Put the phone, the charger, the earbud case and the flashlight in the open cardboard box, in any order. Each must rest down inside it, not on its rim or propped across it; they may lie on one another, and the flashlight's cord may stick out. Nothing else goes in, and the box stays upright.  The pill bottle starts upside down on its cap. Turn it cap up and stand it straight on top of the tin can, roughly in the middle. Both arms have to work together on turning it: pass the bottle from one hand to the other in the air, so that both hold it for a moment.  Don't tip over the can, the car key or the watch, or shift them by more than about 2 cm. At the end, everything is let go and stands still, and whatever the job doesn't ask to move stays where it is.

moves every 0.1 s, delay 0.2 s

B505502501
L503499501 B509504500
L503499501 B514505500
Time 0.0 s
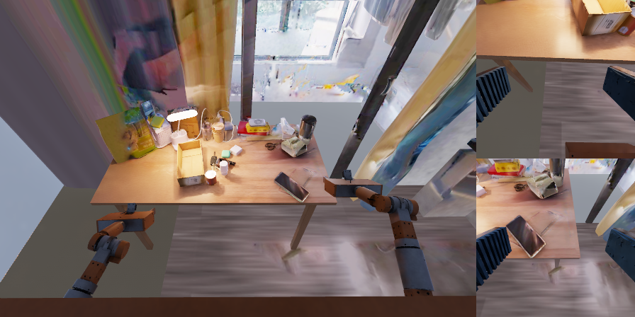C546 R598680394500563578600500499088e602649260 L401703371499569572600497504088e399652239 E500547

L502499501 B517506500
B518506500
B518507500
B517507500
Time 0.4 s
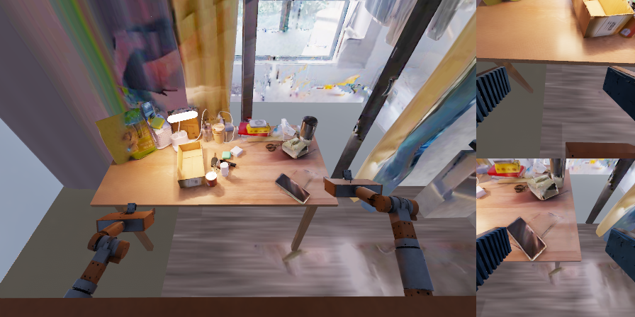C547 R600682392501563578600500498088e603651258 L404704370500569572600497503088e400654238 E500547

B517507500
B517507500
B518507500
B518507500
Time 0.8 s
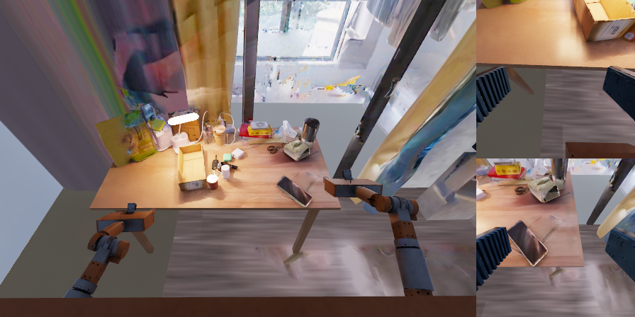C546 R600681394500563578600500500088e605650260 L404703370499569572600497504088e402653237 E500547

B518507500
B518507500
B517507500
B517506500
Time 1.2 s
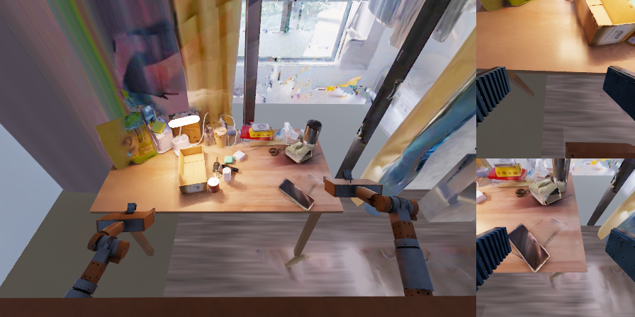C546 R604681398500563578600500500088e609650264 L408703374499569572600497504088e406653241 E500547

B517506500
B518506500
B518507500
B518507500
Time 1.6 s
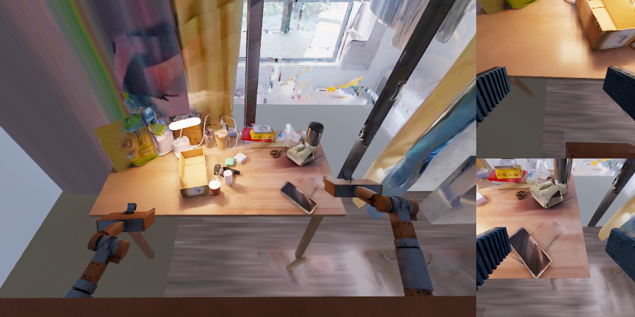C547 R601681390502563578600500498088e603650255 L404703369500569572600497502088e400653237 E500547

B518507500
B517507500
B517507500
B517507500
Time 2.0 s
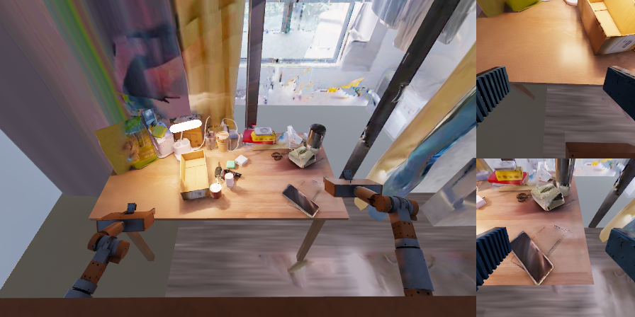C547 R604683389501563578600500498088e606651254 L407705367500569572600497503088e403654235 E500547

B518507500
B518507500
B518507500
B518507500
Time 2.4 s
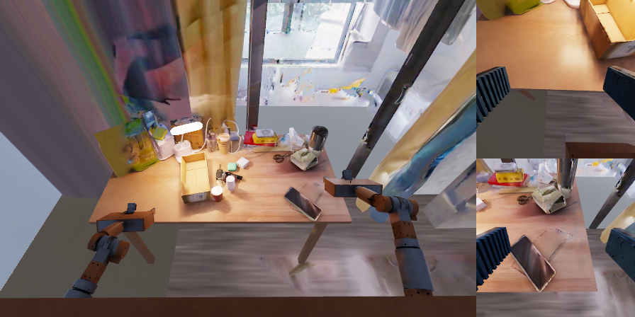C546 R605677396500563578600500500088e610646262 L408699371499569572600497505088e407649238 E500547

B517506500
B517506500
B517506500
B518507500
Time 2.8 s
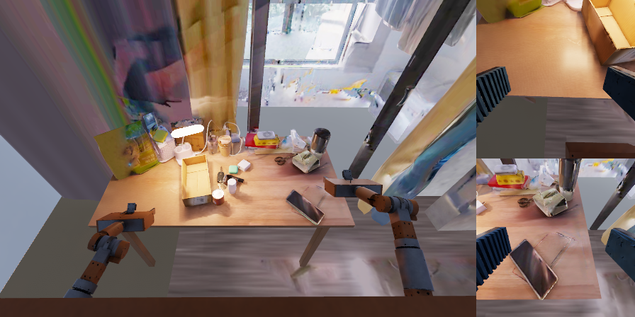C546 R601683390501563578600500498088e604652255 L404705367500569572600497503088e401655235 E500547

B518507500
B518507500
B518507500
B517507500
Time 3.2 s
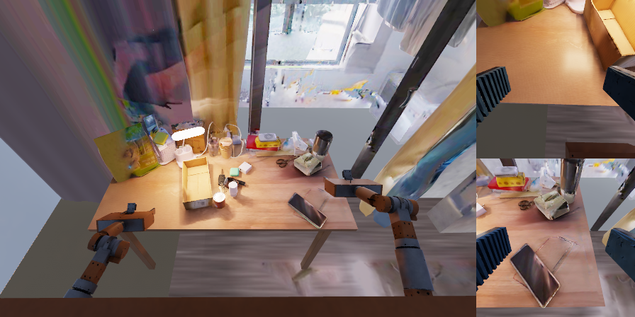C547 R599681393501563578600500498088e602650258 L402703371500569572600497503088e399653238 E500547

B517507500
B517507500
B518507500
B518507500
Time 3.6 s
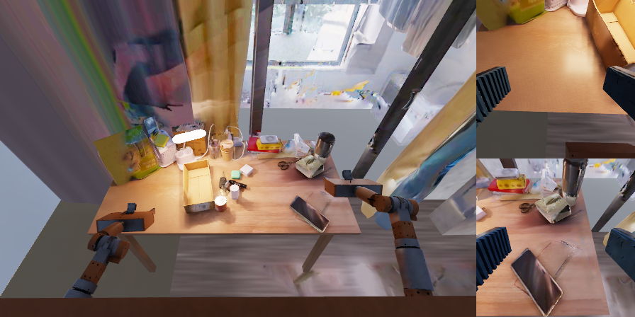C546 R604677397501563578600500498088e607646262 L407700374500569572600497503088e404649242 E500547

B518507500
B518507500
B518506500
B517506500
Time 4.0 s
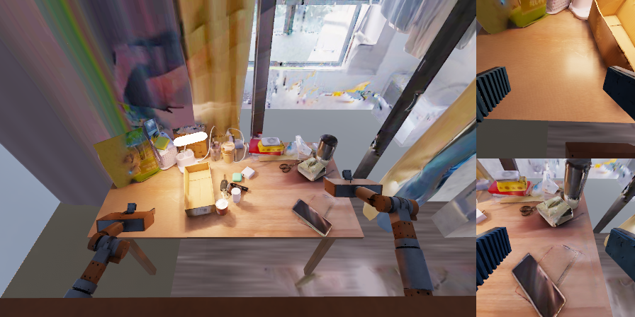C546 R597680396501563578600500499088e601649262 L401702373499569572600497503088e398652241 E500547

B517506500
B517507500
B518507500
B518507500
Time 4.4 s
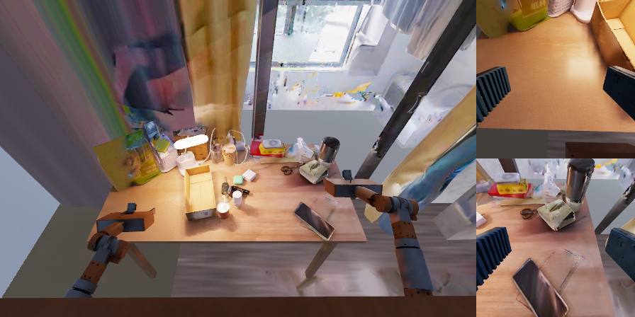C547 R601684391501563578600500498088e604653256 L404706368500569572600497503088e401656236 E500547

B518507500
B518507500
B517507500
B513505500
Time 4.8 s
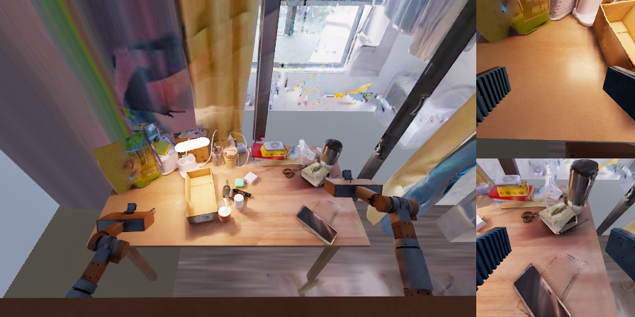C546 R597681395501563578600500499088e602650260 L401703371499569572600497504088e399653238 E500547

B508503500
hold
hold
hold
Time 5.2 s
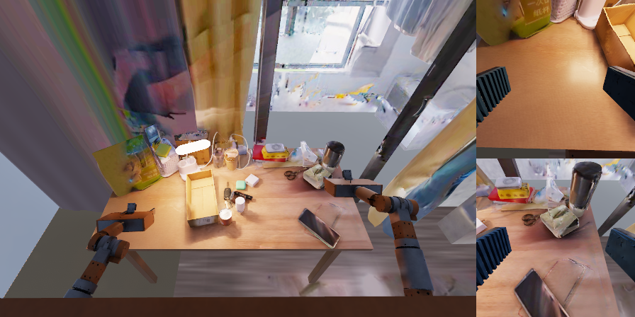C547 R600682390502563578600500498088e602651254 L403704369500569572600497502088e399654236 E500547

R502500495 L502500495 B506503500
R503500491 L503500491 B510504500
R504501489 L504501489 B515506500
R504501489 L504501488 B517507500
R504501489 L504501489 B518507500
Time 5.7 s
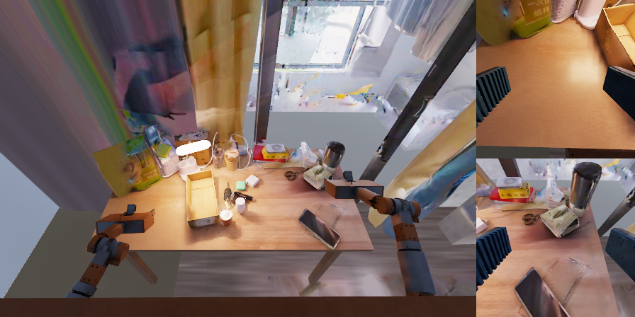C547 R600682388502563578600500498088e602651253 L403704367500569572600497502088e399654235 E500547

R504500489 L504500489 B518507500
R504500489 L504500489 B518507500
R504501489 L504501489 B518507500
R504501489 L504501489 B517507500
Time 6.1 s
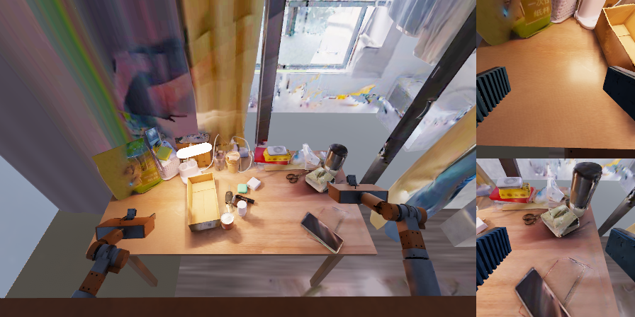C546 R601682387500563578600500500088e606652252 L404704362499569572600497504088e403654230 E500547

R504501489 L504501489 B517507500
R504501489 L504501489 B517507500
R504501489 L504501489 B517506500
R505500489 L504500488 B518506500
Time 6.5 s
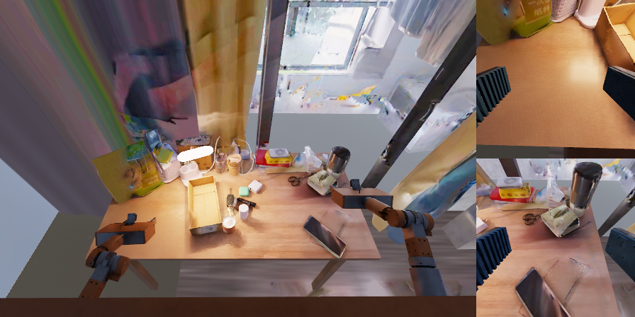C546 R602678384500563578600500499088e606648249 L405701360499569572600497504088e403650228 E500547

R505500489 L504500489 B518506500
R504501489 L504501489 B518507500
R504501489 L504501489 B518507500
R504501489 L504501489 B517507500
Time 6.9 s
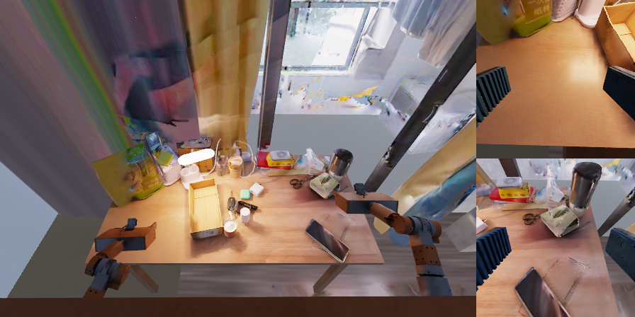C547 R606682378500563578600500500088e611652243 L410704353499569572600497504088e408653221 E500547

R504500489 L504500489 B517507500
R504500489 L504500489 B517507500
R504501489 L504501489 B518507500
R504501489 L504501489 B518507500
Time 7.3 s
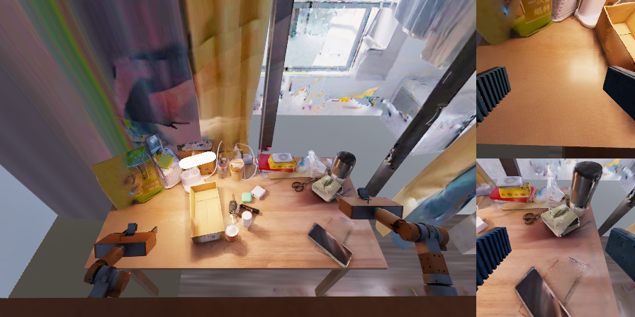C547 R610683370500563578600500499088e615653236 L414706347499569572600498503088e412654215 E500547

R504500489 L504500489 B518507500
R504500489 L504500489 B518507500
R504501489 L504501489 B517507500
R505501489 L504501489 B517506500
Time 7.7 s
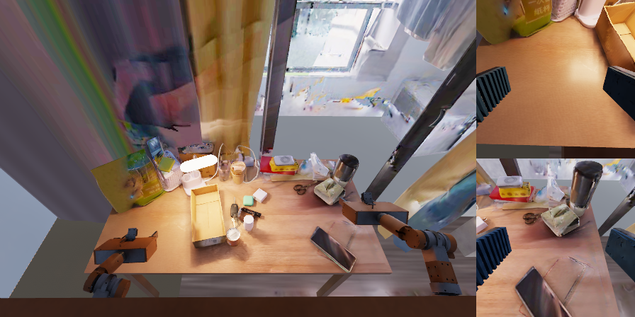C547 R611680367501563578600500499088e615650232 L415702345500569572600498503088e412650213 E500547

R505501489 L504500489 B517506500
R504500489 L504500488 B518506500
R503500489 L504501488 B518507500
R504501489 L504501489 B518507500
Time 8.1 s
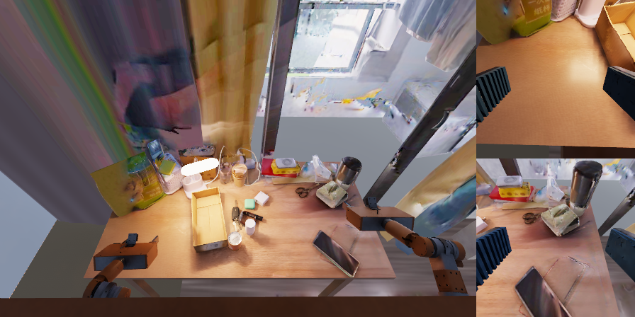C547 R611685358500563578600500500088e615653223 L415707334499569572600498503088e413653202 E500547

R505501489 L504500489 B518507500
R504500489 L504500489 B517507500
R504500489 L504501489 B517507500
R504501489 L504501489 B517507500
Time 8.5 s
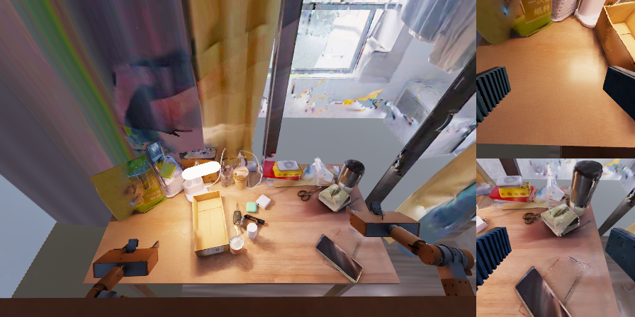C546 R607679361500563578600500500088e613647226 L411701336499569572600498504088e411646204 E500547

R504501489 L504501489 B518507500
R504501489 L504500489 B518507500
R504501489 L504500489 B518507500
R504500489 L504501489 B518507500
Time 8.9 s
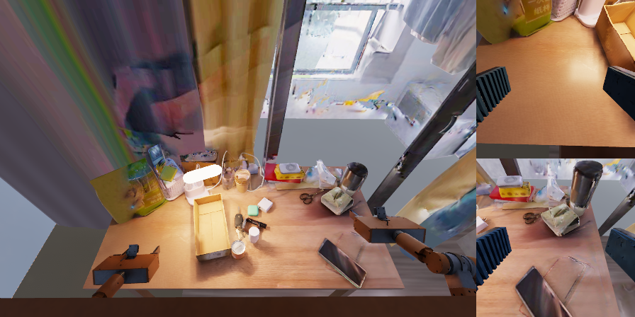C547 R612683350501563578600500498088e614649215 L415706329500569572600498502088e413648197 E500547

R504500489 L504501488 B517506500
R504501489 L504501488 B517506500
R504501489 L504500489 B517506500
R504500489 L504500489 B518507500
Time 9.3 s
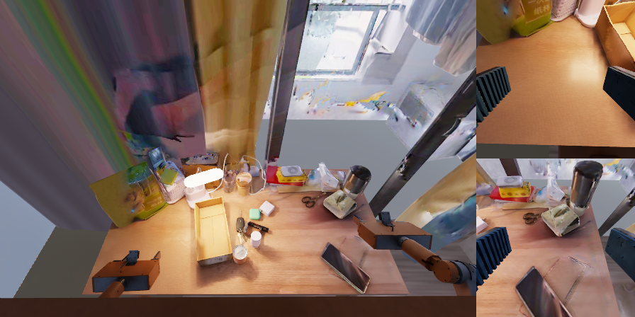C547 R612681348500563578600500500088e618646213 L416704324499569572600498504088e417644192 E500547

R504500489 L504501489 B518507500
R504501488 L504501489 B518507500
R504501488 L504501489 B518507500
R505501489 L504500489 B517507500
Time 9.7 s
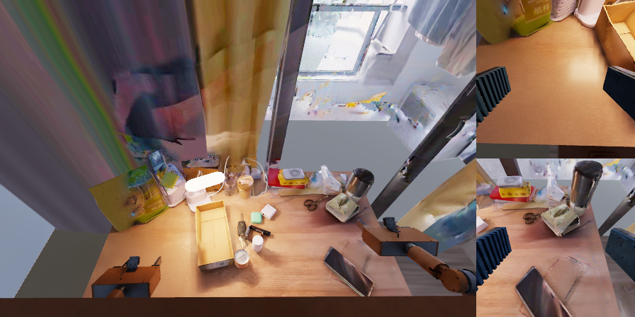C546 R617680347499563578600500501088e624642211 L421702321498569572600498505088e424639189 E500547

R504500489 L504500488 B517507500
R504500489 L504501488 B517507500
R504501489 L504501489 B517507500
R504501489 L504500489 B518507500
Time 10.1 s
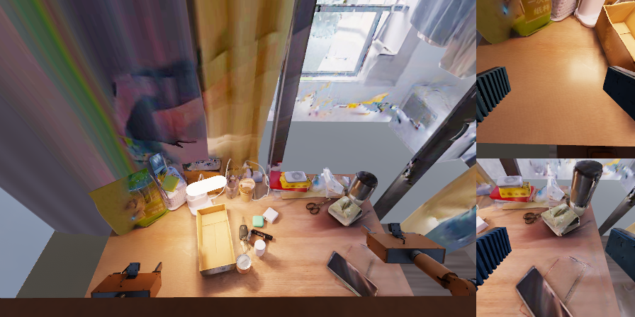C547 R617681337501563578600500498088e620641201 L421703315500569572600498502088e421638185 E500547

R504501489 L504500489 B518507500
R504500489 L504501489 B518506500
R504500489 L504501489 B518506500
R504501489 L504500489 B517506500
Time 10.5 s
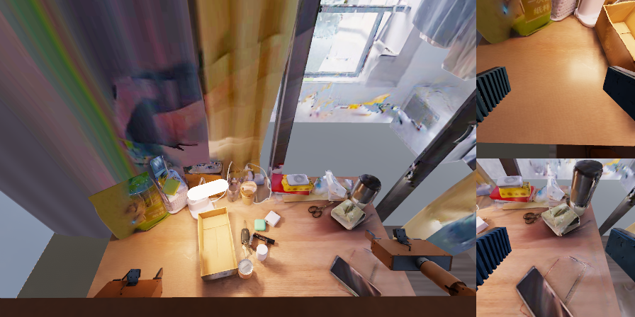C546 R617679339499563578600501500088e623636203 L421702314499569572600498504088e425633183 E500547

R504501488 L504500488 B517507500
R502501493 L502501493 B513505500
R501501498 L500501498 B508504500
hold
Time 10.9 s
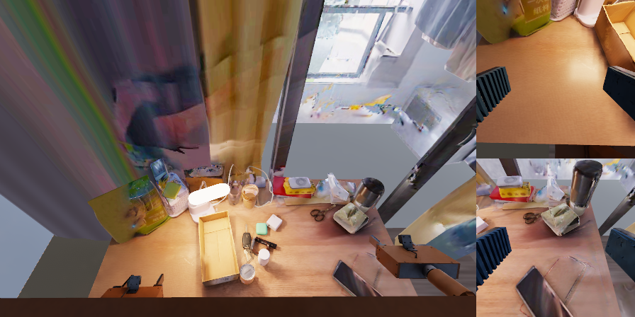C547 R620682333499563578600501500088e627636197 L425704306498570572600498505088e429632177 E500547

hold
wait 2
R499504495
R499509490499499500500
R496521479493491499500
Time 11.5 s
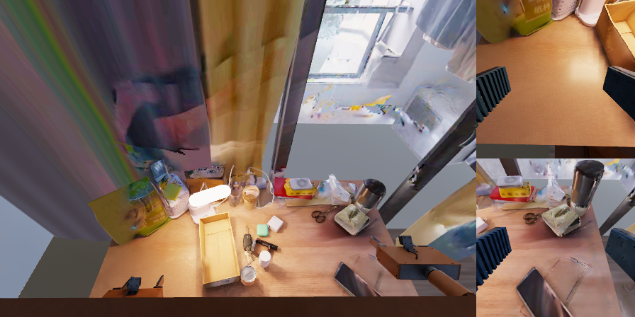C546 R619681329501563578600500499088e624634193 L422703306500570572600497503088e425631177 E500547

R495531470487485499500
R495542465480477496500
R495549462476469493500
R495553468476468490500
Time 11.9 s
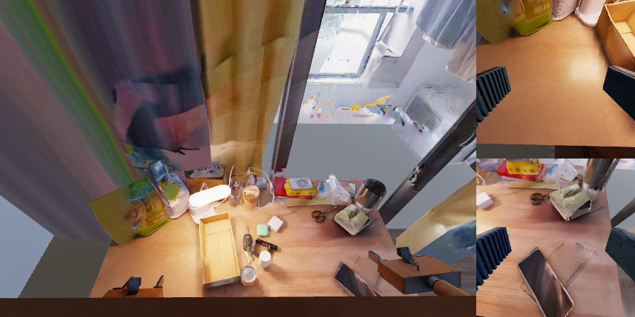C546 R616692319489573567599500516088e635628193 L423703306500570572600497502088e425631177 E500547

R494555476477468487500
R493550488483476489500
R493543501490484492500
R492530503495491496500
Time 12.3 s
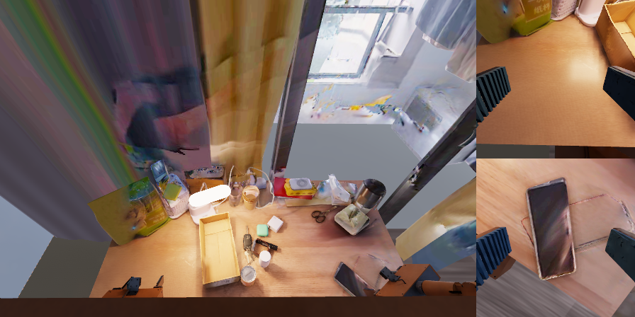C546 R613716305480594528581500559089e650625210 L422703306500570572600497503088e425631177 E500547

R494518503
R497508502
R499502500
hold
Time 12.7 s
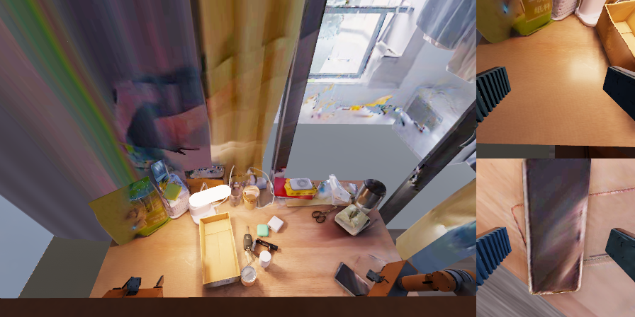C546 R611727305483597519574500568089e646631220 L423703306500570572600497503088e425631177 E500547

hold
R499504501
R499508501
R499506500
R498506501
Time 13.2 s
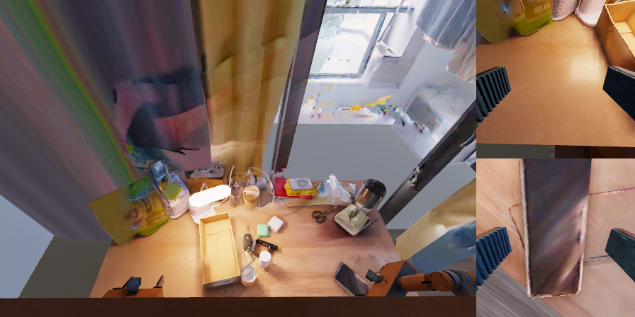C546 R611729306483597520574500567089e645632220 L423703306500570572600497503088e425631177 E500547

R498508501
R498509501
R498509501
R497509501
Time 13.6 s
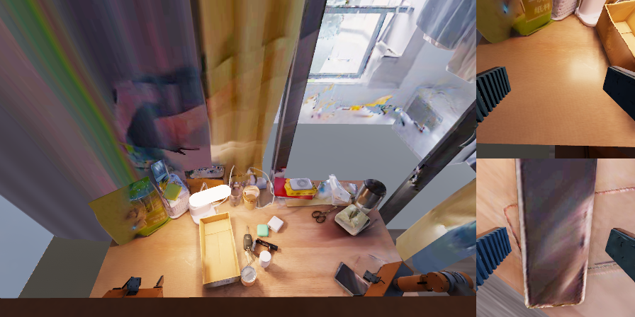C546 R611731306483597520574500567089e644633221 L423703306500570572600497503088e425631177 E500547

R498506501
R498506501
R499508501
R499506500
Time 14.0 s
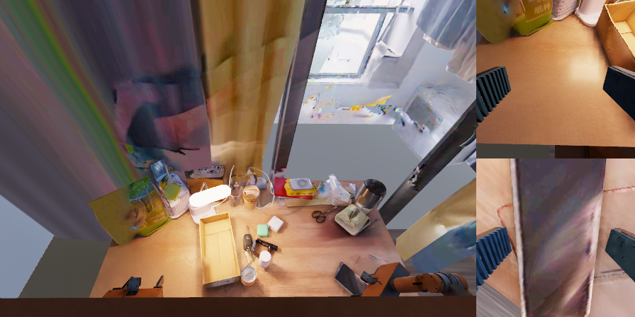C546 R610735306483597519574500567089e642635221 L423703306500570572600497503088e425631177 E500547

R499502500500501501476
R500501500500501501476
R500501500500500500485
R500500500500500500487
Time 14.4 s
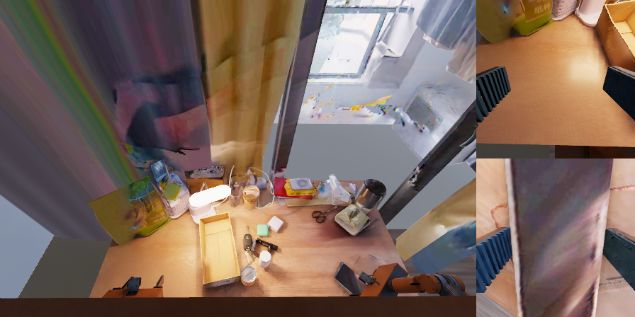C546 R609737307482596520574500567079e641635222 L423703306500570572600497503088e425631177 E500547

R500500500500500500487
R500500500500500500487
R500494500
R500488500
R494475502
R489464503
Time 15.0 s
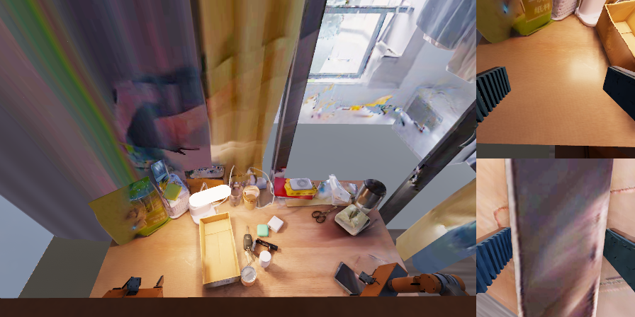C546 R609735306482596519574500567078e642635222 L423703306500570572600497503088e424631177 E500547

R472463509500501499490
R457465513500503499490
R446473517501505501490
R441482518501507501490
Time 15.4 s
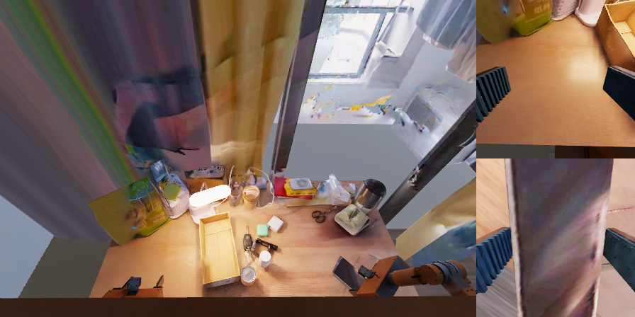C546 R598719309484597519576500565078e639637224 L423703306500570572600497502088e425631177 E500547

R439490518500508501490
R436494519501508501490
R437496518501509500490
R436498517500509501490
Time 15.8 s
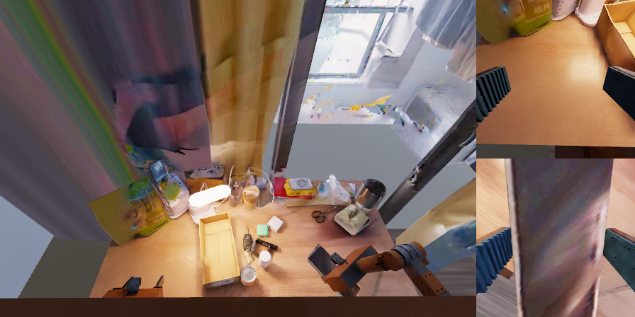C546 R574715317487597522584499555078e622646233 L423703306500570572600497503088e425631177 E500547

R434498517500508501490
R435498517500508501490
R437498518500508501490
R436498517500508501490
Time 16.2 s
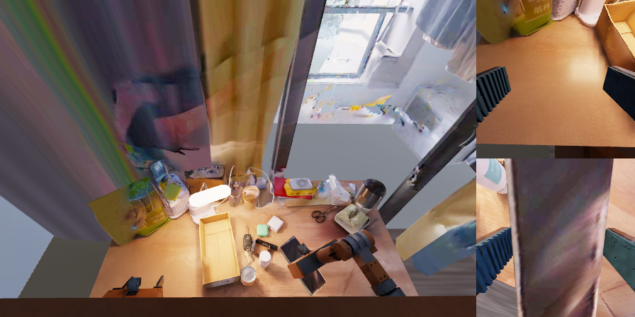C546 R551714323489597523590499544078e601651241 L423703306500570572600497503088e425631177 E500547

R437499517500509501490
R435498517500509501490
R436498516500508500490
R436498516500508500490
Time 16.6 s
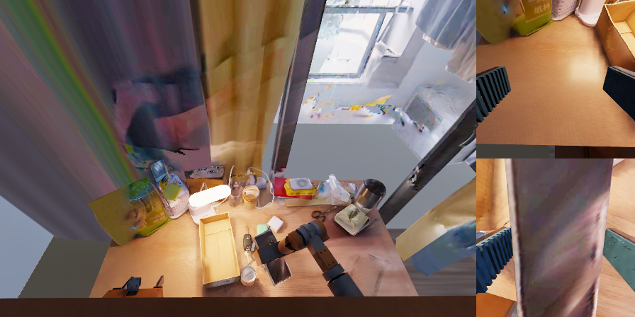C546 R521714332493597524596500529078e574650252 L423703306500570572600497503088e425631177 E500547

R436497516500507501490
R436497516500506501490
R447498514500503500490
R454497511500501500490
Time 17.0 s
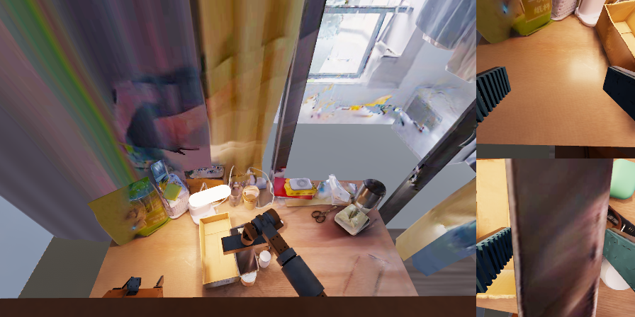C546 R499714338495597525598500519078e555644261 L423703306500570572600497503088e425631177 E500547

R469498508
R482499505
R492500502
hold
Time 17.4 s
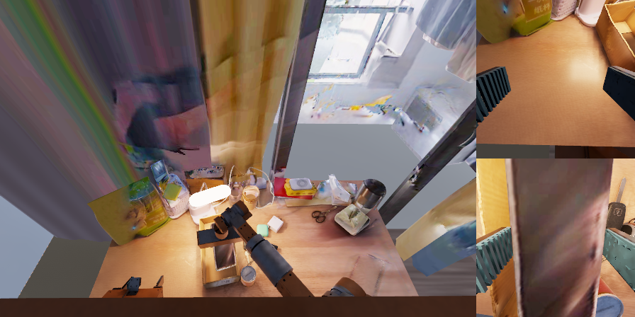C546 R482714342496597525598500517078e542635269 L423703306500570572600497503088e425631177 E500547

hold
hold
R498506500
R497514500500501501490
R498528499
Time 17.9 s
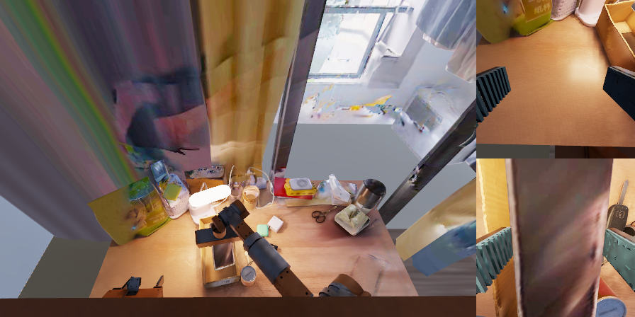C546 R480715343496597526599500517078e540634271 L423703306500570572600497503088e425631177 E500547

R499540499
R500537498
R501529499
R501520499
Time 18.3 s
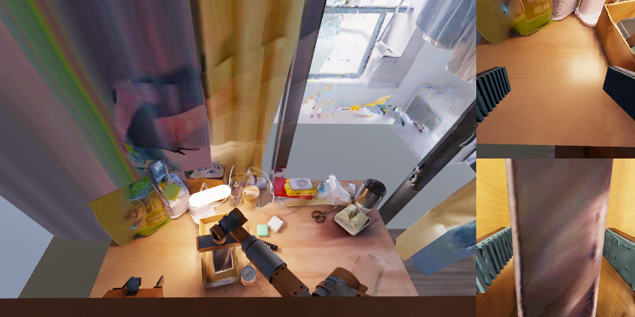C546 R480727343495596526599500517078e539632273 L423703306500570572600497503088e425631177 E500547

R501514499
R500506500
hold
hold
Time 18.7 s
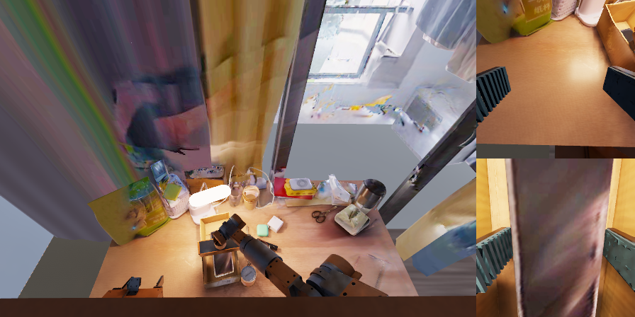C546 R480735343496597526599500517078e536627278 L423703306500570572600497503088e425631177 E500547

hold
R500500500501501500514
R500500500501500500506
hold
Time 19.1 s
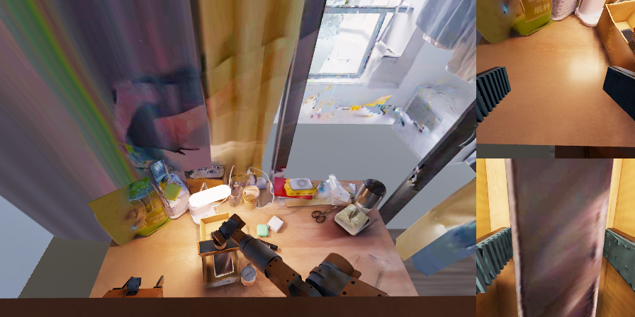C546 R480735343496596526599500516080e536627278 L423703306500570572600497503088e425631177 E500547

hold
hold
hold
hold
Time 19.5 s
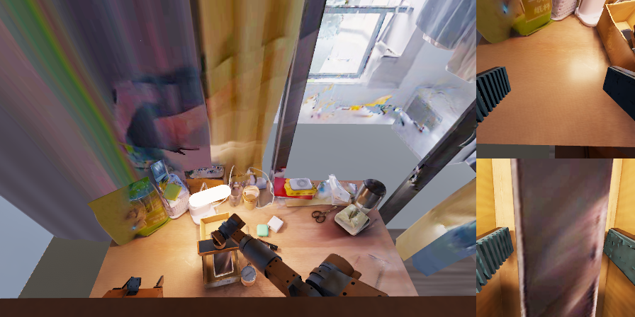C546 R479735343495596527599501516084e536628277 L423703306500570572600497503088e425631177 E500547

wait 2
R500494499
R500488499
R501474497
R502462494
R502454497501504500500
R506451496501508500500
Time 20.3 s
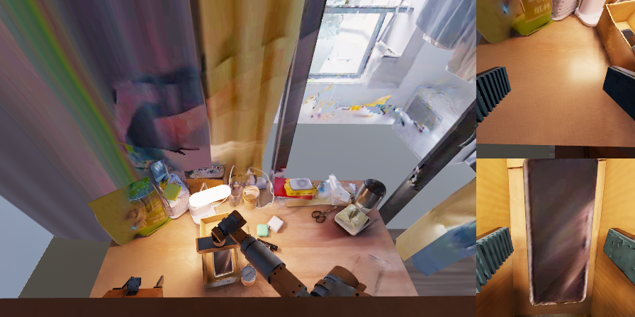C546 R479726342495596526599500516084e539632272 L423703306500570572600497503088e425631177 E500547

R523466508503514501500
R541484518504520501500e520512498
R551503523504523500495e522510504
R555516528505525499495
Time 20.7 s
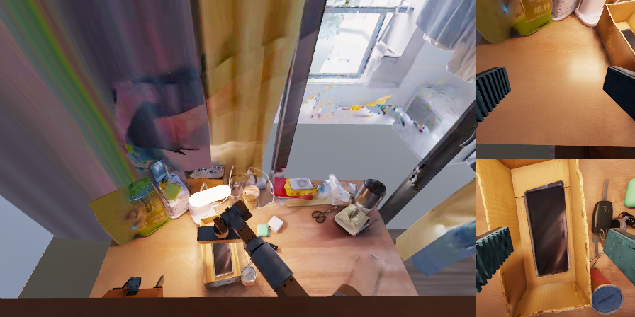C546 R487709343500596530600500499084e542637266 L423703306500570572600497503088e425631177 E500547

R553520528504526499495
R553522527504525498500
R552523527504524497500
R551523527503524498500
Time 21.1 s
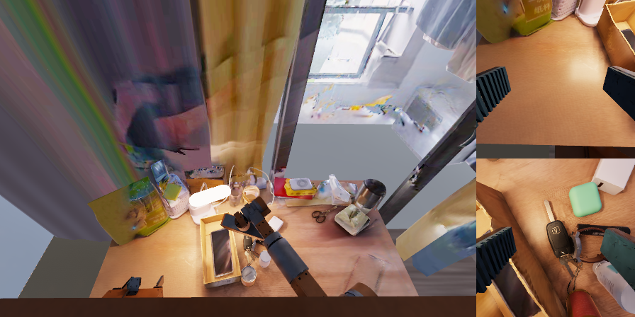C546 R510716354513593533592501462079e550639270 L423703306500570572600497503088e425631177 E500547

R544518524502517499500
R538515521501509499500
R526510515501504499500
R516506509
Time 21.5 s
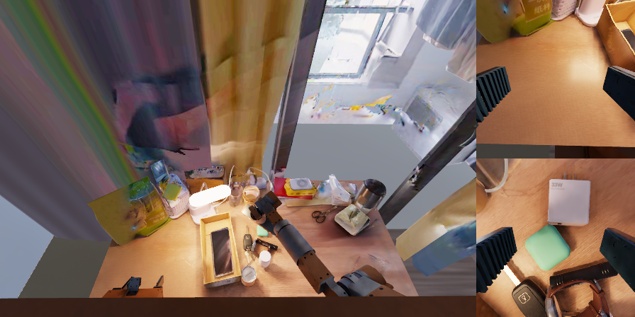C546 R530725365525592531577500437078e554636279 L423703306500570572600497503088e425631177 E500547

R507503503
R502500501
hold
hold
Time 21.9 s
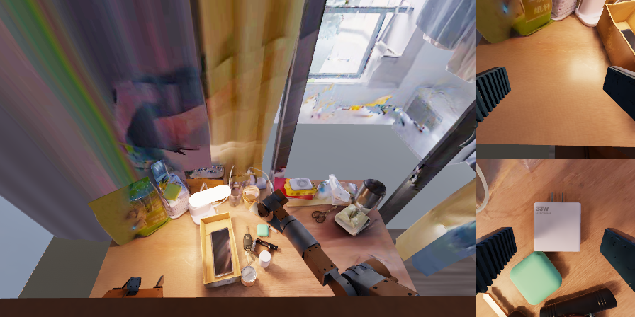C546 R537728369527591531576500435078e557635282 L423703306500570572600497503088e425631177 E500547

hold
R501503502
R503507503
R503508503
R503508504
R503507504500501500500
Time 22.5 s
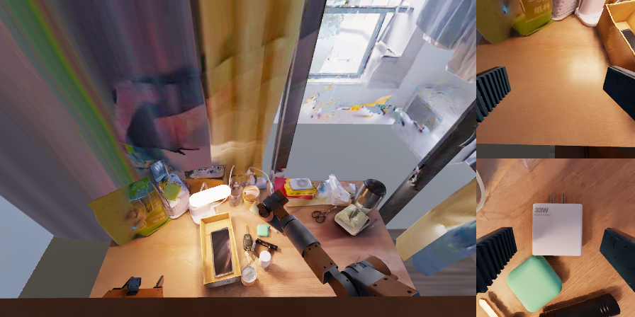C546 R537730369527591531576500435078e557634284 L423703306500570572600497503088e425631177 E500547

R504507504
R503507504
R503507504
R503507504
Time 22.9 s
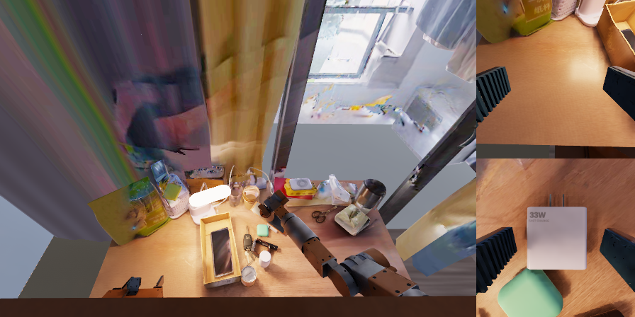C546 R539733371527591531575500434078e556632287 L423703306500570572600497503088e425631177 E500547

R502504502500501500462
R500501501500501500462
R500500500500500500472
R501500500500500500484
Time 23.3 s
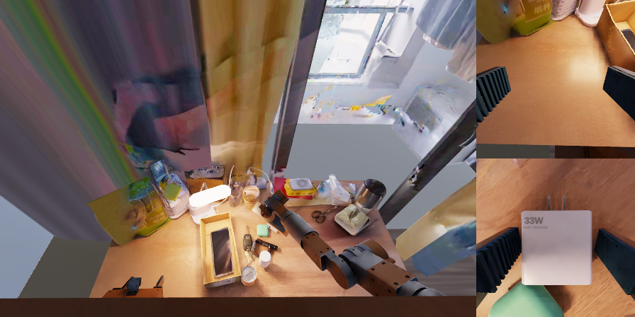C546 R540736372527591531575500434061e556630290 L423703306500570572600497503088e425631177 E500547

R500500500500500500488
R500500500500500500488
R500500500500500500488
hold
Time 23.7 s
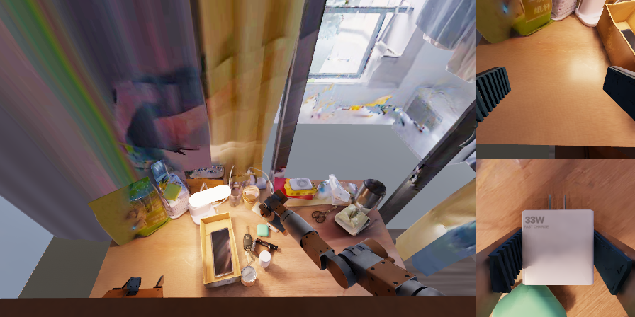C546 R539735372527591531575501434052e556630290 L423703306500570572600497503088e425631177 E500547

R500494500
R500488500
R499475499
R499463499
R480465491500496500490
R464470482500492500490
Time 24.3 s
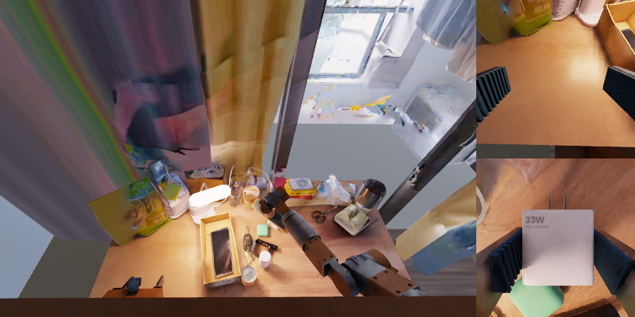C546 R539727372527591531575500434052e557634286 L423703306500570572600497503088e425631177 E500547

R459481479500487500490
R459490480500484500490
R452490480500481500490
R443490480500478501490
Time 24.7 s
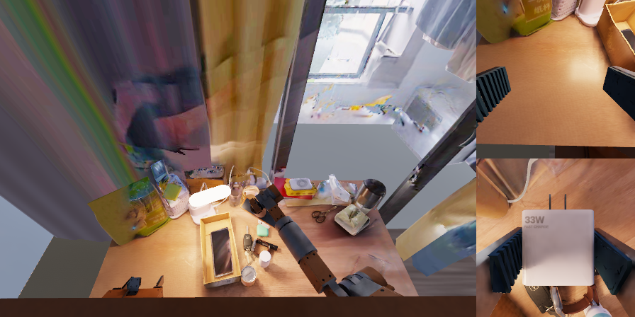C546 R526716365523591534584500445052e553637277 L423703306500570572600497503088e425631177 E500547

R440489485500477501490
R440488490500478500490
R449490496500482500490
R458491501500485500490
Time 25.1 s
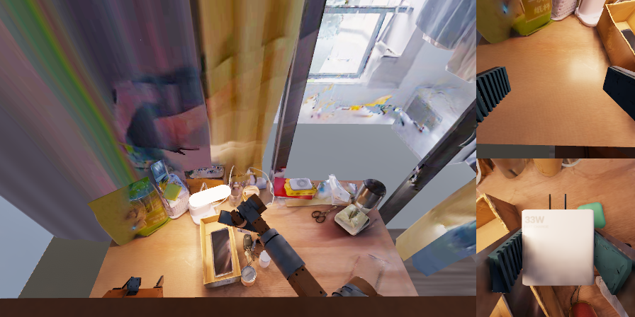C546 R502711358510591540597500475052e547637271 L423703306500570572600497503088e425631177 E500547

R484496501501487500490
R507501499500489500490
R492501501500489500490
R470499503500488500490
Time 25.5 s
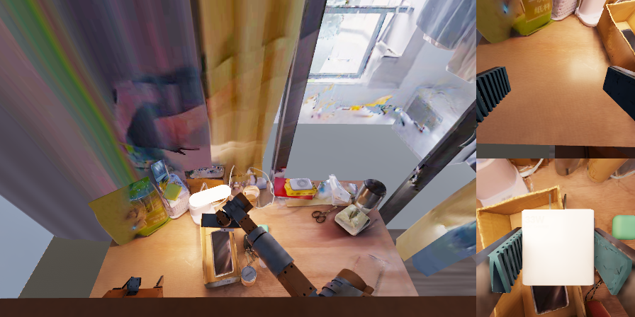C546 R488708358500591542600501499052e543634273 L423703306500570572600497503088e425631177 E500547

R466508503500490500490
R470519504501493500490
R484533502500496499490
R498544500
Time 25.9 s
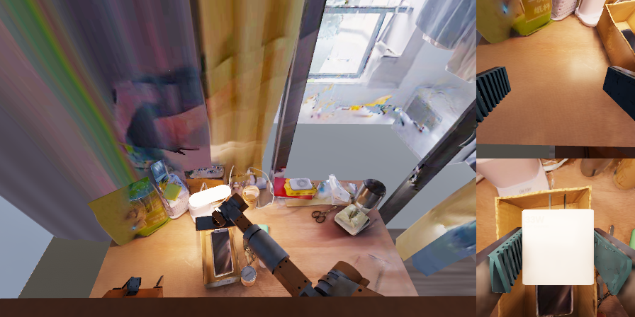C546 R478712359494591541599501514052e540631277 L423703306500570572600497503088e425631177 E500547

R500534500
R502525499
R501517500
R500514501e486484512 L500502500e500505499
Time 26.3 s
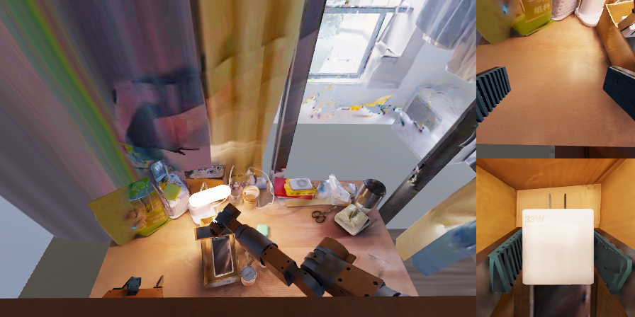C546 R476727359494591540599500516052e533621284 L423703306500570572600497503088e425631177 E500547

R501506500e491488507
hold
L500497500
hold
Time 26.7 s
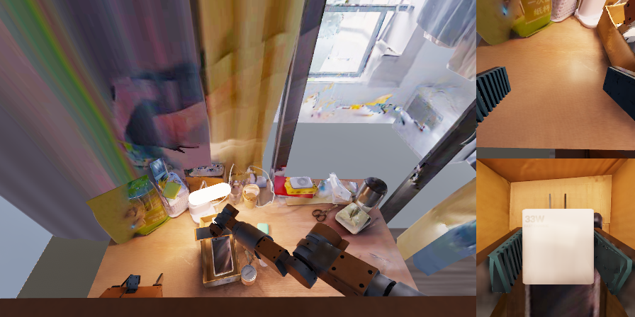C547 R479728357493591540598500517052e533615286 L426700305499569572600498503088e430631175 E500547

hold
hold
hold
R500500500500500500514e506510496
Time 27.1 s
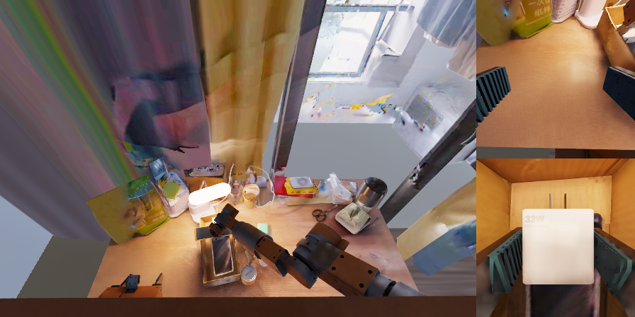C547 R479728357493591540598500517052e533615286 L426700305499569572600498503088e430631175 E500547

R500500500500500500514e507511495
R499500501501499500508
hold
hold
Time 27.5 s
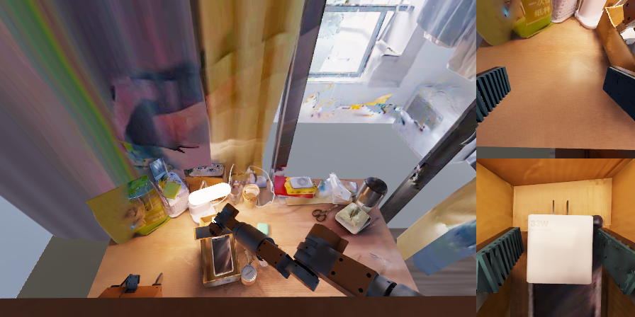C547 R479728358493591541599500517065e534617286 L426700305499569572600498503088e430631175 E500547

hold
hold
hold
hold
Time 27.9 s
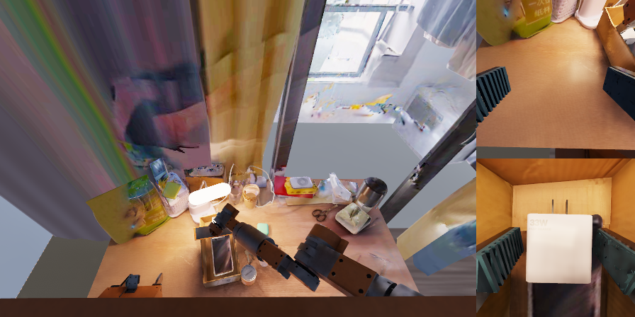C547 R479728358493591541599500517065e534617285 L426700305499569572600498503088e430631175 E500547

hold
R500494499e516518494
R501488498e523527490
R500476495
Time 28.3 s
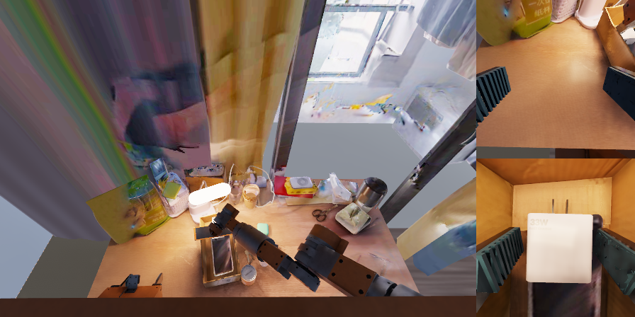C547 R478727358493591540599500517065e536619285 L426700305499569572600498503088e430631175 E500547

R503466491
R514463494500502501500
R527466494499504501500
R545481498499506501500
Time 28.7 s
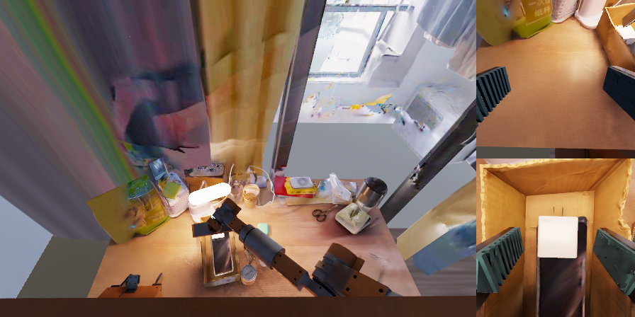C547 R480715355494591540599500517065e547630280 L426700305499569572600498503088e430631175 E500547

R558494501498508500500
R562503502497509500505
R563508503497509500505
R559516505497508500500
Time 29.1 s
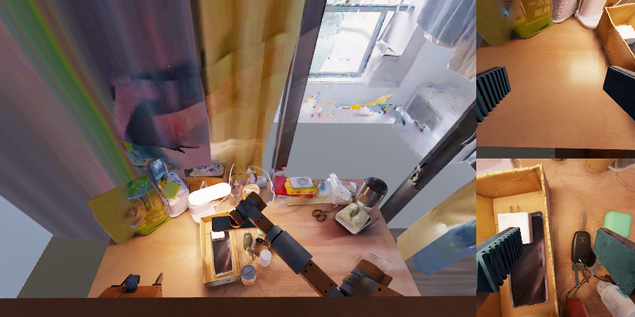C547 R501708354497592538600500506066e563639276 L426700305499569572600498503088e430631175 E500547

R558524508497508500500
R537530510498506500500
R519536512499504499500
R506526508
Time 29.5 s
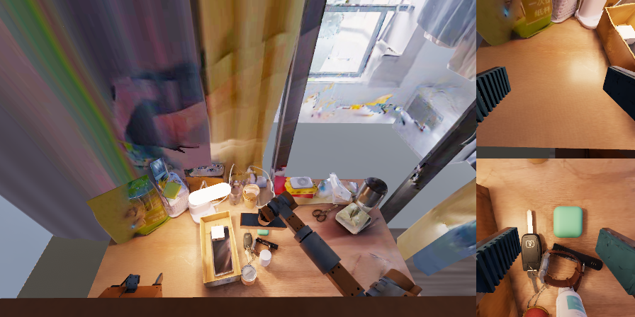C547 R525716358501594534600501494070e576643275 L426700305499569572600498503088e430631175 E500547

R502516504
R500507502
R499502500
hold
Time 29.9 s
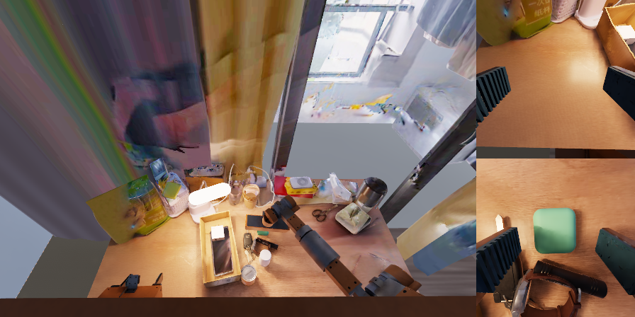C547 R528726361503594533600500492070e576642277 L426700305499569572600498503088e430631175 E500547

hold
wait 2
R500504501500499500500
R500508503500498500500
R500509503499498500500
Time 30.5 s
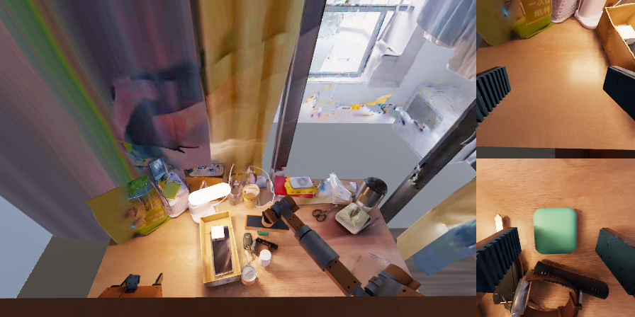C547 R528726361503594533600500492070e576642277 L426700305499569572600498503088e430631175 E500547

R500508503499498500500
R500508503
R499509503
R499509503
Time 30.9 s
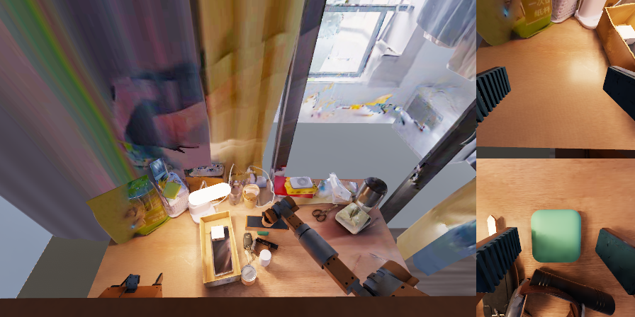C547 R528730362502595533600500494070e575641279 L426700305499569572600498503088e430631175 E500547

R500509503
R500505501500499500467
R500501500500499500467
R500501500500500500477
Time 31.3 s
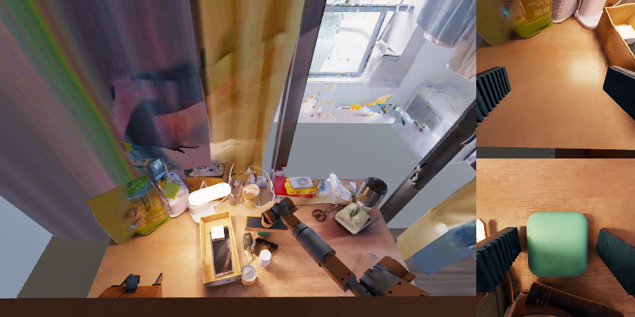C547 R528733363502595533600500495065e573640280 L426700305499569572600498503088e430631175 E500547

R500501500500500500488
R500501500500500500488
R500501500500500500488
R500494500
R500489500
R497476499
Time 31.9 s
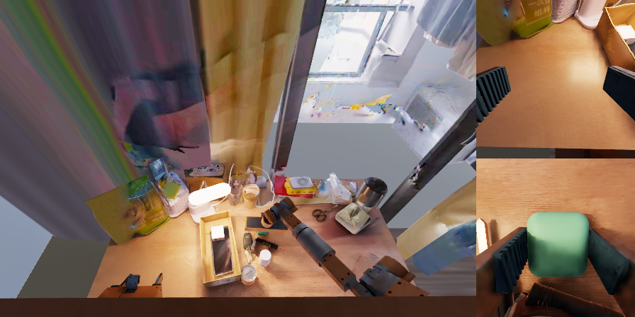C547 R527733363501595533600500495049e573640280 L426700305499569572600498503088e430631175 E500547

R496464498
R479463491500498500490
R462464484501495500490
R451473478501493501490
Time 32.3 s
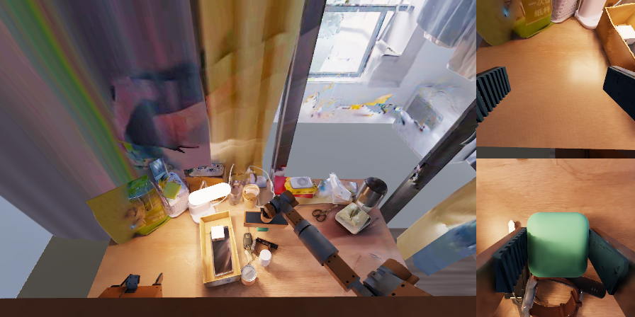C547 R525721362502595532600500496049e574641279 L426700305499569572600498503088e430631175 E500547

R446481476500492501490
R443487475500491500490
R443490475500491500490
R447502475500493501490
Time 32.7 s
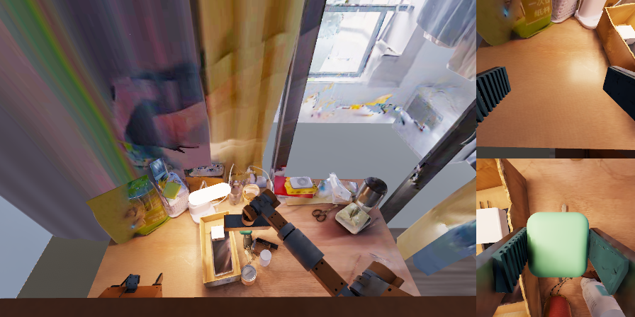C547 R505710353498594533600500506049e565640276 L426700305499569572600498503088e430631175 E500547

R450512477500494501490e465490489
R466528484500496500490
R484541491
R495535496
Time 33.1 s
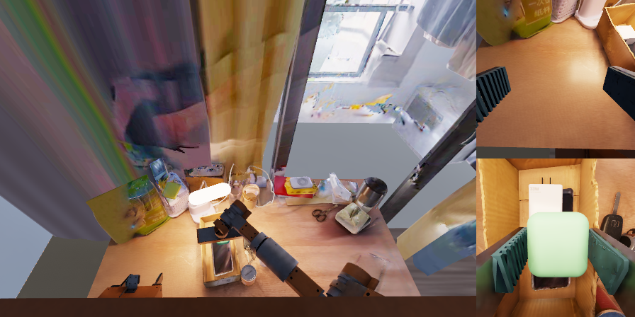C547 R481714343493594533598501518049e551636273 L426700305499569572600498503088e430631175 E500547

R500527498
R500518500
R502513499
R501507500
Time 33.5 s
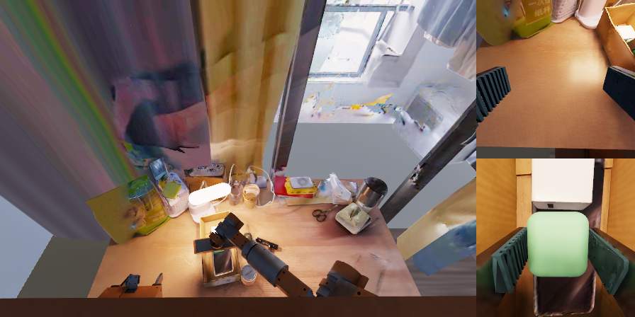C547 R481727341494594533599500517049e547634273 L426700305499569572600498503088e430631175 E500547

hold
hold
hold
hold
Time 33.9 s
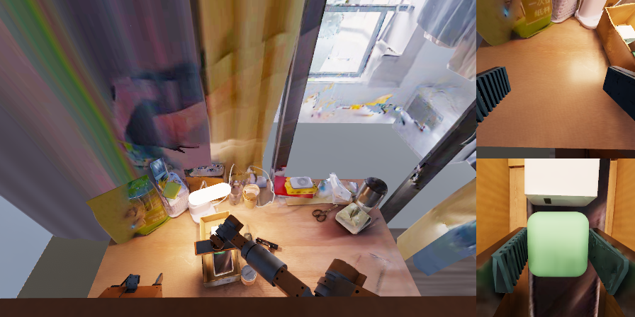C547 R481729341494594533598500517049e546633274 L426700305499569572600498503088e430631175 E500547

R500500500500500500514
R499500500500500500512
R500500500500500500506
hold
hold
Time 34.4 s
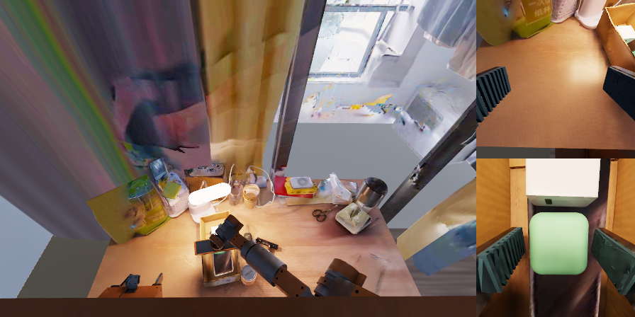C547 R481729342494594533598500517061e546633274 L426700305499569572600498503088e430631175 E500547

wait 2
R500495499
R500490498
R500478496
R501467495
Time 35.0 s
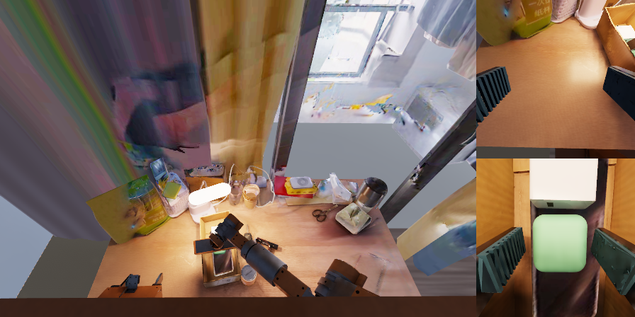C547 R481727341494594533599501517061e547634273 L426700305499569572600498503088e430631175 E500547

R513463495499494500495
R523460495498488499495
R541473499496481499492
R556488503495475498494
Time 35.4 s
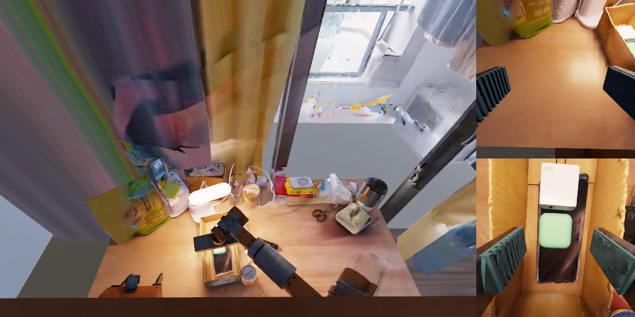C547 R484712339493595531597500524058e555638271 L426700305499569572600498503088e430631175 E500547

R561497506496473497492
R562504508496473496494
R563509508496474496492
R562511508496474495494
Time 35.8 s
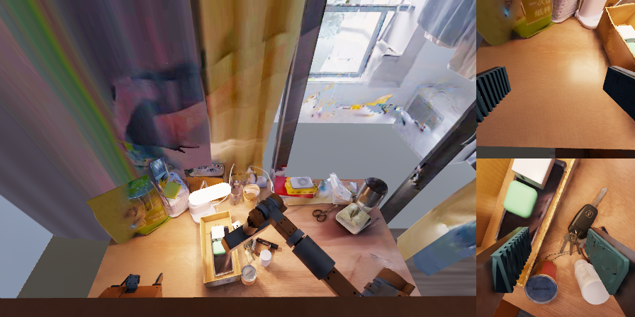C547 R509708339486597517577500564048e579643276 L426700305499569572600498503088e430631175 E500547

R559518507497475495492
R555524508498476495494
R538529505498484496494
R525533504499492497500
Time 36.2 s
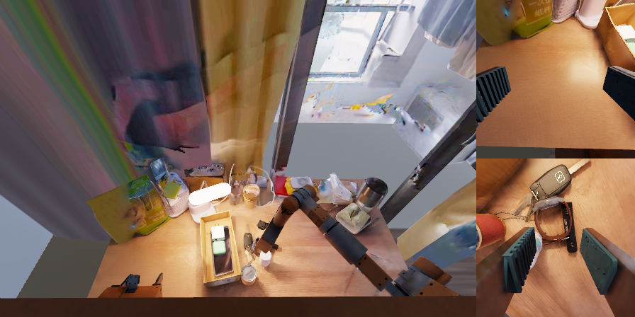C547 R530713342486599508550500586039e594642280 L426700305499569572600498503088e430631175 E500547

R510524502499496499500
R502515500
R500507500
hold
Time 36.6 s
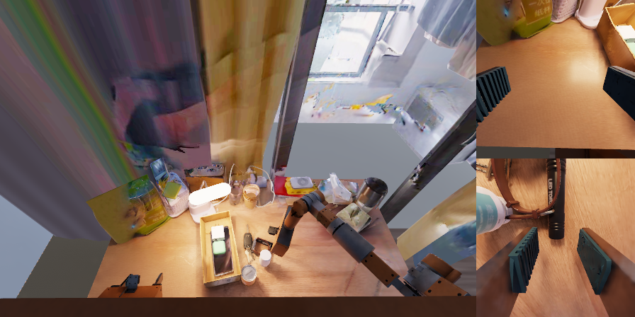C547 R540724344489599505540500592035e599641281 L426700305499569572600498503088e430631175 E500547

hold
hold
R500505500
R500509500
R500509499
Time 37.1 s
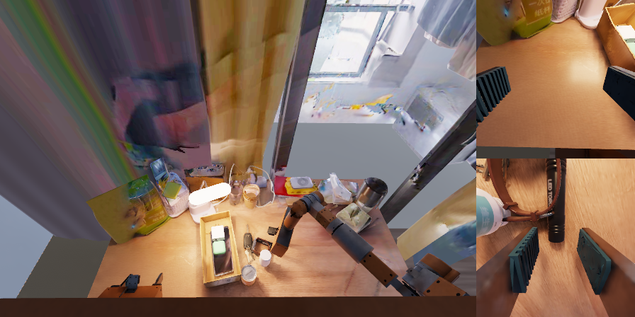C547 R539725344489599505540500592035e598641281 L426700305499569572600498503088e430631175 E500547

R499509499
R499510500
R499510500
R499509499
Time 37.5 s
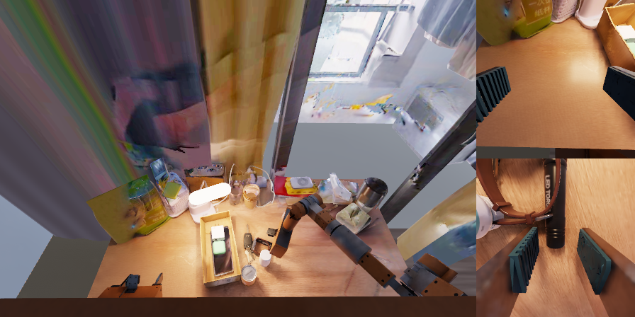C547 R539729344489599505540499592035e597641281 L426700305499569572600498503088e430631175 E500547

R499509499
R499509500
R500505500500499500474
R500502499500499500474
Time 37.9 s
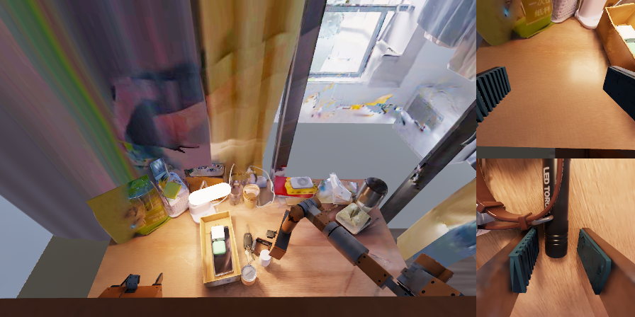C547 R539733344489599505540500592035e596642281 L426700305499569572600498503088e430631175 E500547

R500501500500500500483
R500500500500500500489
R500500500500500500489
R500501500500500500489
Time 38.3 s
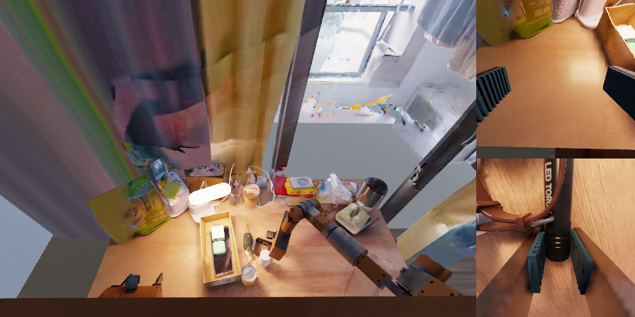C547 R539734344489599505539500592020e595642281 L426700305499569572600498503088e430631175 E500547

R503498505
R505496510
R504480508
R503464506
R489457499501512500490
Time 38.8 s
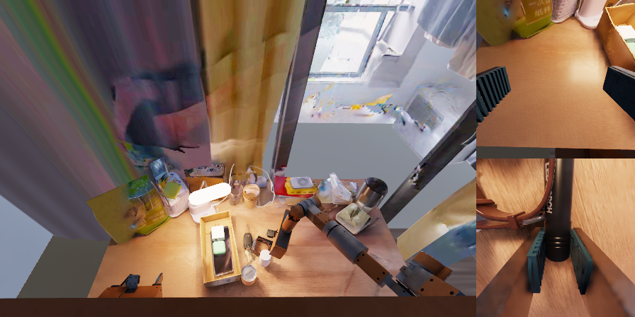C547 R540732345489599504538500592020e595641282 L426700305499569572600498503088e430631175 E500547

R473454490501523500490
R460466483500533501490
R454478481500542501490
R450485478500544501490
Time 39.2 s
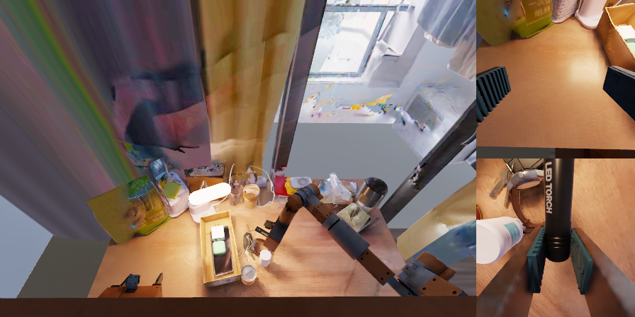C547 R533714344491599508561499579020e594641282 L426700305499569572600498503088e430631175 E500547

R448490476500544501490
R449493477500544501490
R447493477500543501490
R446496476500543501490e436488477
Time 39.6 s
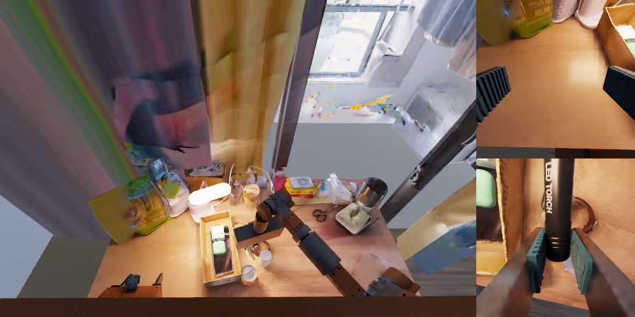C547 R514708335498599513597499522020e573643274 L426700305499569572600498503088e430631175 E500547

R448500476500544501490e438482479
R447511474500537501490
R448520475499530501490
R467533483499517500490
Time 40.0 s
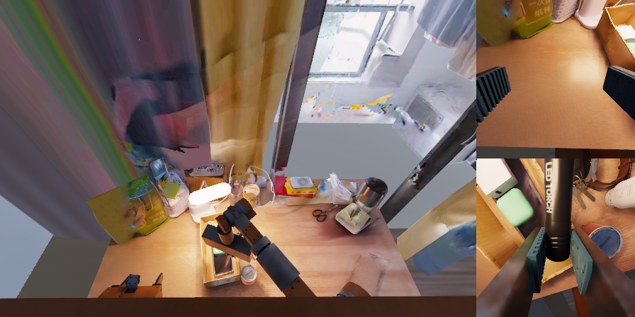C547 R492708326506599513590500457020e548637266 L426700305499569572600498503088e430631175 E500547

R486543493500504499490
R497537497
R500526499
R501518500
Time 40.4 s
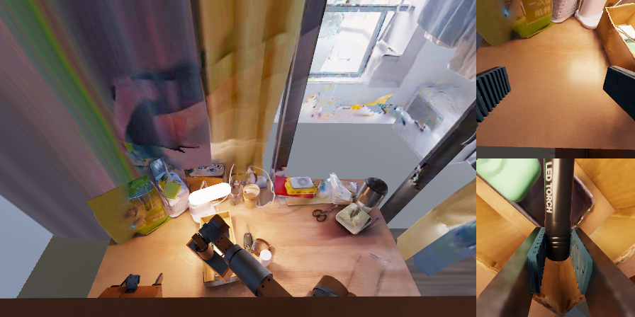C547 R481723320508599511579500438020e536629267 L426700305499569572600498503088e430631175 E500547

R501512500
R501507500
hold
hold
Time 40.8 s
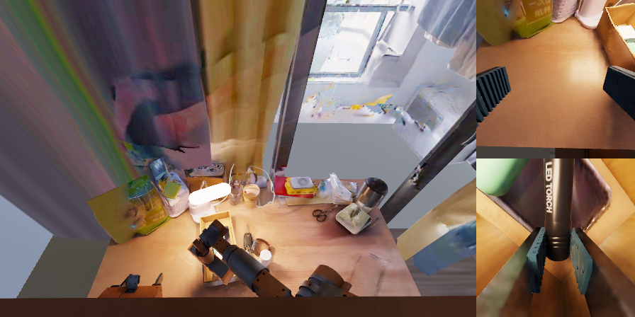C547 R481730320509599511579500438020e534626270 L426700305499569572600498503088e430631175 E500547

hold
R500500500500500500514
R500499500500500500511
R500500500500500500505
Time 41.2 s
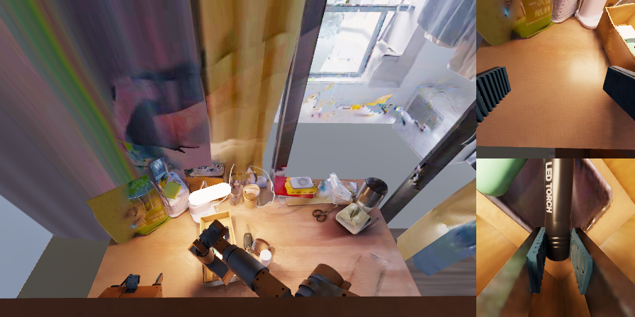C547 R481730320509599511579500438023e534626271 L426700305499569572600498503088e430631175 E500547

hold
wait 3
R500495499
R499489499
R501477499
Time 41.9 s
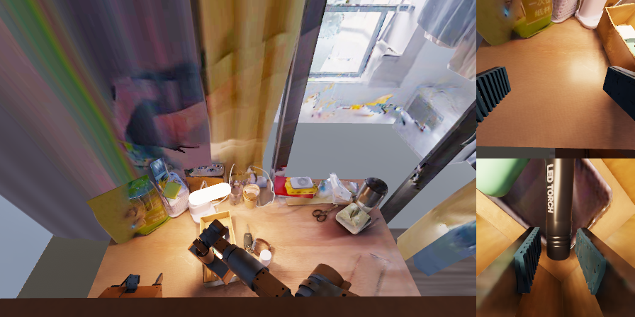C547 R481729320508599511579500438031e534626270 L426700305499569572600498503088e430631175 E500547

R503465499
R518463504499491503510
R536466506497483503510
R550479511497478502514
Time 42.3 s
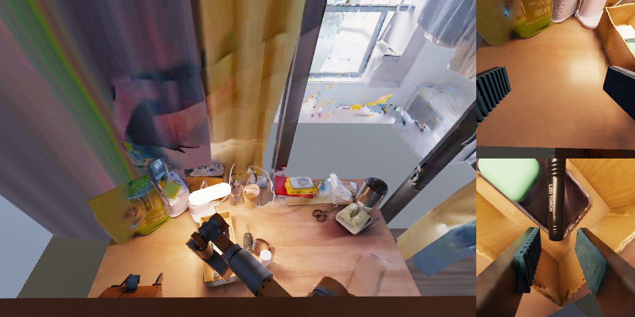C547 R482717320507599510581500441034e538631266 L426700305499569572600498503088e430631175 E500547

R558492513496473502510e555524509
R560500513495473502513e556519514
R562507514495473500509
R553508514497481500509
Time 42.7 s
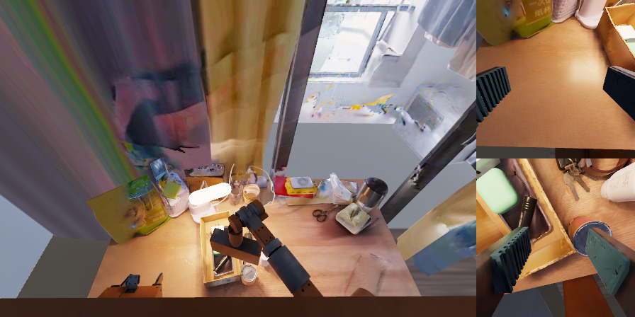C547 R503709323501600505597501474053e557642265 L426700305499569572600498503088e430631175 E500547

R545508511498489500506
R529506506499494499500
R517504504
R507501502
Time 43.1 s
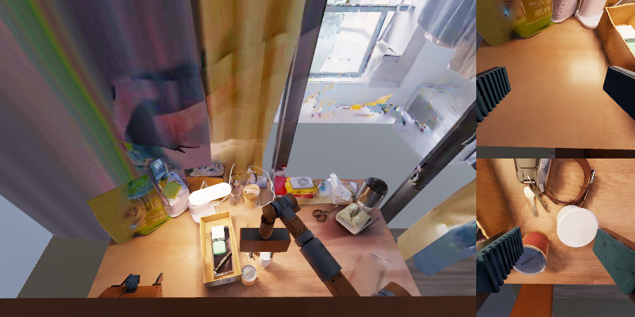C547 R525712328500600500600500500065e574645269 L426700305499569572600498503088e430631175 E500547

R502500501
hold
hold
R500505500
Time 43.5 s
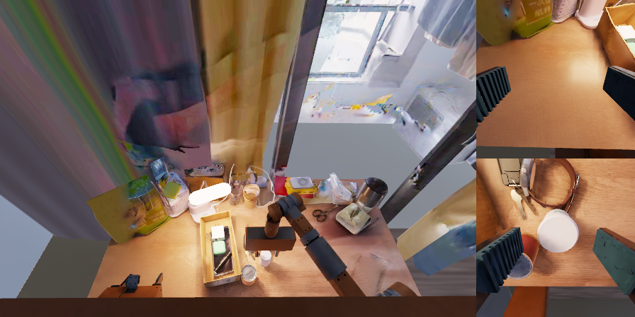C547 R527713329500600500600500501065e576646269 L426700305499569572600498503088e430631175 E500547

R500509499
R500506499
R500506499
R500508500501500501500
R500509500
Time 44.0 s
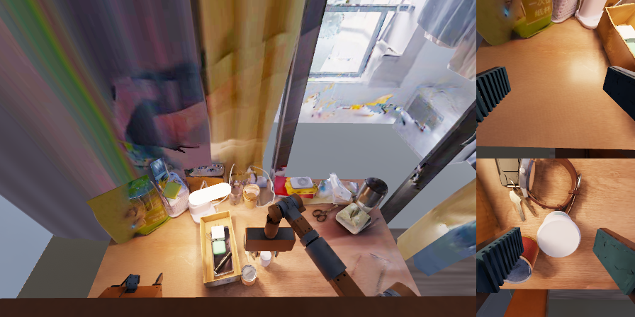C547 R526715329500600500600500500065e576646269 L426700305499569572600498503088e430631175 E500547

R501510499
R500510499
R500507499
R500506499
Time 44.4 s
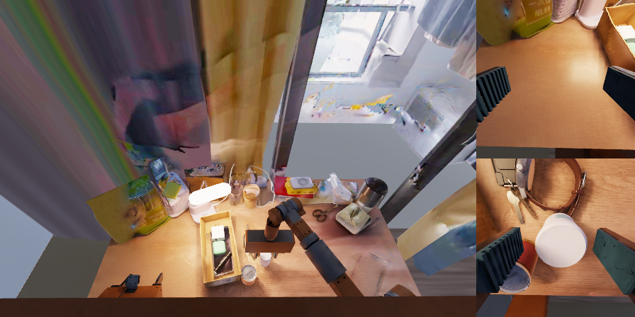C547 R526718329499600501600501500065e577646268 L426700305499569572600498503088e430631175 E500547

R500508500
R500506499
R501503499500500500465
R500501500500500500465
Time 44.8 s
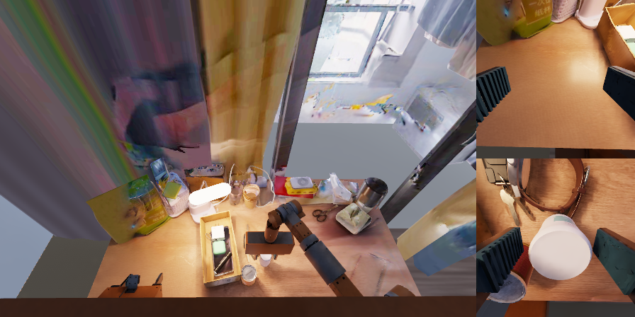C547 R526721329499600501600501500065e577646268 L426700305499569572600498503088e430631175 E500547

R500501500500500500475
R500500500500500500488
R500500500500500500489
R500501500500500500489
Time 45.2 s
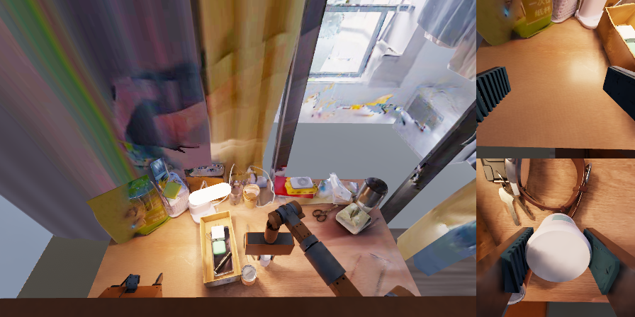C547 R526722329499600501600501500042e577646268 L426700305499569572600498503088e430631175 E500547

R500494500500500500489 L505498500500500502500
R499487500 L509495500500501504500
R498473498500500501490 L518489502501505502500
R497460496500500502490 L525484502502510500500
R494462494500500517490 L529481502503517500495
R492466493500500531490 L532479502504523499495
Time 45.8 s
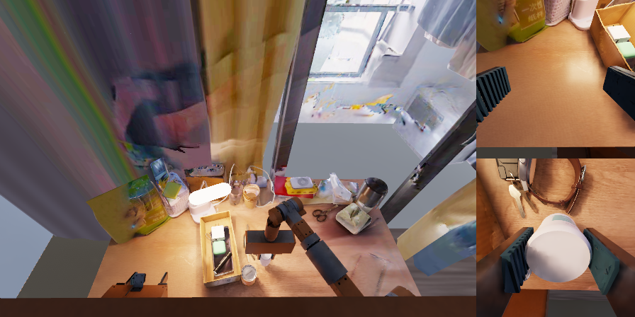C547 R526713327499600500600501501042e578647267 L432696306501568573600501498088e430630175 E500547

R497473492500501532490 L533478503505527499495
R498479492500501532490 L532479502505528499500
R496480491500501533490 L531479502505528499495
R496481490499501533490 L530479503505529499500
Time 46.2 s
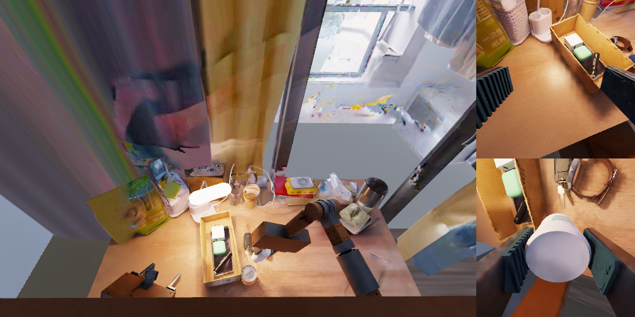C547 R521698325456590500590544502042e587650257 L447687306528564571593500464083e403635179 E500547

R496480491499500533490 L530478503504529498500
R495480490499500533490 L530478504504528498500
R495481490499501533490 L530478504504528497495
R494480490499501533490 L529478505504529497495
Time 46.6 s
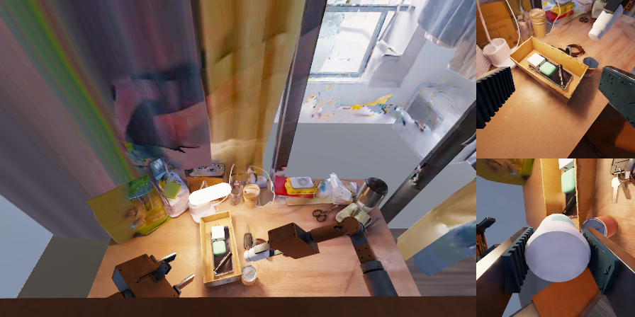C547 R518688321417556499556583502042e593652245 L461678306559559556569499428080e370638204 E500547

R494479491499500533490 L530477505504528496495
R493481490499500533490 L529477506504528496500
R493481490499500533490 L531476506503526497495
R493480491499500533490 L531474508503523497500e507473584
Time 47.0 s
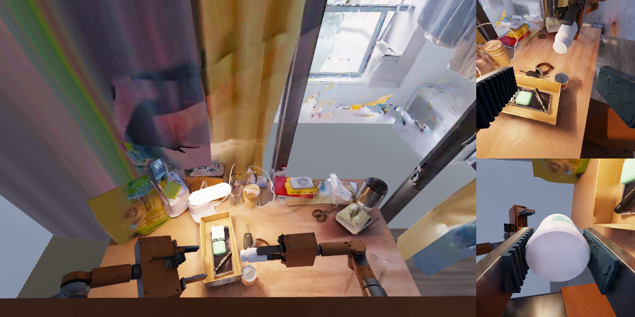C547 R516679316400509499509600501042e589652242 L476668306582551527532499405075e350631244 E500547

R492480490498500528490 L529477507502516498500e519493550
R491479489498500524490 L528478507501509498500
R493483491500500515490 L521485503500504499500
R494487493500500506490 L513491501e518519493
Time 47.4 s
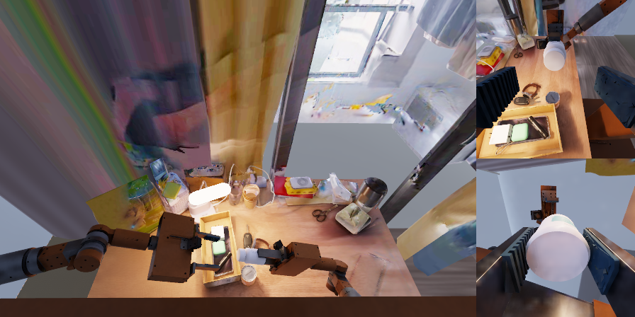C547 R513669311407463499463593499042e581651249 L489659309588548503503500400071e351622274 E500547

R497493496 L506495501e512517488
L503498501
hold
hold
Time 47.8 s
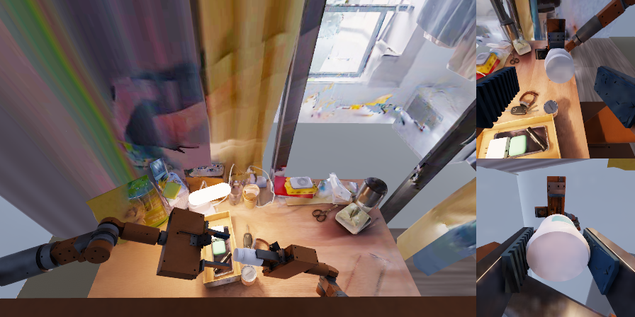C547 R511664309411454499454589500042e577650249 L494655309588547501501500400071e358627275 E500547

hold
L505503499
L510505499
L519509498e527526484
L527514498500500499500e538534478
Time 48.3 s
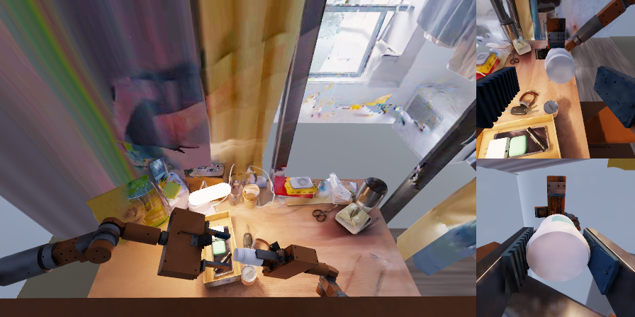C547 R511664309411454499454589500042e577650249 L495656309588547501501500400071e360629274 E500547

L528512499
L524510498
L516508500e526518484
L511505499e525518479
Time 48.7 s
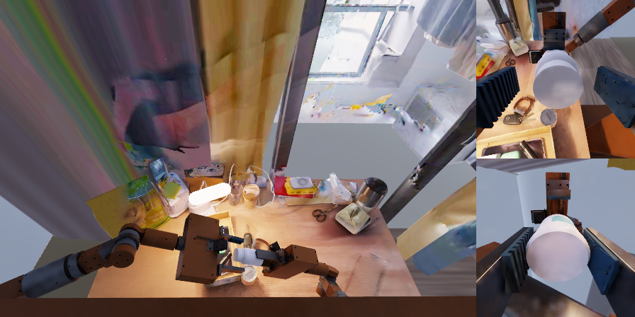C547 R511664309411454499454589500042e577650249 L505661308588547501501500400071e372638269 E500547

L507501500500499499460
L502500500500500499460
L500500500500500500469
L500501500500500500482e507505492
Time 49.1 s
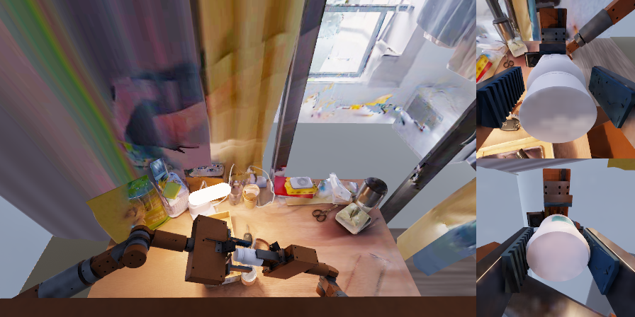C547 R511664309411454499454589500042e577650249 L509663308588547501500500400055e380643264 E500547

L501500500500500500488e507505492
L501500501500500500488
L500500500500500500488
hold
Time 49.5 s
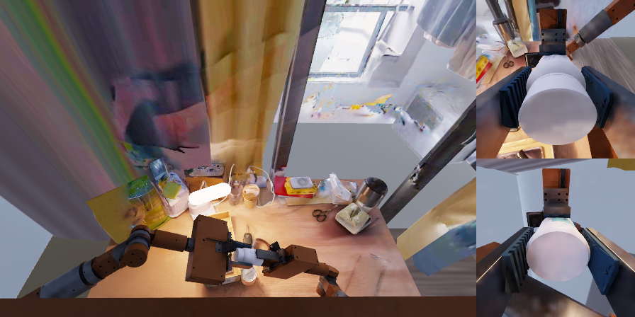C547 R511664309411454499454589500042e577650249 L509663308588547501500500400043e381644263 E500547

hold
hold
R500500500500500500523
R500500500500500500523
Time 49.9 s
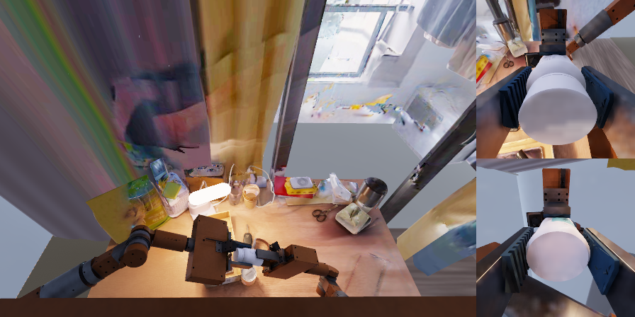C547 R511664309411454499454589500042e577650249 L509663308588547501501500400043e381644263 E500547

R500500500500500500516
hold
hold
hold
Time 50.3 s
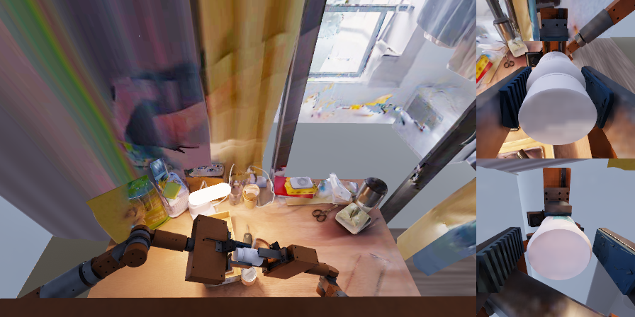C547 R511664309411454499454589500064e578650249 L509663308588547501501500400043e381644263 E500547

R505503500
R510506500
R522511500 L500507501500499501490e510507489
R531514500 L500514501500498503490e514509485
R542506494 L500522502499494511490
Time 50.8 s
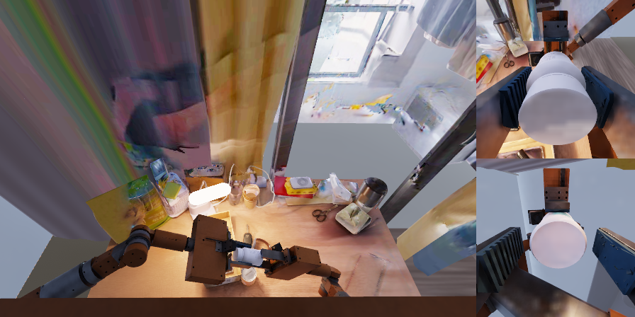C547 R515666308411453498453589499064e580651250 L509664309588547501501501400043e382645262 E500547

R551497487 L500528503498491519490
R546495485 L501529503497488524490
R537494487 L501530503496486528490e571512487
R524494491 L503529502494486529490e581507490
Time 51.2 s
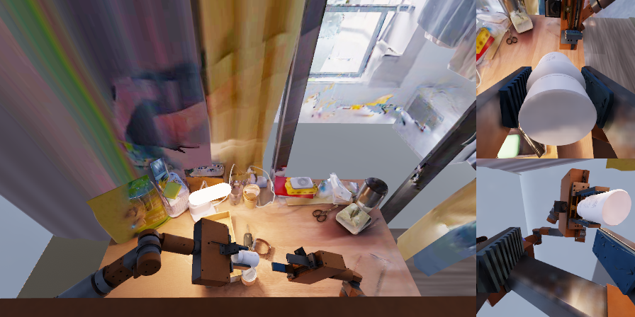C547 R533667305412453498453588500064e589651248 L507675311574566510512500401042e394649258 E500547

R514497494 L505528502492485528490
R507499497 L504528503491485527490
L502529503489486527490e572484508
L502529503489488523490e565481506
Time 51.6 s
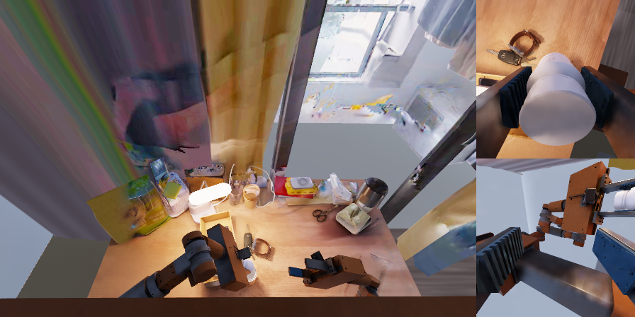C547 R542665302411454499454589500064e593652243 L506690311534593512535500406042e423650257 E500547

L505528501490489519490
L502522502494494511490
L501516502498499503490
L500508502
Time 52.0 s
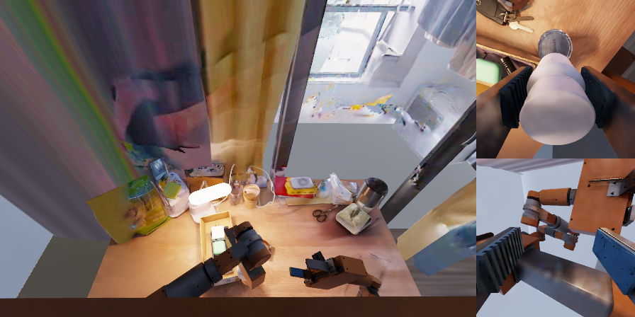C547 R543665302411454499454589500064e594652243 L506702311502600501550500413042e446643261 E500547

L499502500
hold
hold
L504502503
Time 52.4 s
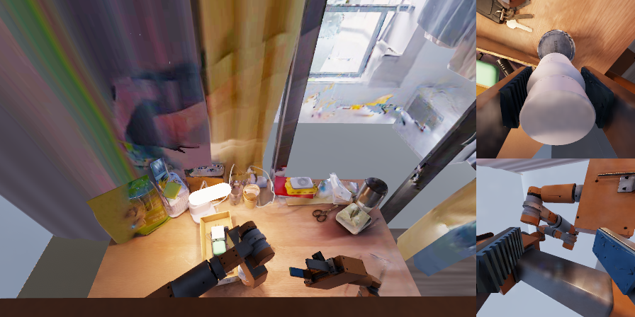C547 R543665302411454499454589500064e594652243 L507705312500600500551500414042e448642263 E500547

L507504506
L507509506
L509513506
L505512503
L501509501
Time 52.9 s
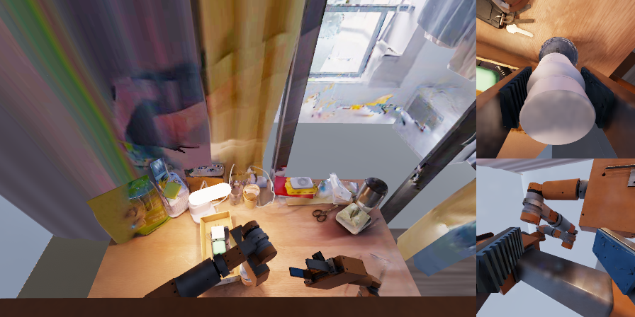C547 R543665302411454499454589500064e594652243 L509708314500600500550500414042e449641264 E500547

L500505500
hold
hold
hold
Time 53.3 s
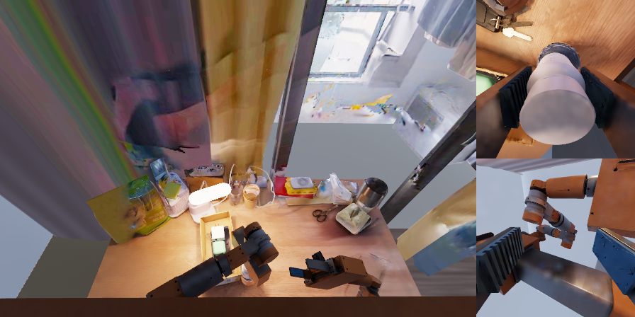C547 R543665302411454499454589500064e594652243 L510711315500600500550500414042e450640265 E500547

L500501500500500501523
L500500500500500501523
L500500500500500500515
hold
hold
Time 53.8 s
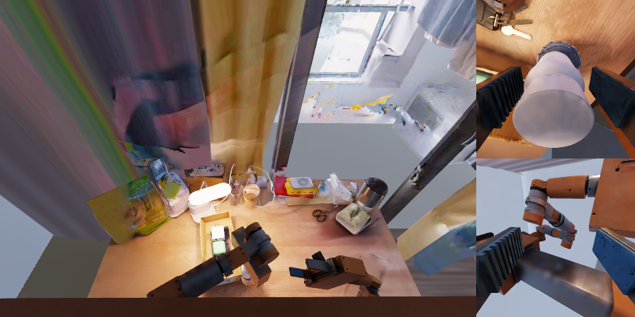C547 R543665302411454499454589500064e594652243 L510711315499600500551500414063e450640265 E500547

hold
L500493500
L500486500
L501471500
L500457500
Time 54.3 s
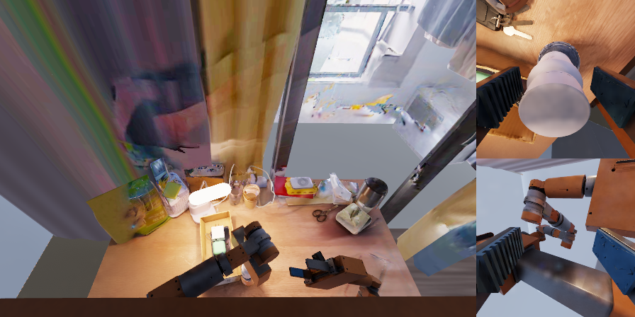C547 R543665302411454499454589500064e594652243 L509709315499600500551500414064e450640265 E500547

L486457493
L472462486
L464478482
L458492479
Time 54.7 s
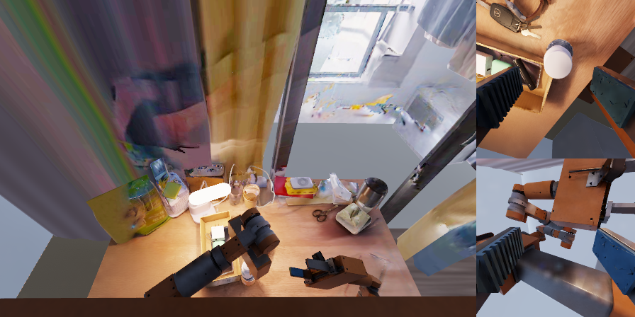C547 R543665302411454499454589500064e594652243 L506691314500600500551501414064e449640265 E500547

L470497484
L482499491
L492500496e500503490
L498501499e504501493
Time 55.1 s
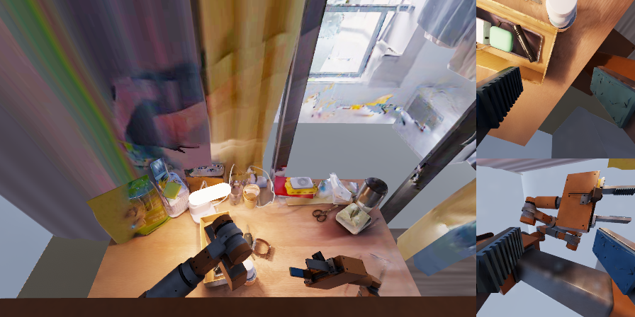C547 R543665302411454499454589500064e594652243 L491687306500600500551500414064e440646258 E500547

hold
hold
hold
hold
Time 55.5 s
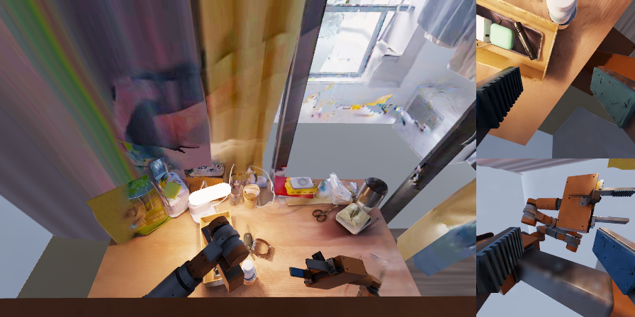C547 R543665302411454499454589500064e594652243 L490687306499600501551501414064e440646256 E500547

hold
hold
hold
hold
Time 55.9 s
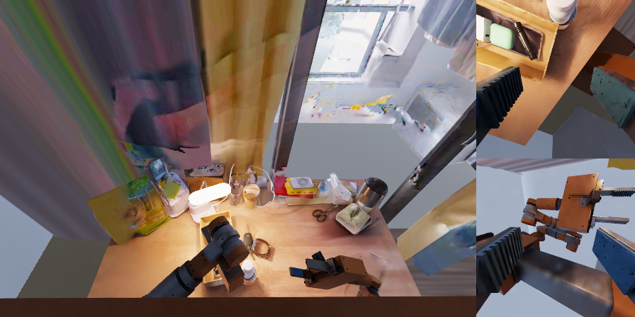C547 R543665302411454499454589500064e594652243 L490687306499600501551501414064e440646256 E500547

hold
hold
hold
hold
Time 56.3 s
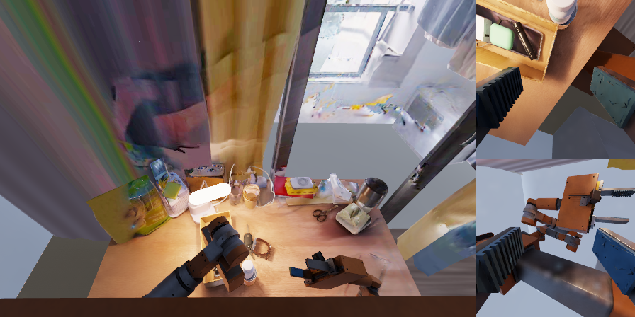C547 R543665302411454499454589500064e594652243 L490687306499600501551501414064e440646256 E500547

hold
hold
hold
hold
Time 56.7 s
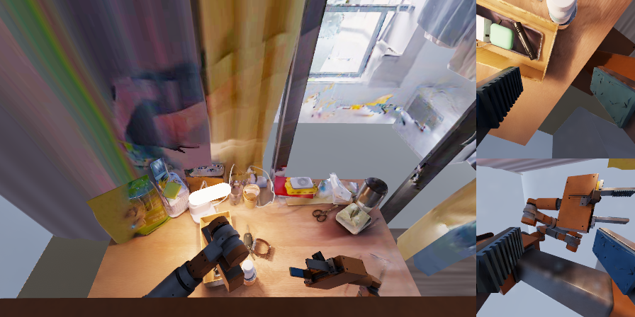C547 R543665302411454499454589500064e594652243 L490687306499600501551501414064e440646256 E500547

done
